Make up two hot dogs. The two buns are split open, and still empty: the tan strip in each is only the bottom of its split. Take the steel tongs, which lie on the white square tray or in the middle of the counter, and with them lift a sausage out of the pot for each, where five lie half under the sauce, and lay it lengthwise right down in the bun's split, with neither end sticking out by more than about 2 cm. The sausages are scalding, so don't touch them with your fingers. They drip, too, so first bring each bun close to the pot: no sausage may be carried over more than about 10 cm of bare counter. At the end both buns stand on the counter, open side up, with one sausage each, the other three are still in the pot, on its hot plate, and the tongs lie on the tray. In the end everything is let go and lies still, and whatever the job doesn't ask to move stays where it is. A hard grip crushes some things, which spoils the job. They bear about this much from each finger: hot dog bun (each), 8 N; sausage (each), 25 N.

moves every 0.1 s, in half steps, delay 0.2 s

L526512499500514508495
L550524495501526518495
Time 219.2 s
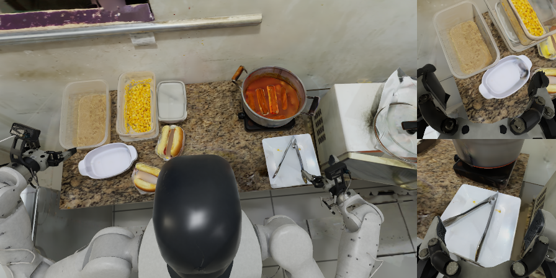C572 R604743312457529585589501545121e599721186 L381705317522559578596502471120e375718210

L562532495501532520495
L562532495501532520495
L562532495501530522495
L562532495501530522495e497486490
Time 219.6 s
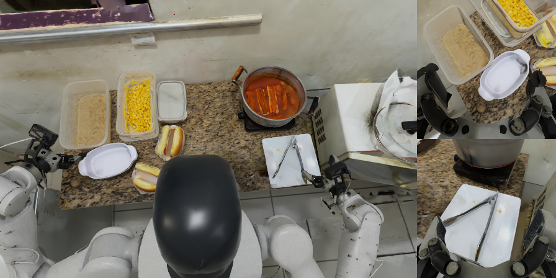C572 R604743312457529585589501545121e599721186 L390709317528561574588514454114e375718209

L564532493499532520495e496482492
L562534493499532522495
L562532495501532522495
L564532493499532520495
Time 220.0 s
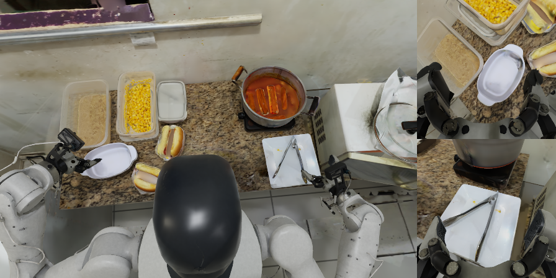C572 R604743312457529585589501545121e599721186 L403715316534566567572528437108e375716208

L564532493499532520495
L562532493501532522495
L562530493501532522495
L564530495501532520495e483462521
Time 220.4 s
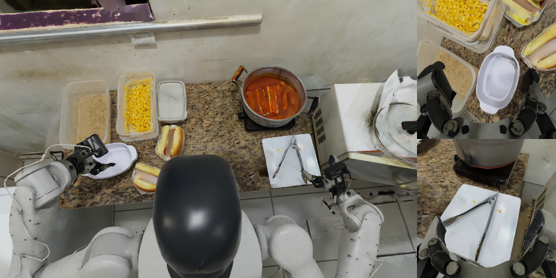C572 R604743312457529585589501545121e599721186 L415721314538571560551538423101e373713211

L564530495501532522495e483456527
L562536491499534522495
L564534491499534522495
L564530491499532522495
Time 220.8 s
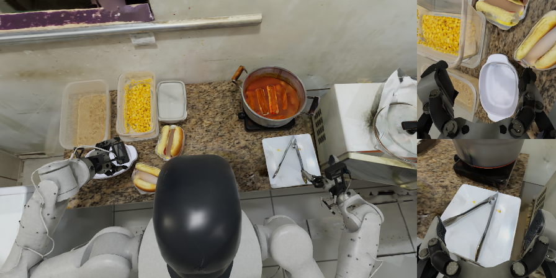C572 R604743312457529585589501545121e599721186 L427727314539576552526545415094e370706216

L562530491499532522495
L558530493501532522495
L556530495501532520495
L554530495499532520495
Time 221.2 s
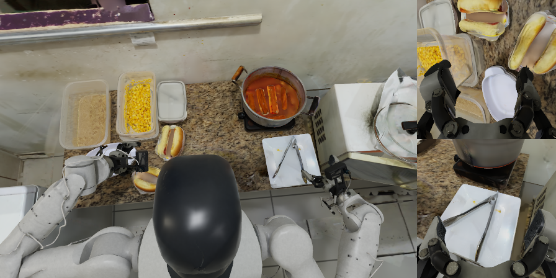C572 R604743312457529585589501545121e599721186 L440733313538582544498548412087e367694226

L548530496499532522495
L544530500501532522495
L542528502501532520495
L540524504501532520495
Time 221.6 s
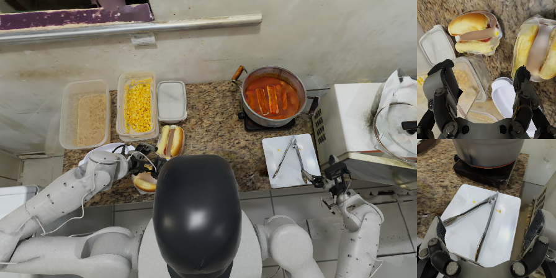C572 R604743312457529585589501545121e599721186 L450738312534587536470547417080e369679239

L536522506503532518495
L534522508503534518495
L532522508501534518495e545452562
L531520510501532518495e549452558
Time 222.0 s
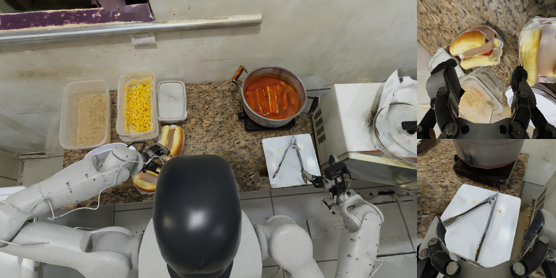C572 R604743312457529585589501545121e599721186 L458743313530590531445542428073e375667253

L523518515503532520495
L521518515503534518495
L521516515503532516495
L519516515503532516495e554460535
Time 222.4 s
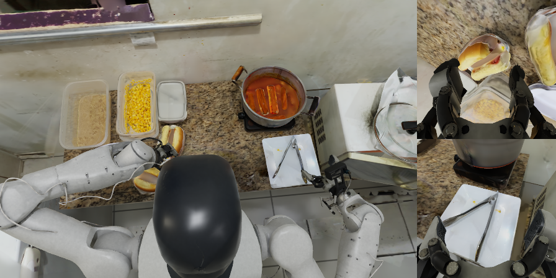C572 R604743312457529585589501545121e599721186 L464747316524594526424535445067e384660264

L515516517503534516495e560452529
L505514524503532518495
L505512526503532516495
L503512526503534516500e553468519
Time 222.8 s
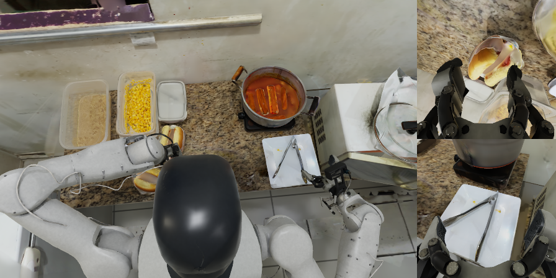C572 R604743312457529585589501545121e599721186 L468750319520596522409526467060e394654271

L503510526503534514500e559460513
L496508530505532516500
L495508528505530514500
L497508522503524512500
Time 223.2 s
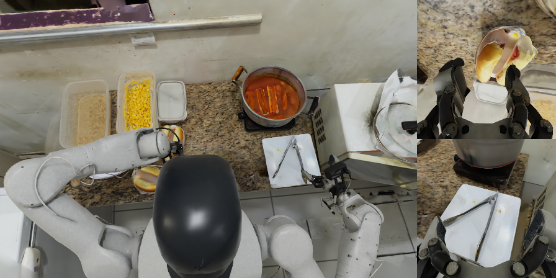C572 R604743312457529585589501545121e599721186 L469752324515597520402517492056e404648275

L497506518503520510500
L499502510500512504500
L498502508500508504500
L499502512502510506500
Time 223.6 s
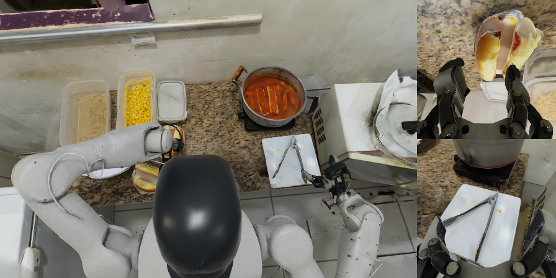C572 R604743312457529585589501545121e599721186 L469754328511597520401509509056e410646278

L499504512502512506500
L499504510500512506500
L499504510500512506500
L498502508502510504500
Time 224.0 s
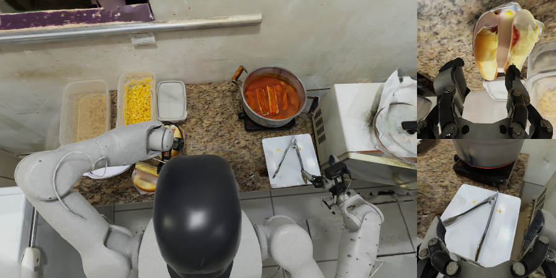C572 R604743312457529585589501545121e599721186 L469754330509598520402506517056e412646279

L498502504
hold
hold
hold
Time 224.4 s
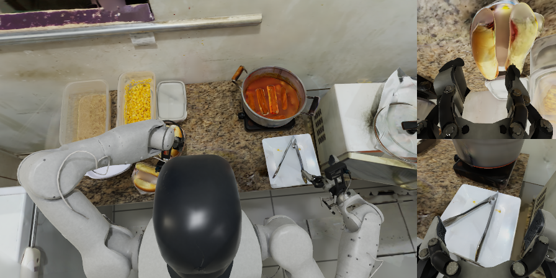C572 R604743312457529585589501545121e599721186 L469755332508598520403503522056e414646280

L502526506
L505552510
L504568508
L505568510
L502550506
L502530502
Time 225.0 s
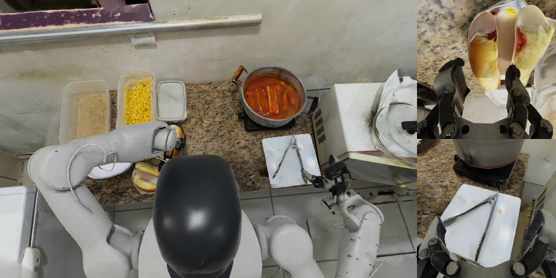C572 R604743312457529585589501545121e599721186 L470764334508598521403503523056e416650284

L502514502498500500495
L500506502498500500495
L500502502500500500495
L500502500500500500495
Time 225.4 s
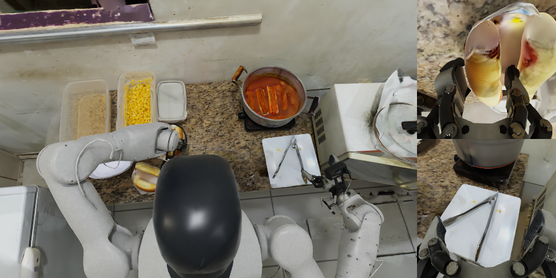C572 R604743312457529585589501545121e599721186 L470770335508598520403503523053e417654288

L500502498500500500495
L500502498500500500495
L500500498500500500495
L500500500500500500495
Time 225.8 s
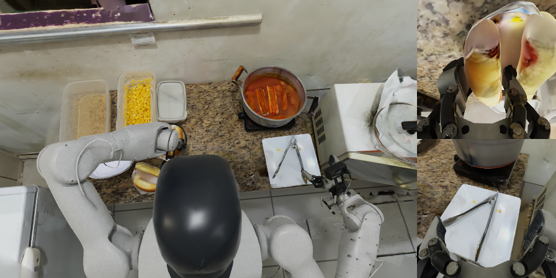C572 R604743312457529585589501545121e599721186 L470770335508598520403503523046e417654288

L500500500500500500495
L500500500500500500495
hold
hold
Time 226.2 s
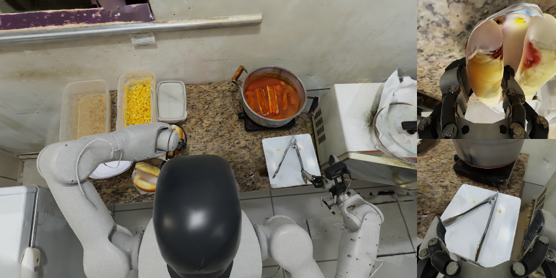C572 R604743312457529585589501545121e599721186 L470770335508598520403503523041e417654288

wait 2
L500500500500500500495
L500500500500500500495
L500500500500500500495
L500500500500500500508
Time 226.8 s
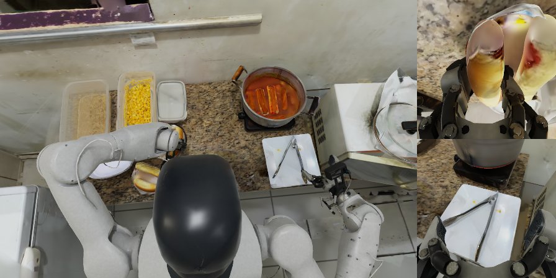C572 R604743312457529585589501545121e599721186 L470770335508598520403503523038e417654288

hold
hold
L506472500
L514444497
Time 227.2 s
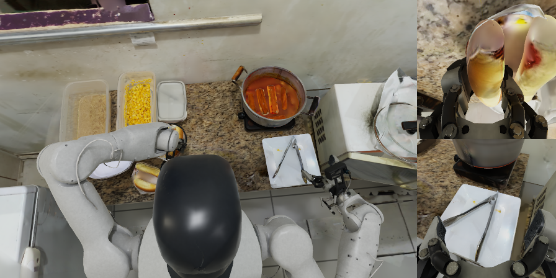C572 R604743312457529585589501545121e599721186 L470770335508598520403503523037e417654288

L522426501
L522428499
L514456501
L506482502
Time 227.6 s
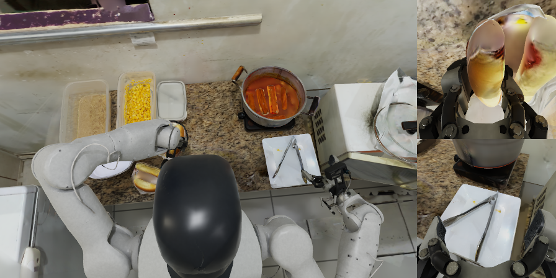C572 R604743312457529585589501545121e599721186 L472760334507598519403503523037e418649284

L502496500
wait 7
L512490501
L524482505500502500500
L551486509502506498500
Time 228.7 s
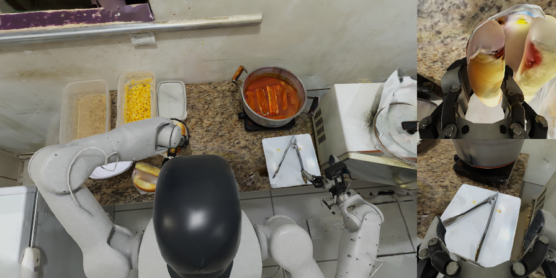C572 R604743312457529585589501545121e599721186 L474756334508598519403503522037e419647283

L567494513502508498500
L573500510500508500500
L546502506
L547502512500504500500
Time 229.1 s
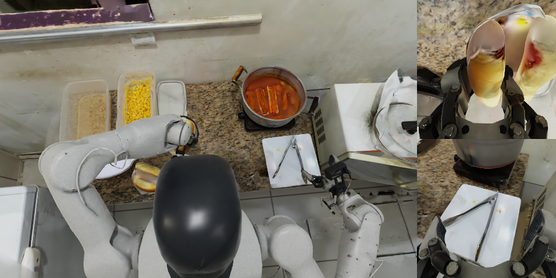C572 R604743312457529585589501545121e599721186 L484753336509598520404504526037e425647285

L557502521500504500500
L569500524500506498500
L564502533
L560502541
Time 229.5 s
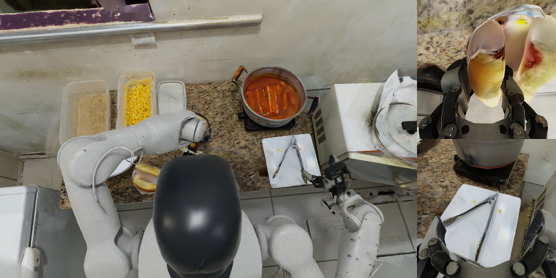C572 R604743312457529585589501545121e599721186 L495753339510598519404504529037e434649288

L556502545500502500500
L553504551
L547506558
L541508560
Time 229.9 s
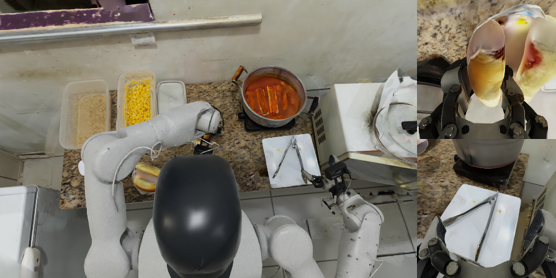C572 R604743312457529585589501545121e599721186 L507753347510598519405504530037e445655292

L539516560
L539526556
L524522537
L515530523
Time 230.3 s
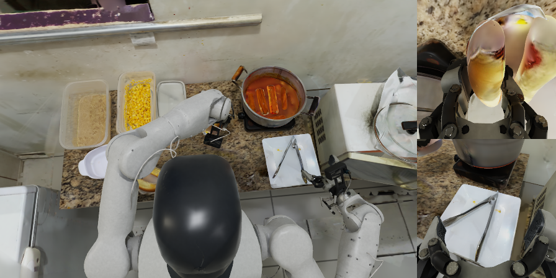C572 R604743312457529585589501545121e599721186 L516754358510598519405504531037e456664295

L509538522
L509540514e511550511
L504534508e501540512
L506530498
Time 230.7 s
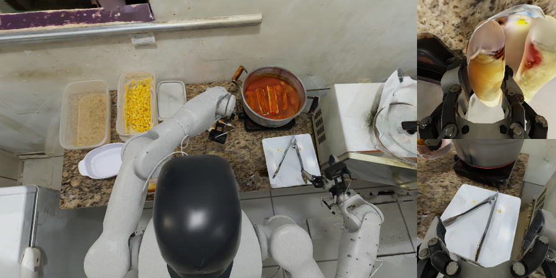C572 R604743312457529585589501545121e599721186 L520760364510598519405504531037e462672296

L500526498
L498520500
L498518502
L498516502
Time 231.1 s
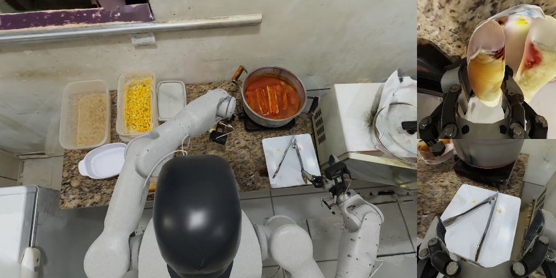C572 R604743312457529585589501545121e599721186 L521765364511598519405504531037e462677298

L498516502
L498514502e494520506
L498514502e494520506
L504512496
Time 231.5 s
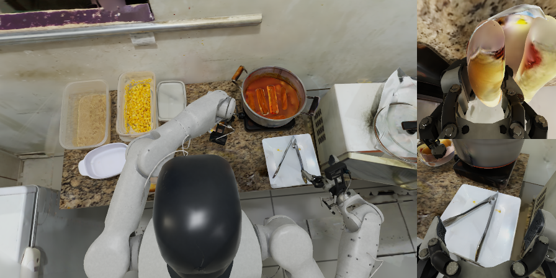C572 R604743312457529585589501545121e599721186 L520768364510598519405504531037e462679298

L500508498500498502515
L498504502500498502515
L500502500500500500510
L498504500
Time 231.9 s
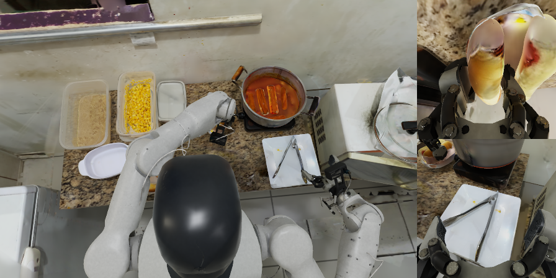C572 R604743312457529585589501545121e599721186 L520769364510598519405504530046e461681299

L498504500
hold
hold
hold
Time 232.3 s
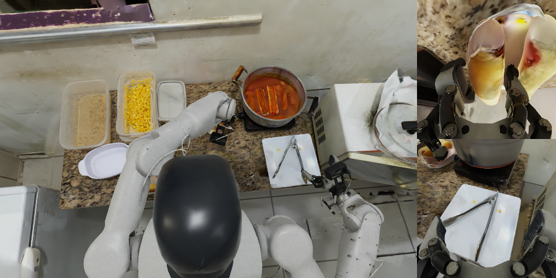C572 R604743312457529585589501545121e599720186 L520769364510598519405504530052e461680299

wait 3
R480506503490498499500 L494472492
R460512506478494495500 L487444483500496502500
R452512504478490495500 L489434483
R450514505476490495489 L480446469498490500500
R448516505472492493489 L466454458496482500500
R454510504478492495493e521510521 L470464465496488500500
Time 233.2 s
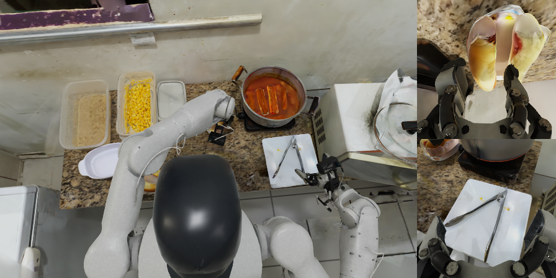C572 R598745313455541579588505547119e604715188 L517761361508598519404503527052e457673298

R458510504480492495500e519530525 L468474462496486502500
R454504510482494497500 L457482452496478502500
R452506508480492495500 L457484450496478502500
R454510504478490495500e536510546 L457486450494478502500
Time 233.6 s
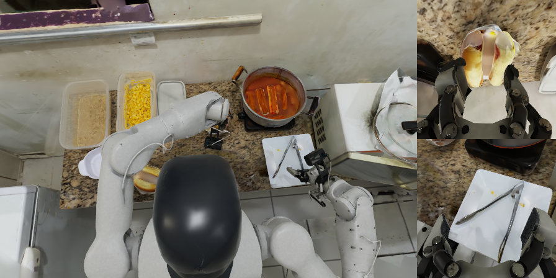C572 R589748314454556569586511549111e610713193 L509755353504598517401502514052e448665297

R452512504476490495500e537522554 L455486446494476502500e467458480
R452506510482492497500 L455486450496478502500e473454475
R450508507480492495494 L446486457498478504500
R450512503476492493494e540506572 L443488453494474502500
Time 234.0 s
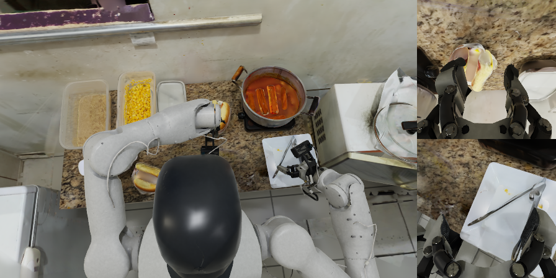C572 R580751315453568556584517551111e617714202 L500752343501599514400501496052e439659294

R456508500480490495500e530516569 L458490456494478500500e482458471
R458504500480492495500 L452490462496478502500e488454467
R458508496474494491500 L442492459494472502500
R466508496480494493500 L452494468496478500500
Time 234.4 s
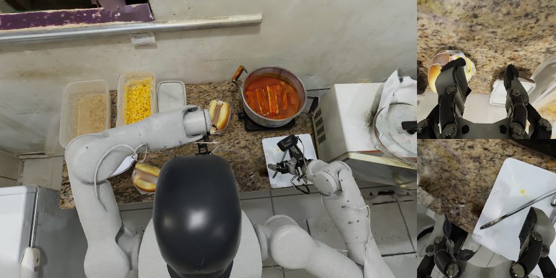C572 R571753315453578541583522552106e625714216 L490751334498599510402500478052e433652290

R470508492480494491500e517490567 L452496468494478498500
R467510484473494487500e518482581 L446496461492472496500e490456456
R474502491484494493500 L459498474496480498500e512454457
R477504485482496491500 L453498480496478500500
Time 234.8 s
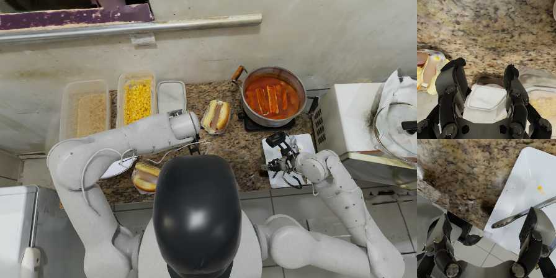C572 R564755313457587525583526550106e629710230 L481750326498600504408500460052e427646285

R475508473471496485500 L444502469492470494500
R472506463469494482500 L436504469491466490500e474472461
R478506461471496479500 L440504469489466489500e482472459
R486506465473498479500 L435504473492466492500
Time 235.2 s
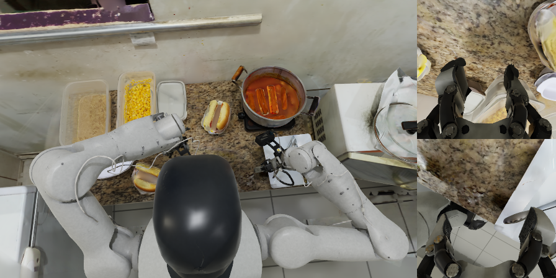C572 R559756308465593508583527548106e631704244 L471750321502600500418501443052e424640278

R492506468475500479500 L437506473491464490500
R505506476477504481500 L440508471489464489500
R513506483479508483500 L440506471489466489500e466492468
R526506497483516485500 L441506473491466488500e470490465
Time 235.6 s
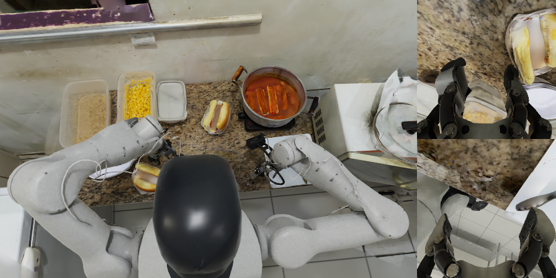C572 R557757301479597490587524543106e630697258 L458752315510599494435502424052e417637271

R538502508487520485500 L441506473491464488500
R549504515489524485500 L442506471489464489500
R559506525493526484500 L442506471489464489500
R564504531495528486500 L467504482494480492500
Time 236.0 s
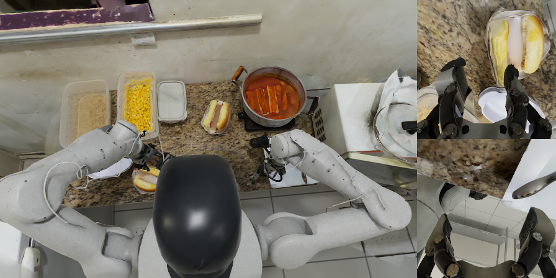C572 R562759300488597479594518530106e629691262 L446754310521597492456502410052e410636264

R566504533497530488500 L492500492498494496500e512490495
R547502526500522492500 L502498498e526486503
R547504526500522492500
R551506525499524490500e496478496
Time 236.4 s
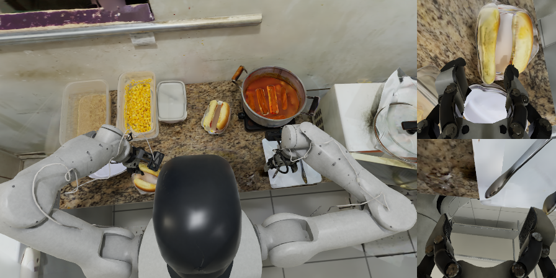C572 R574760306492597478599510511106e628685261 L441754307527596491468500405052e406637261

R551504525500522492500
R529500515500512496500 Le522490503
R523502511500510496500e492472502 Le526488503
R525504511500512494500e488464505
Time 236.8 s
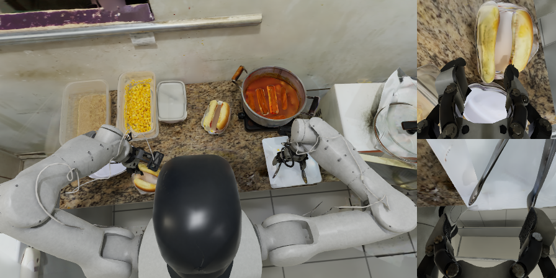C572 R583761310494597478600505497106e628682260 L441754307526596491467500405052e407636261

R531502514500510494500
R523502511500508496500
R516502507500508498500e488470507
R512502505500506498500e484462507 Le524490505
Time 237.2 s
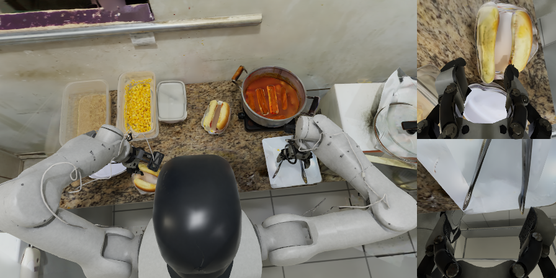C572 R588761313496598478599502490106e626678261 L440754307526596491467500405052e410634262

R516498507500504496500 Le526490505
R512500505498504498500
R510502503500506498500
R510502503e482466509
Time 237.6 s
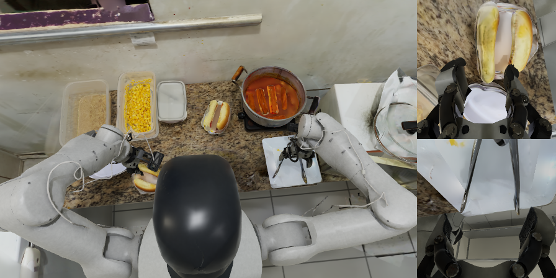C572 R590762314496598478599501486106e624673261 L440754307526596491467500405052e413634262

R508500504500504498500e479458511
R510498501
R504500502 Le514494501
Le514496501
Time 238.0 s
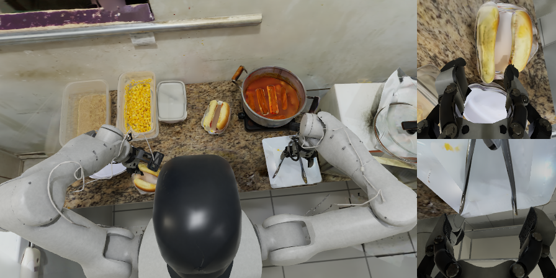C572 R592762314496598478599500483106e622669263 L440754307526596491467500405052e413633262

hold
hold
hold
R503520510 L508526498
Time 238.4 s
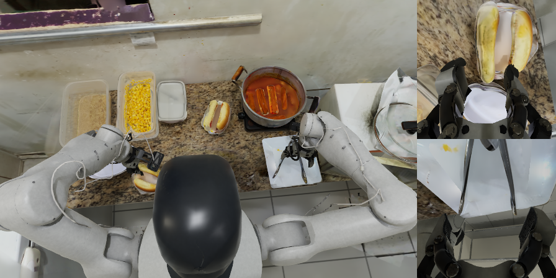C572 R592762315497598478598499483106e622668263 L440754307526596491467500405052e415633263

R503540520 L514552493
R503548522 L517564485
R503548522 L519564487
R505548522e484508541 L515548489
R505550520e484510541 L510530491e493520522
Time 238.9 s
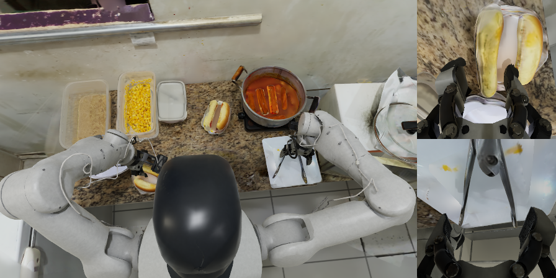C572 R593769319497598479598499482106e621671268 L443764306526596492468501405052e415636269

R503534516 L504514496e490510509
R501520510 L504504500
R498508508500498500460 L502500502500502500495
R498502506500498500460 L502500500500502500495
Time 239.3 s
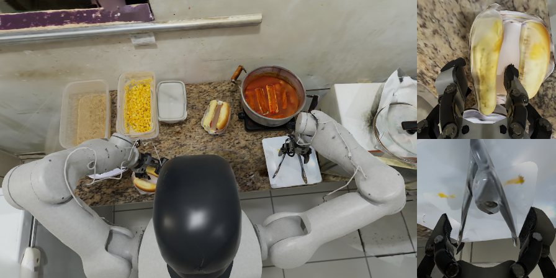C572 R594777322497597478598499482106e619673275 L444769305526596491468500405052e415640273

R498500504502498502460 L500502500500500500495
R498498502502500502460 L500502500500500500495
R498498502502500500460 L500500500500500500495
R498500500500500500460 L500500500500500500495
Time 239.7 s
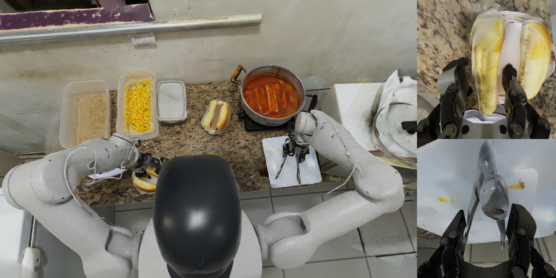C572 R594778323497597478598499483056e618673276 L444769305526596491468500405046e415640273

R498500500500498500473 L500500500500500500495
R500500500500498500487 L500500500500500500495
R500500500500500500491 L500500500500500500495
R500500500500500500491 L500500500500500500495
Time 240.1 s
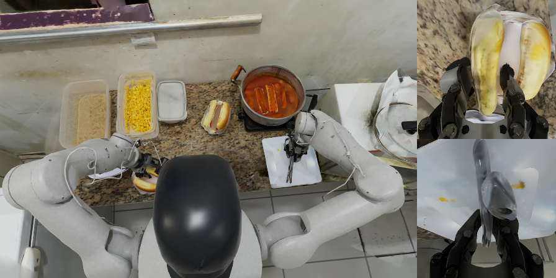C572 R594778323497597478598499483016e618673276 L444769305526596491468500405039e415640273

R500500500500500500491 L500500500500500500495
L500500500500500500495
L500500500500500500495
L500500500500500500495
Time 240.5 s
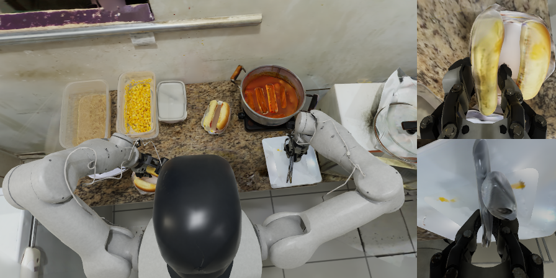C572 R594778323497597478599499483016e618673276 L444769305526596491468500405033e415640273

hold
hold
hold
hold
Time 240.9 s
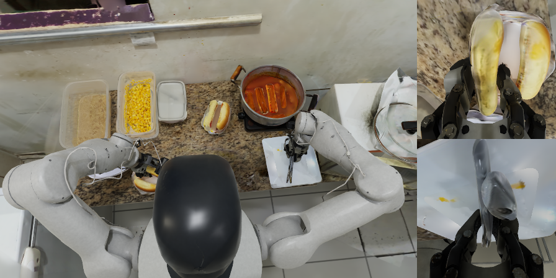C572 R594778323497597478599499483016e618673276 L444769305526596491468500405030e415640273

L500500500500500500495
L500500500500500500508
hold
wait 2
R497470486 L502472498
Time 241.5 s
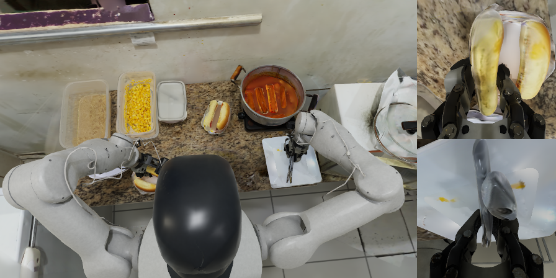C572 R594778323497597478599499483016e619673275 L444769305526596491468500405029e415639272

R494442470 L502446494
R492428466 L502432496
R494428466 L500430496
R497456480 L500458498e488484463
R500486494 L500486500e487498487
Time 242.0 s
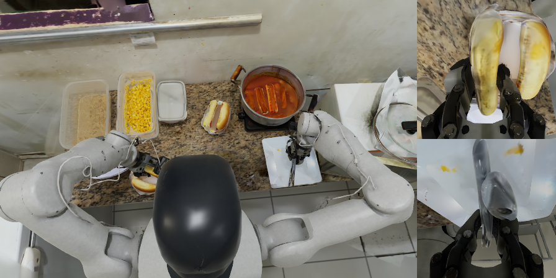C572 R593767317497597478599499483016e620669268 L445759304526596490467499406029e415635266

R502500496
R500502496
hold
hold
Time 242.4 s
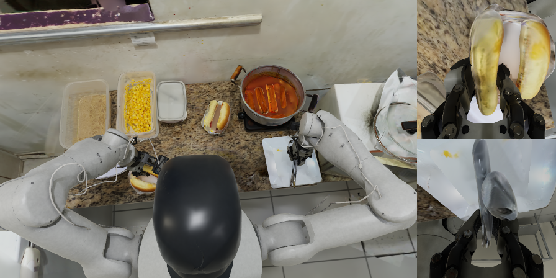C572 R592763316497598478599499483016e621667264 L445756304526596491467500405029e414633262

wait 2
R500482500506500500490
R498462502514500499490
R497440512522500501490
R495430516526500501490
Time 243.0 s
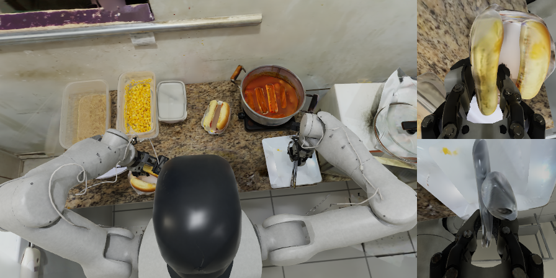C572 R592761315497598480599499483016e621667262 L445755303526596491467500405029e414633262

R495432518524500499490e489462448
R495434524524498497490e482458461
R498432532522496495490
R494440530520496497490 Le514496503
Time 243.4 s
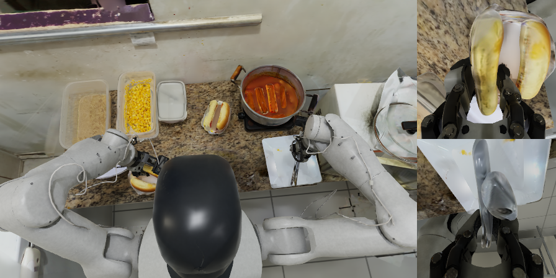C572 R591749318497600496599502483016e622662252 L445755303526596491468500405029e414633262

R492442538518496499490 L506494504e520494503
R490442547518494497490 L512490507
R492446546516496497490e480470505 L516488509
R493452550512494495490e475468515 L537496518500498500500
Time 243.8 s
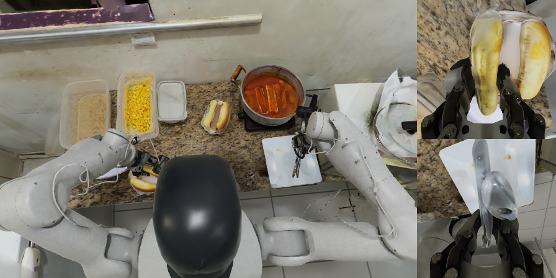C572 R590737325499600509599502486016e619658249 L446755304526596491468500405029e416632262

R495454558512494493490 L557502527
R491456563512494495490 L567506527500498502500
R494472538508496498490 L541506516
R494474538506496498490 L539506516
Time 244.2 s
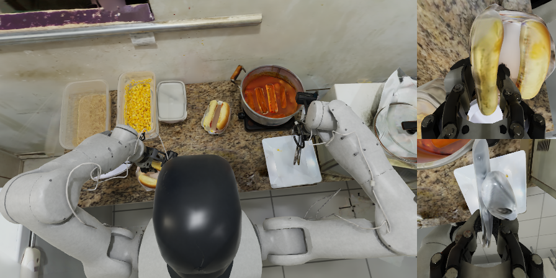C572 R588727335502598518600500490016e615653252 L455754307527596491470500405029e422632265

R491464553508494496490 L553506525500498500500
R491456565510494495490 L568506529502498500500
R494472542506496498490 L541506516e521508517
R494474540506496498490e473480521 L543506516500498500500e517510519
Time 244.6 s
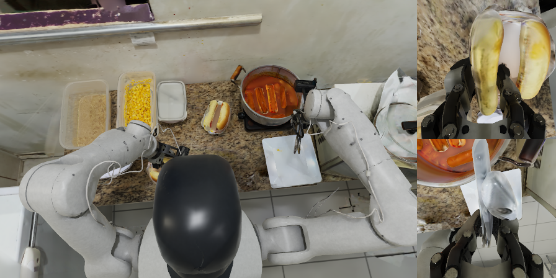C572 R587721345504597523600498494016e611650257 L465754312526596492472500404029e430633269

R491466553508494496490e467478528 L559504523
R491456567512494493490 L569506526500498500500
R492474542508496496490 L541506518
R494480540510496497490 L541506518
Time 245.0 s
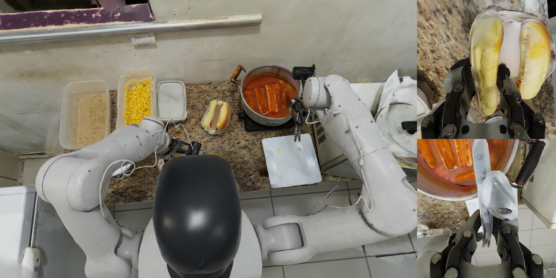C572 R585715354505596528600495497016e606647262 L475755316527596493475500403029e436635273

R495476554514496497490 L557506523500498500500
R493468564516496497490 L571508526500498500500
R494480540510496497490 L543506516e515516517
R496488538512498497490 L543506516502500500500e507518520
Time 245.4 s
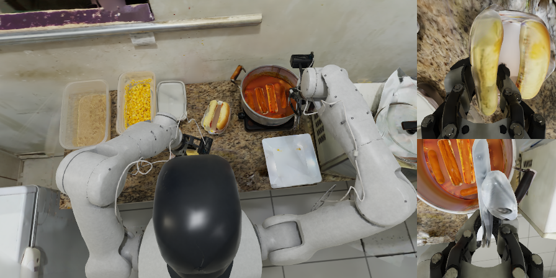C572 R584710364506593535600493500016e603646267 L486756320527596493477500403029e444637276

R495488552518498497490 L559506523500496498500
R493484560520496499490 L573506526
R496490536512498499490 L543506516
R498496534514500499490 L543506518502498500500e499524524
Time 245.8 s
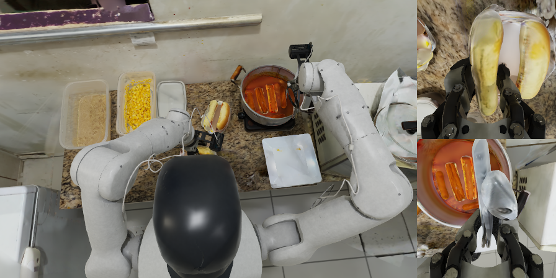C572 R583707373507589545600492501016e601646270 L496757324527596494479500402029e449641280

R496498548522500499490 L557506523e500534532
R495504554524498501490 L579504526500496496500
R496504530512498501490 L549506513
R497508524510500499507 L545508516e501532526
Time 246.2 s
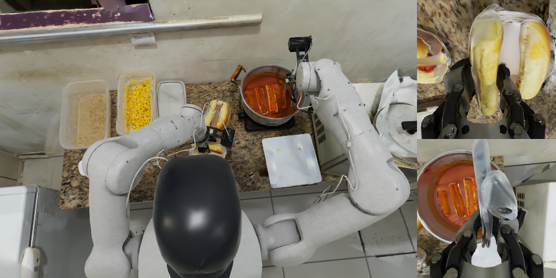C572 R582706383507582556600491500016e601648272 L506757329526596495481500402029e451646284

R498510534516500499500 L557508523500498500500e504546534
R498518536518498501500e517524513 L579504524498496494500
R499512522510498501500e513518509 L549506513
R497518514506500502500 L547506516e507540524
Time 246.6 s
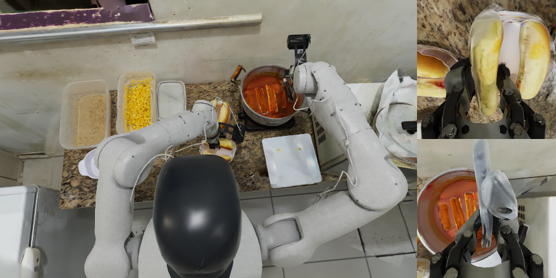C572 R582708389507576565600491500016e603650275 L517758333526596495483500402029e454653289

R499524520508500500500 L559508523500498500500e512558529
R499534520508500500500 L577508524500496496500
R501542512506500500514 L571516520
R502544506 L557522517500498498500e527564517
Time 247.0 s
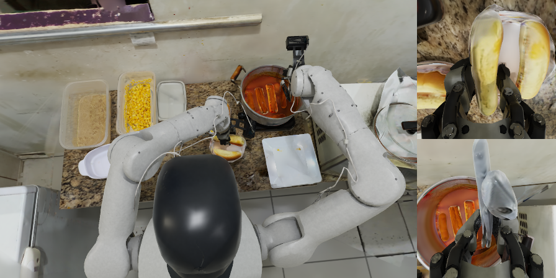C572 R582713393507572569600491499016e605654277 L527759337526596495484500401029e458662293

R502542502500500500496 L545522514e513564517
R502524502502500500491 L532514504
R502522500502498500504 L520516499
R502522502500500500507 L512520501
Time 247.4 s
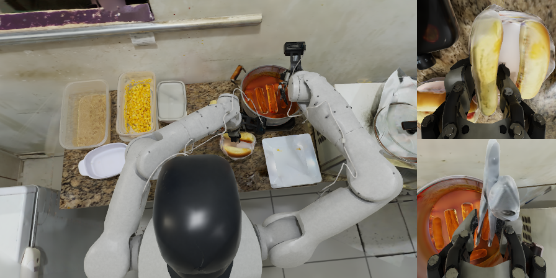C572 R583721395507571571600491499025e606657279 L536762341526596496486500401029e464674296

R502524500 L510522499e495534510
R500516502e508514504 L508520500e491534511
R500512502 L514512497
R498512500 L510512499
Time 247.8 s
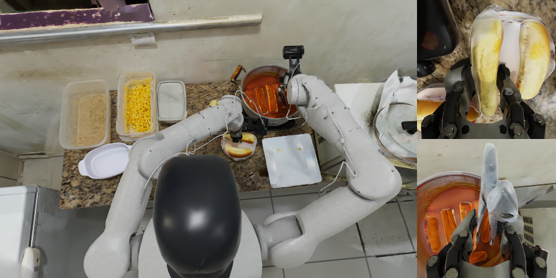C572 R583725395507571570600491499030e607658279 L538765341526597496485500401029e464678297

R500508502 L506512500
R500508502 L506512500500498500500
R500508502 L506512502
R500506502 L506510500e496520504
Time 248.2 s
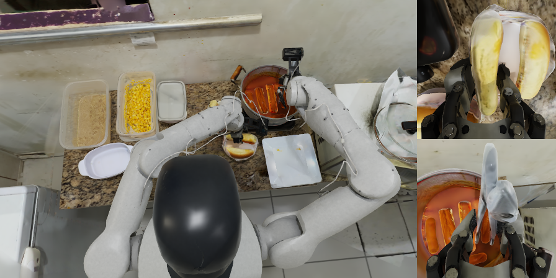C572 R583728394507571570600491499030e608660280 L539767341527596496486499401029e464681298

L504508498502500500515e492516504
L508502498500500496515
L506502498500500498509
L504502498
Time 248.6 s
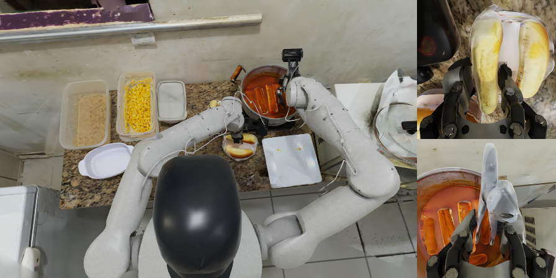C572 R583729394507571570600491499030e608661280 L539768342527596497486500401038e463683298

L504502498
L504502498
hold
hold
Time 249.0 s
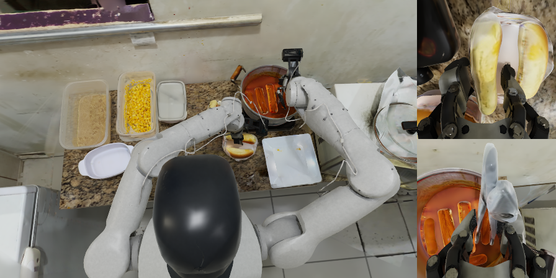C572 R583729395507571570600491499030e608661280 L540769341527596496486500401043e463683298

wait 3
R500506500 L488472499
R500514500 L476446497
R500516498 L474440503
R500528496 L462450494
R500538496 L449456485
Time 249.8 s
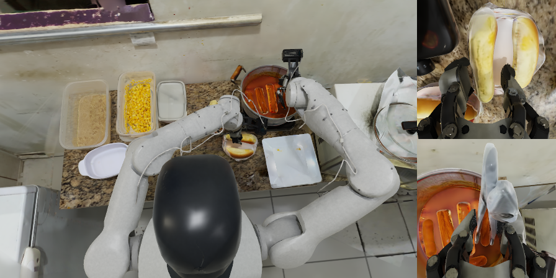C572 R584730395507570571600491499030e608661281 L537763341527596496487500401043e459679299

R500536494 L457464488e444472503
R500522496 L455476480e442476501
R500512498 L444484471
R500512496 L439484475
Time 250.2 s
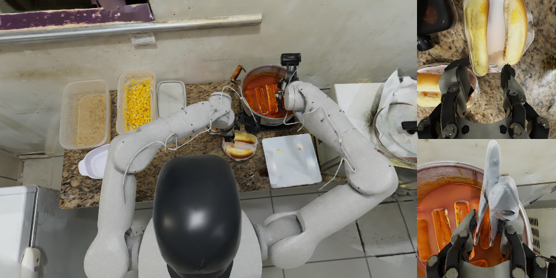C572 R584735395507570571600491499030e609663282 L528755338527596497487500401043e449671299

R500508496 L437486475
R500506496 L432488471
R500504498 L433488473
R500504498500500500479 L435488473
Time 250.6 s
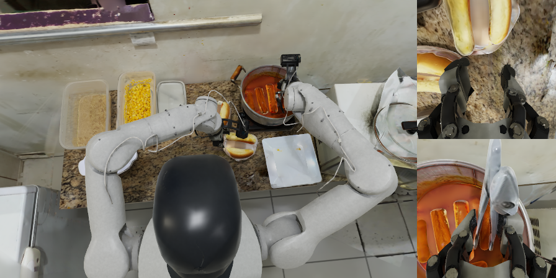C572 R584736395507570571600491499030e609664282 L517752333528596496486500401043e436665298

R500504498500500500479 L433488473
R500504498500500500484 L435490473
R500502498500500500486 L435490473
R500502498500500500486 L432488471
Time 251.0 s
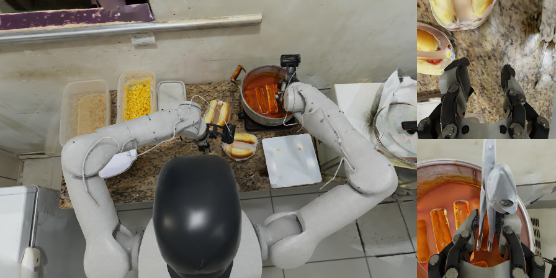C572 R584736395507570571600492499024e609664282 L504750327527596496486500401043e423661294

R500502498498500500486 L435488473
R498486498 L434488471
R498472500 L434490471
R496460504 L441490473
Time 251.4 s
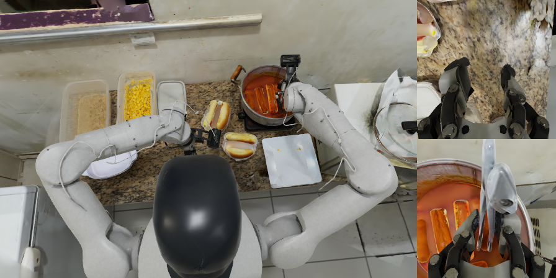C572 R584737394507571571600491499023e609663282 L491748322527596497487500401043e410658288

R496466506 L461494482
R496470506 L467494486
R496472504 L465496486
R496472506 L467496488
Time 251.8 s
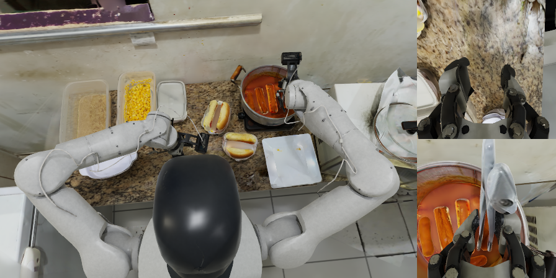C572 R584732394507571570600491499023e609662281 L481746318528596497487500401043e401658281

R494474506 L473496489
R496478506 L478496491
R496480506 L482498491
R496482504 L486498493
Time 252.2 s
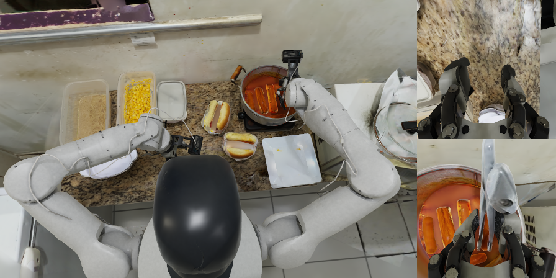C572 R584729394507571570600491499023e608661280 L476745316528596497487500401043e397658278

R496482504 L486498495
R496482504 L486498495
R496484504 L488498495
R496484506 L488498495
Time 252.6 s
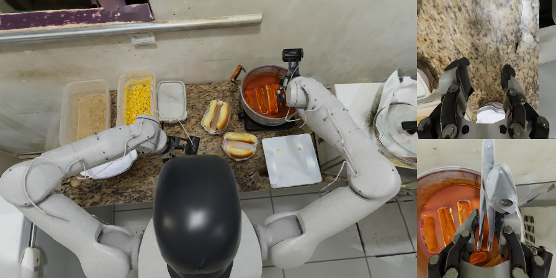C572 R584728394507571570600491499023e608660280 L473745314528596497487500401043e394658276

R496486506 L490500497
R496486504 L494500496
R496488504 L496500496
R496490504 L496500498
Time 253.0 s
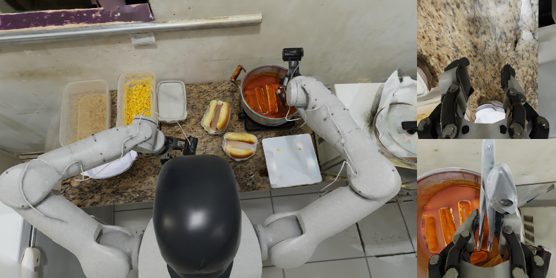C572 R583727394507571570600491499023e608660280 L472744314528596497487500401043e393658274

R496490504
R496490504
R498492502e506506498
R498496502
hold
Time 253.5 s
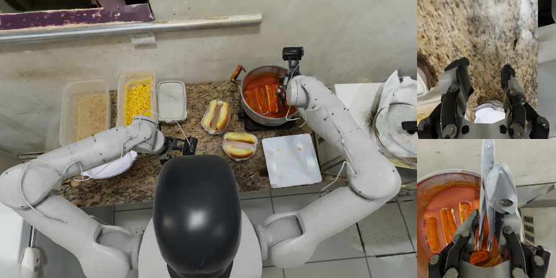C572 R583726394507571570600491499023e608660280 L471744314527596497486500401043e393658274

hold
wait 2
R498480500
R496460500
R474434497500500502490
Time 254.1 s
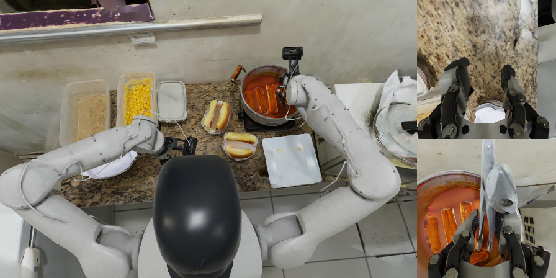C572 R583725394507571570600492499023e608660279 L471744314527596497486500401043e393658274

R454422492496500502490
R439434489494500504490
R435456489494500504490
R435472487492500504490
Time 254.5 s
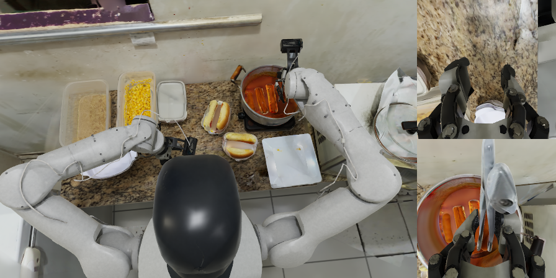C572 R577714393506573568600493499023e605655279 L471744314527596497486500401043e393658274

R433476485490500505490
R431478486490500505490
R429480486490500505490
R456488492494498502490e485498513
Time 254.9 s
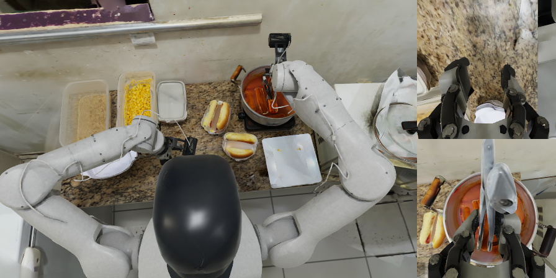C572 R564708390504577563600497498023e598651281 L471744314527596497486500401043e393658274

R454494492494500502490e483500517
R441498487490504505490
R429496486490502505490
R433508489488506505490
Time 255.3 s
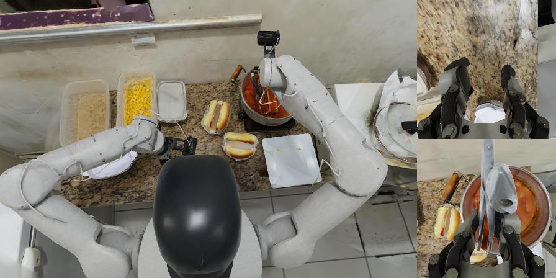C572 R553706387503581559600499497023e593649284 L471744314527596497486500401043e393658274

R431520490486508505490
R437524491488506505490
R444532493490508505490
R444542495488512505490
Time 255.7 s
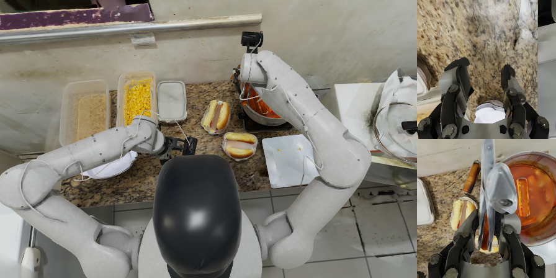C572 R539707385502586552600502492023e583649289 L471744314527596497486500401043e393658274

R442548495488512505490e443508527
R448552497488510503490e443508525
R458556498490512501490
R462554500490512503490
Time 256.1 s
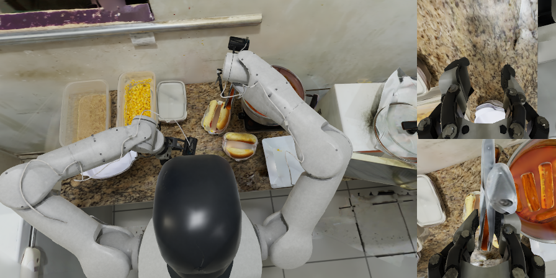C572 R527716384503590544599505484023e575651294 L471744314527596497486500401043e393658274

R464554498492506502490
R472550497494506502490e465510512
R478548495494504502490e464504506
R492528502
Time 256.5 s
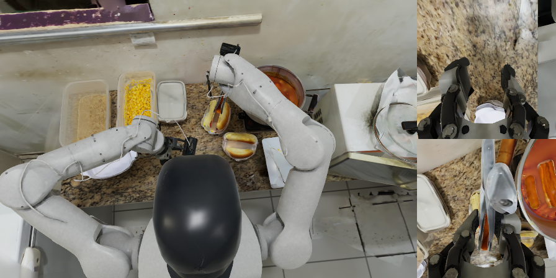C572 R520726384504592539597505476023e567655299 L471744314527596497486500401043e393658274

R498524502498502500490
R496524500
R496524498e476494497
R496520498e472488491
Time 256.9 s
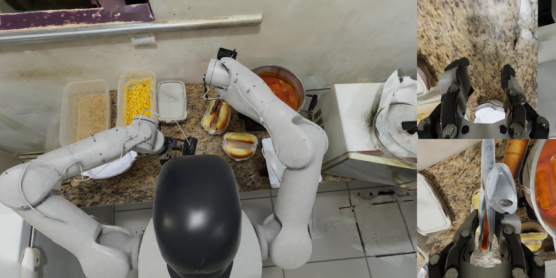C572 R518733384505593537597505474023e563656300 L471744314527596497486500401043e393658274

R504512500
R502512498
R498514498
R498514498e476494495
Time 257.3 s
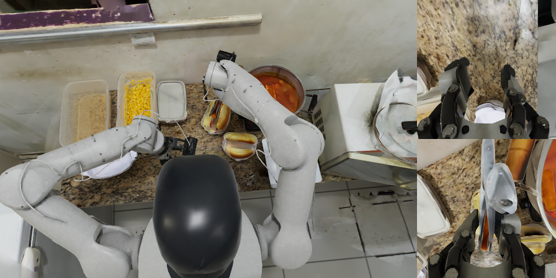C572 R517736384505593537596506474023e559655300 L471744314527596497486500401043e393658274

R498514496498502500490e472490491
R504506500
R502504500
hold
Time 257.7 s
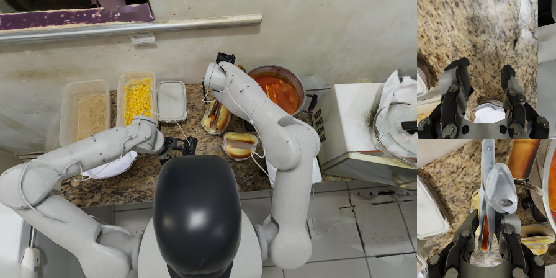C572 R517738383505593536596505473023e557654299 L471744314527596497486500401043e393658274

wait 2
R500508500
R500512500
R500524498
R500530498e484502501
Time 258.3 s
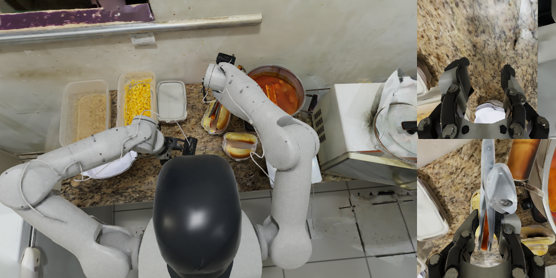C572 R517739384505593536596505473023e556654299 L471744314527596497486500401043e393658274

R498532496e480502499
R504516500
R502512500
R500514498
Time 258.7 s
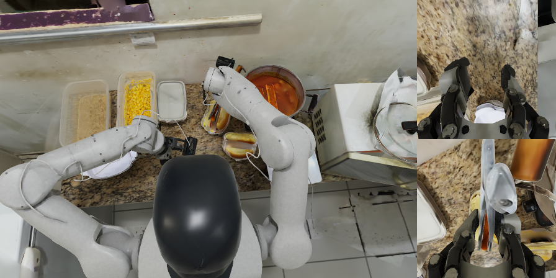C572 R517744384505593536596505473023e554655300 L471744314527596497486500401043e393658274

R500516498
R500514498e484500497
R500514498e482498497
R504510500
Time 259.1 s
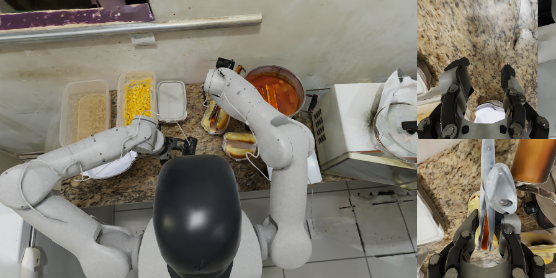C572 R517747383505593536596506473023e553656300 L471744314527596497486500401043e393658274

R502510500
R500510500
R500506498500498500514
R500502498500498500507
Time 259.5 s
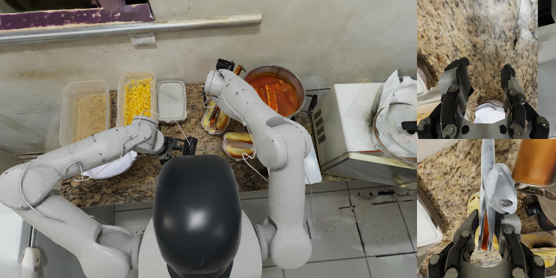C572 R517749384505593536596505473023e552656300 L471744314527596497486500401043e393658274

hold
hold
hold
hold
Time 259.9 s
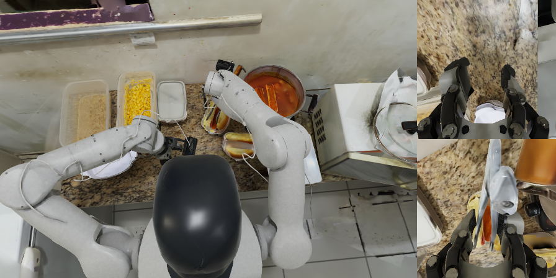C572 R517749383505593536596505474032e552656300 L471744314527596497486500401043e393658274

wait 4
R500478500
R500458502
R504418508506496500500
R511392511510494497500
R517380515518488497500
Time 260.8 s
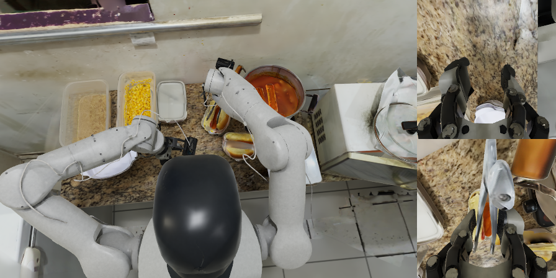C572 R517744383504593536597505475032e552653298 L471744314527596497486500401043e393658274

R517382517522482497500
R527390515522480497500
R533398516524480497500
R549420517526484499500
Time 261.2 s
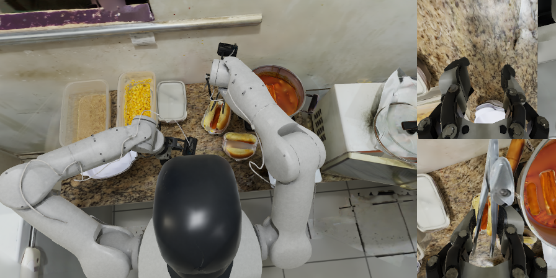C572 R520721386502588547599505486032e556644289 L471744314527596497486500401043e393658274

R559436521528486501500e572478464
R569466518526490503500e581490474
R565484517524490507500
R563496513520492505500
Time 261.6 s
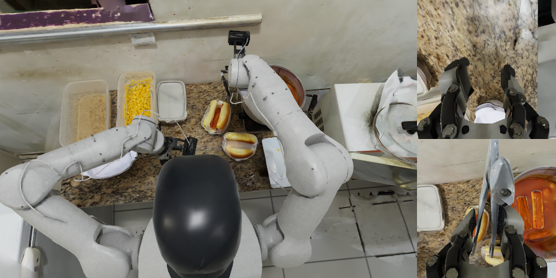C572 R531706390497577563600505499032e566638281 L471744314527596497486500401043e393658274

R563506515520494503500
R565516515520494503500
R553518509514496503500
R542528508512498503500e548520502
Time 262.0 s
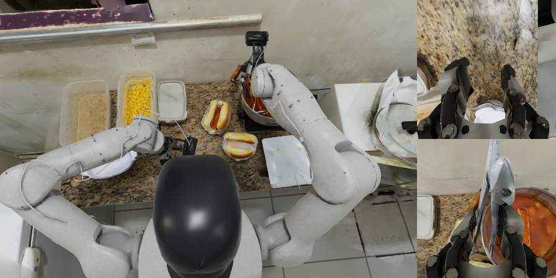C572 R544705394490565575599507507032e580639278 L471744314527596497486500401043e393658274

R537538510514496503500e546526508
R522558505506498504500
R506558500
R498548498
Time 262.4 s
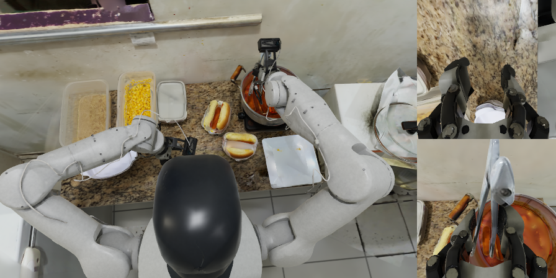C572 R553711396487557581599508510032e589642278 L471744314527596497486500401043e393658274

R498536500
R498530500
R498524500
R498520500
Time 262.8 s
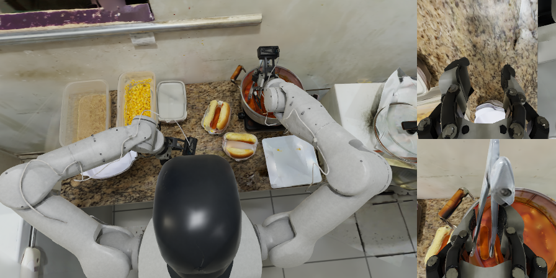C572 R553720396486557581599509510032e590645281 L471744314527596497486500401043e393658274

R498516500
R500514500e508510506
R500512500e510510505
R496512500
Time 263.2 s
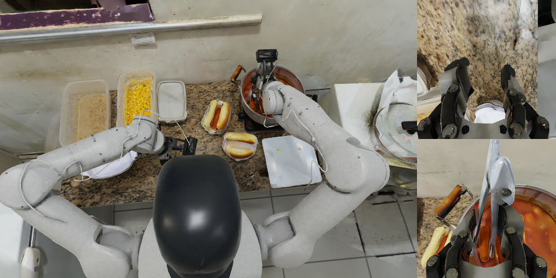C572 R553723396486557581599509510032e590647283 L471744314527596497486500401043e393658274

R496512500
R498508500
hold
hold
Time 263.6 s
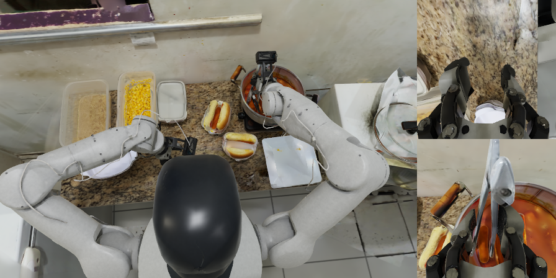C572 R553726396486557581599509510032e591648284 L471744314527596497486500401043e393658274

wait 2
R498504502
R498508502
R500520506502500500500
R498530508
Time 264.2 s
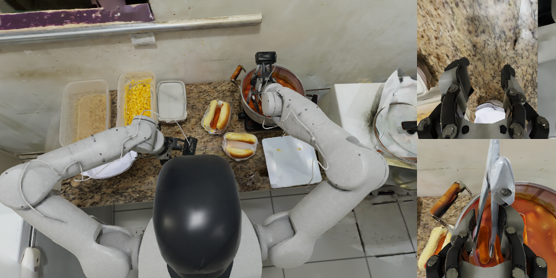C572 R552726396486557581599509510032e591649284 L471744314527596497486500401043e393658274

R498538506
R498536508502500502500
R498524506
R500516502
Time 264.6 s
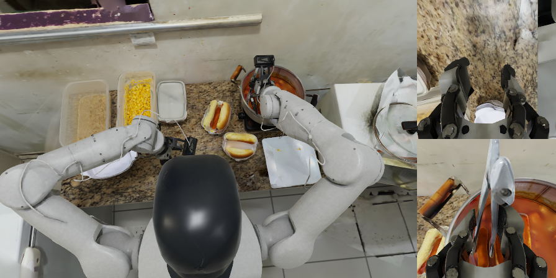C572 R552732397486556582599509510032e590651287 L471744314527596497486500401043e393658274

R500504502500500500478
R500502502500500500478
R500500502500500500484
R500500500500500500486
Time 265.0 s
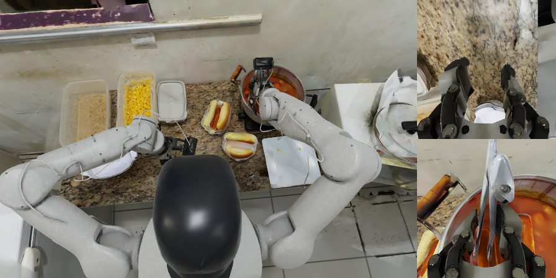C572 R552735398486556582599509511025e590653289 L471744314527596497486500401043e393658274

R500500500500500500486
R500500500500500500486
R502476502
R504454502
R504438504
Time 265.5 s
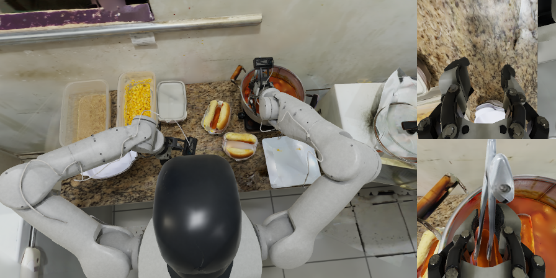C572 R552735398486556582599509511023e591652288 L471744314527596497486500401043e393658274

R506438504e515486475
R504460504e513494485
R502482504
hold
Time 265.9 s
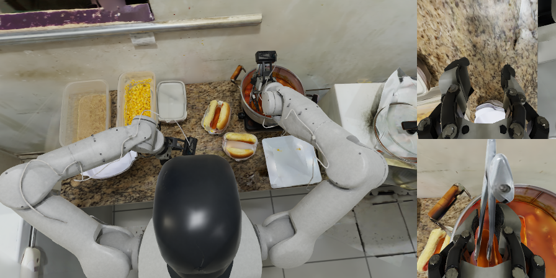C572 R553725398486556582599509511023e592649285 L471744314527596497486500401043e393658274

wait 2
R502480500
R502462500
R502438496502494500490
R499424490502488500490
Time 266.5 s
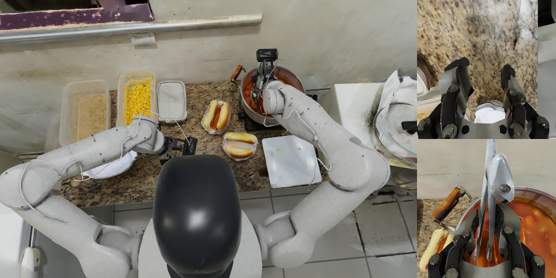C572 R553722398486556581599509511023e593649283 L471744314527596497486500401043e393658274

R497434480504478500490
R493450472504472500490
R490470462500468498490
R486474461500466498490
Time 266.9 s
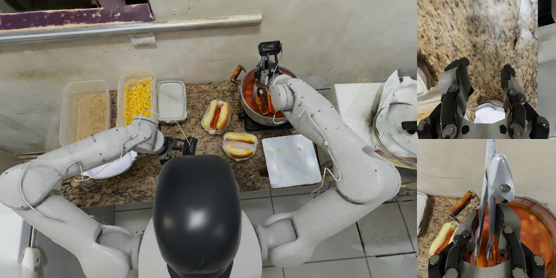C572 R552710394476555580597508524023e595646276 L471744314527596497486500401043e393658274

R486476459500466500490e541516474
R486478459500466500490e541520478
R484476461500464500490
R484472463502464500490
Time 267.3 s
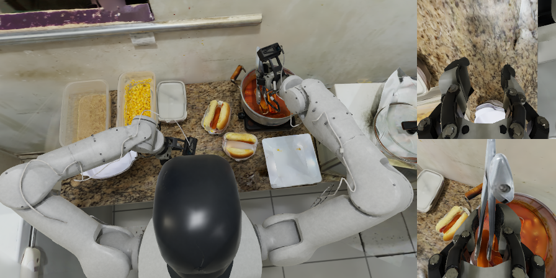C572 R548706385457557571588507548023e602647270 L471744314527596497486500401043e393658274

R486474463502466500490
R484476459502466500490
R480484457502466500490
R476492453502466500490
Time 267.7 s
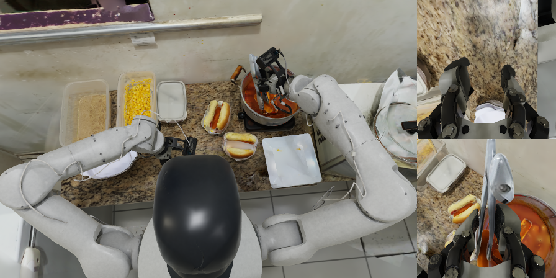C572 R544702376440557556571507570023e606649268 L471744314527596497486500401043e393658274

R469504448500466500490
R465514444500466500490
R476512463500478500490e520524505
R474516463500482502490e522528505
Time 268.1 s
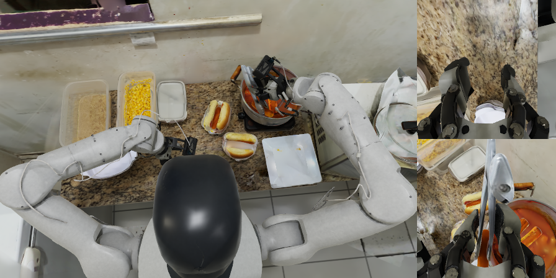C572 R539701366428557540552505586023e609652267 L471744314527596497486500401043e393658274

R465522452500476504490
R463524452498476502490
R466526456498478500490
R463530448500476502490e517532511
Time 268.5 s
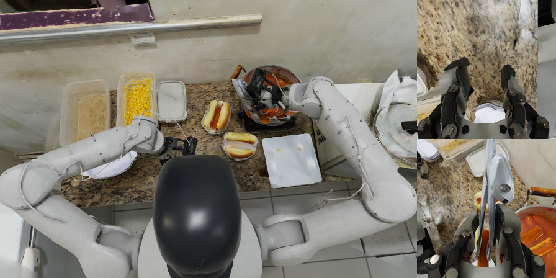C572 R533705357422556528537505593023e613657268 L471744314527596497486500401043e393658274

R461534446500476502490e521538513
R461538448498476502490
R461542450498476502490
R472536461498484502490
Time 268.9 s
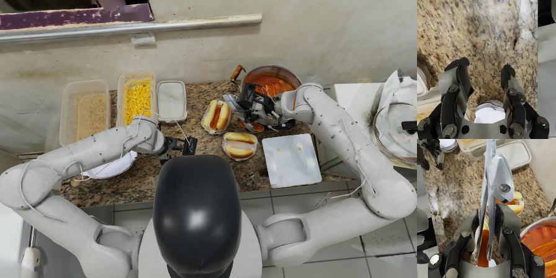C572 R526711347419556515521505598023e615661270 L471744314527596497486500401043e393658274

R478536469498488502490
R483538475500488502490e511532513
R485538477498490500490e511532513
R489522485
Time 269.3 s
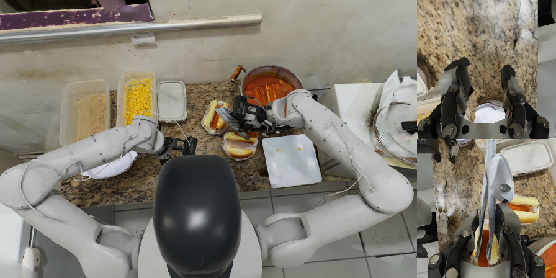C572 R521719340417556505510505599023e616665273 L471744314527596497486500401043e393658274

R494520492
R496522496
R496522494500498502490
R496516494
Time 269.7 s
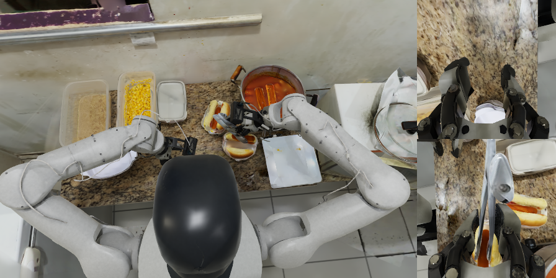C572 R520724338417556503507505600023e617669275 L471744314527596497486500401043e393658274

R498512496
R498510496
R498510496
R496510496498498500490
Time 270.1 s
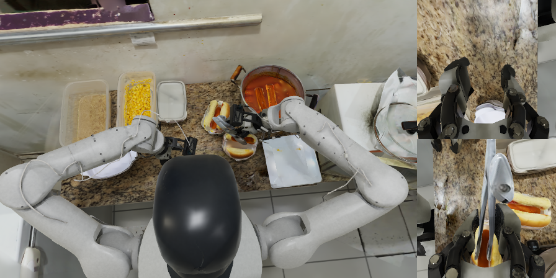C572 R519728337417556502506505600023e617671276 L471744314527596497486500401043e393658274

R496510496
R498506498e504514504
Re506514502
hold
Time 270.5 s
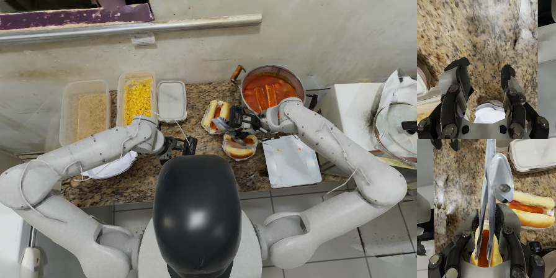C572 R519730337417556501505506600023e617671276 L471744314527596497486500401043e393658274

hold
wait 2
R500506500
R500512500
R500524498500498500490
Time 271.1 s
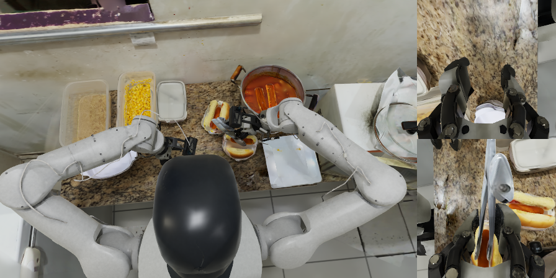C572 R519730337417556501505506600023e618673277 L471744314527596497486500401043e393658274

R498528498
R498528498
R500514500
R500512500
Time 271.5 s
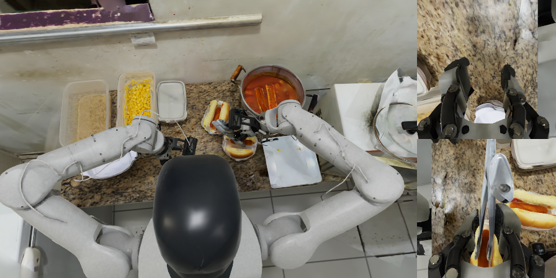C572 R519735337417556500504506600023e618675278 L471744314527596497486500401043e393658274

R498514500
R500514500500498500490
R500510500
R500510498
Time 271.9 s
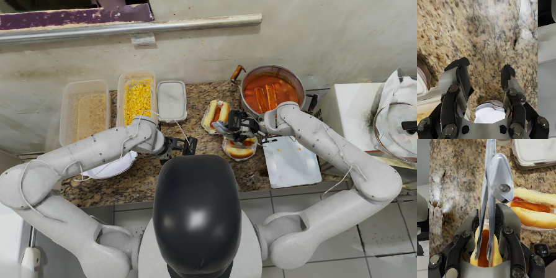C572 R519737336417556500504506600023e618676279 L471744314527596497486500401043e393658274

R498512498
R498512498
R500506498
R500502498500498500514
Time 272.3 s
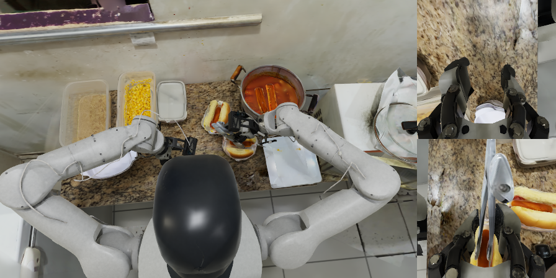C572 R519740336417556500504506600023e618677279 L471744314527596497486500401043e393658274

R498500500500498502507
hold
hold
hold
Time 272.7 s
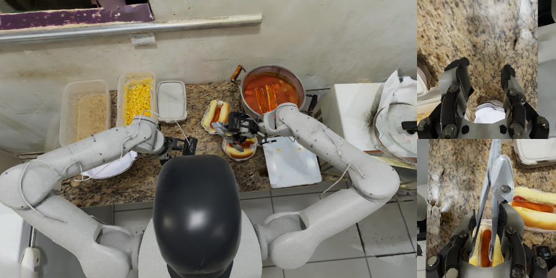C572 R519740337417555499503506600032e618677280 L471744314527596497486500401043e393658274

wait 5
R502484498
R502466498500500498500
R514454495502500492491
R528450491503500484491
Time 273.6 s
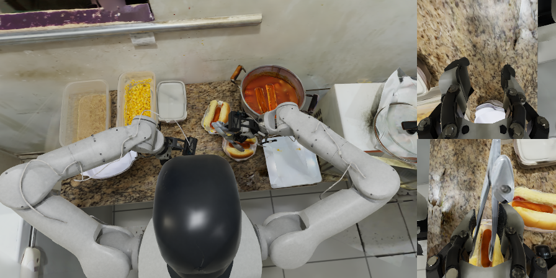C572 R519738336417555499503506600032e618676279 L471744314527596497486500401043e393658274

R545472488505500476494
R559496483506498470500
R567510479506498466488
R567510479506498464488
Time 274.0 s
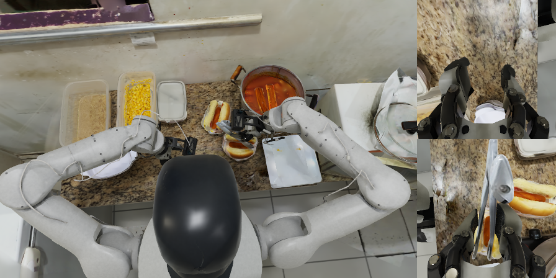C572 R526732334426567500503504600026e619671273 L471744314527596497486500401043e393658274

R567510479504498466492e511498471
R567512479504498466500e513502473
R535506488503498482500
R535510488503496484492
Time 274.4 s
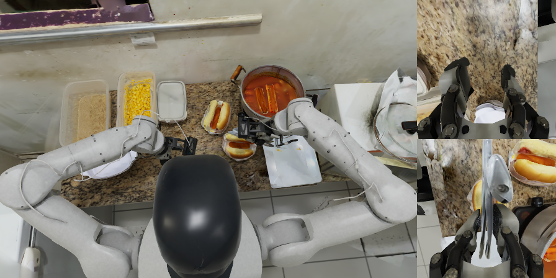C572 R541735330446584502502499600017e620668267 L471744314527596497486500401043e393658274

R555522483503496474492
R543516486503498480494
R541518486503494484494e513518487
R555528483503490480494
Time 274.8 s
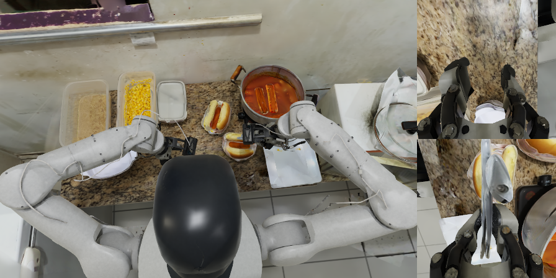C572 R551738328460592503500497600015e622668264 L471744314527596497486500401043e393658274

R545526484501492484490
R545526484499492484490
R555534483499490482490
R553536485501490484490e519540485
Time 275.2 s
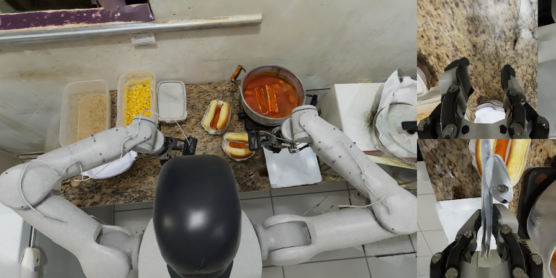C572 R561743325472596503493495600015e624672261 L471744314527596497486500401043e393658274

R551538483499488488490e519546485
R549542483501492484490
R529524488498490494490
R527522489498488498490e426334498
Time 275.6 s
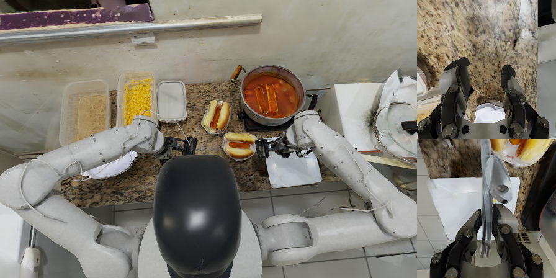C572 R573751323484599502486496599015e626676259 L471744314527596497486500401043e393658274

R553534487497486490490e438372499
R571554482497486484490e464436502
R557546483495490486490
R531542486498494492490
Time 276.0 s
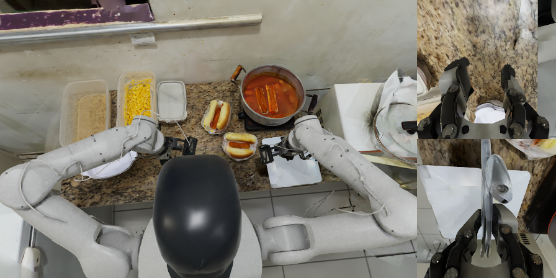C572 R579757321489599501478496597015e620663258 L471744314527596497486500401043e393658274

R522544493500496496490e497502512
R516542491498496496490e489490519
R514526491
R508522496
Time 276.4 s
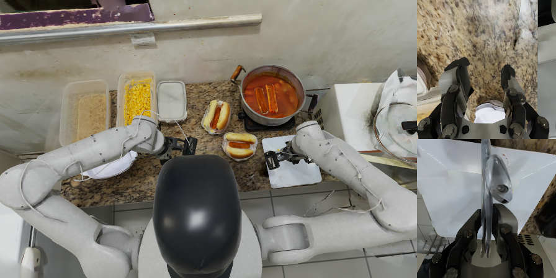C572 R586765320494600500473498596015e619662259 L471744314527596497486500401043e393658274

R504524498e481482519
R502524498e471472526
R508518496
R506516498
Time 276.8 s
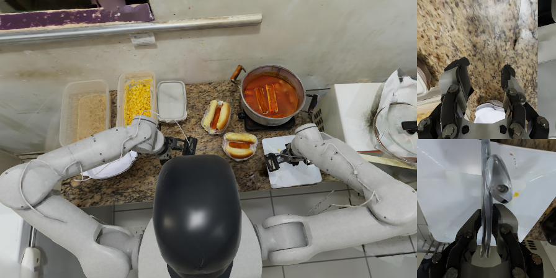C572 R587770319495600500472499596015e617660262 L471744314527596497486500401043e393658274

R504514498e477480519
R502512500e469474522
R508512498500498496490
R504514498
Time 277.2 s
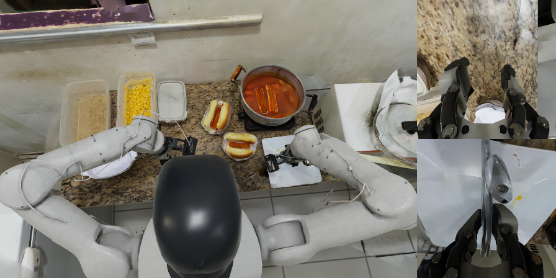C572 R587773319495600499472499596015e614657266 L471744314527596497486500401043e393658274

R502510498
R500504498500500500540e483486511
R500502498500500500540e483484511
R504502496498500498540
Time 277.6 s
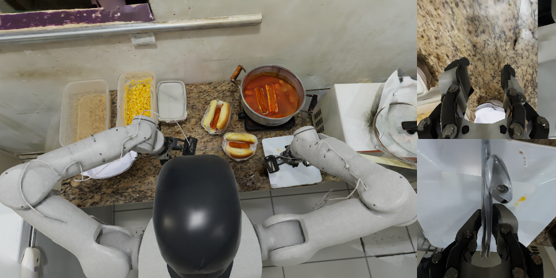C572 R588775319496600500471499596020e612656268 L471744314527596497486500401043e393658274

R500502496498500500540
R500502498500500500540
R500500502500500500526
R500500500500500500511
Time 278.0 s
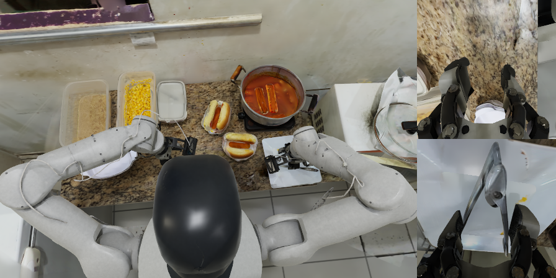C572 R588775318496600499471500596080e610654269 L471744314527596497486500401043e393658274

hold
hold
hold
hold
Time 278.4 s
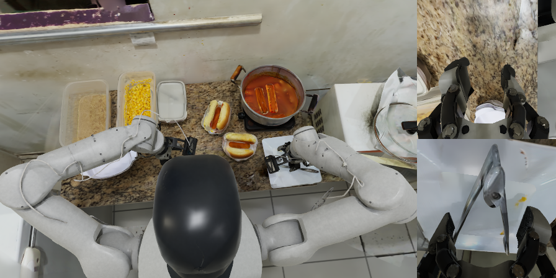C572 R588775318496600499471500596098e610653268 L471744314527596497486500401043e393658274

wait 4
R500456500
R500410500
R500388506
R500386506e451438442
R502434506e460456470
R510478507
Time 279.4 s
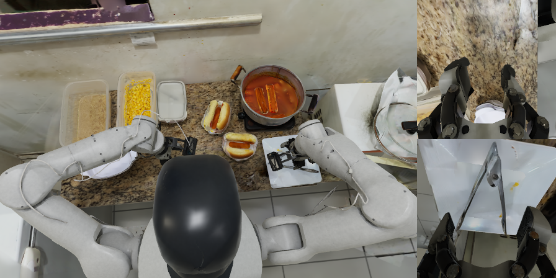C572 R587758318495600498471501596098e606646260 L471744314527596497486500401043e393658274

R504498502
hold
hold
hold
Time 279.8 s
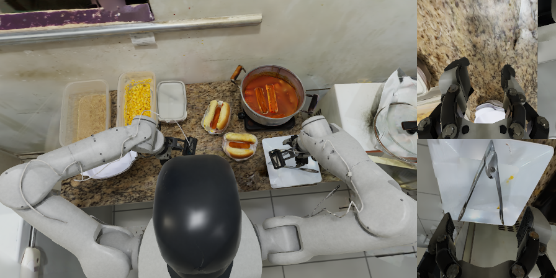C572 R588752318496600499471500596098e602642257 L471744314527596497486500401043e393658274

hold
hold
hold
hold
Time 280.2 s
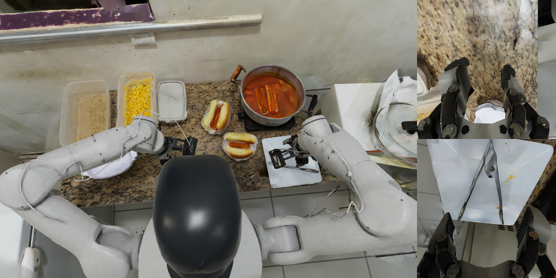C572 R588752319496600499471500596098e602642257 L471744314527596497486500401043e393658274

hold
hold
hold
hold
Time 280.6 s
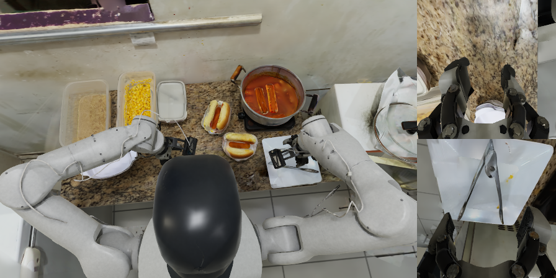C572 R588752319496600499471500596098e602642257 L471744314527596497486500401043e393658274

hold
hold
hold
hold
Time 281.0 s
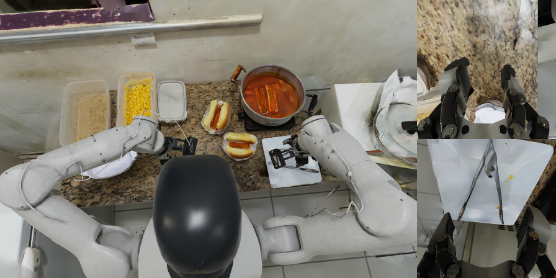C572 R588752319496600499471500596098e602642257 L471744314527596497486500401043e393658274

done
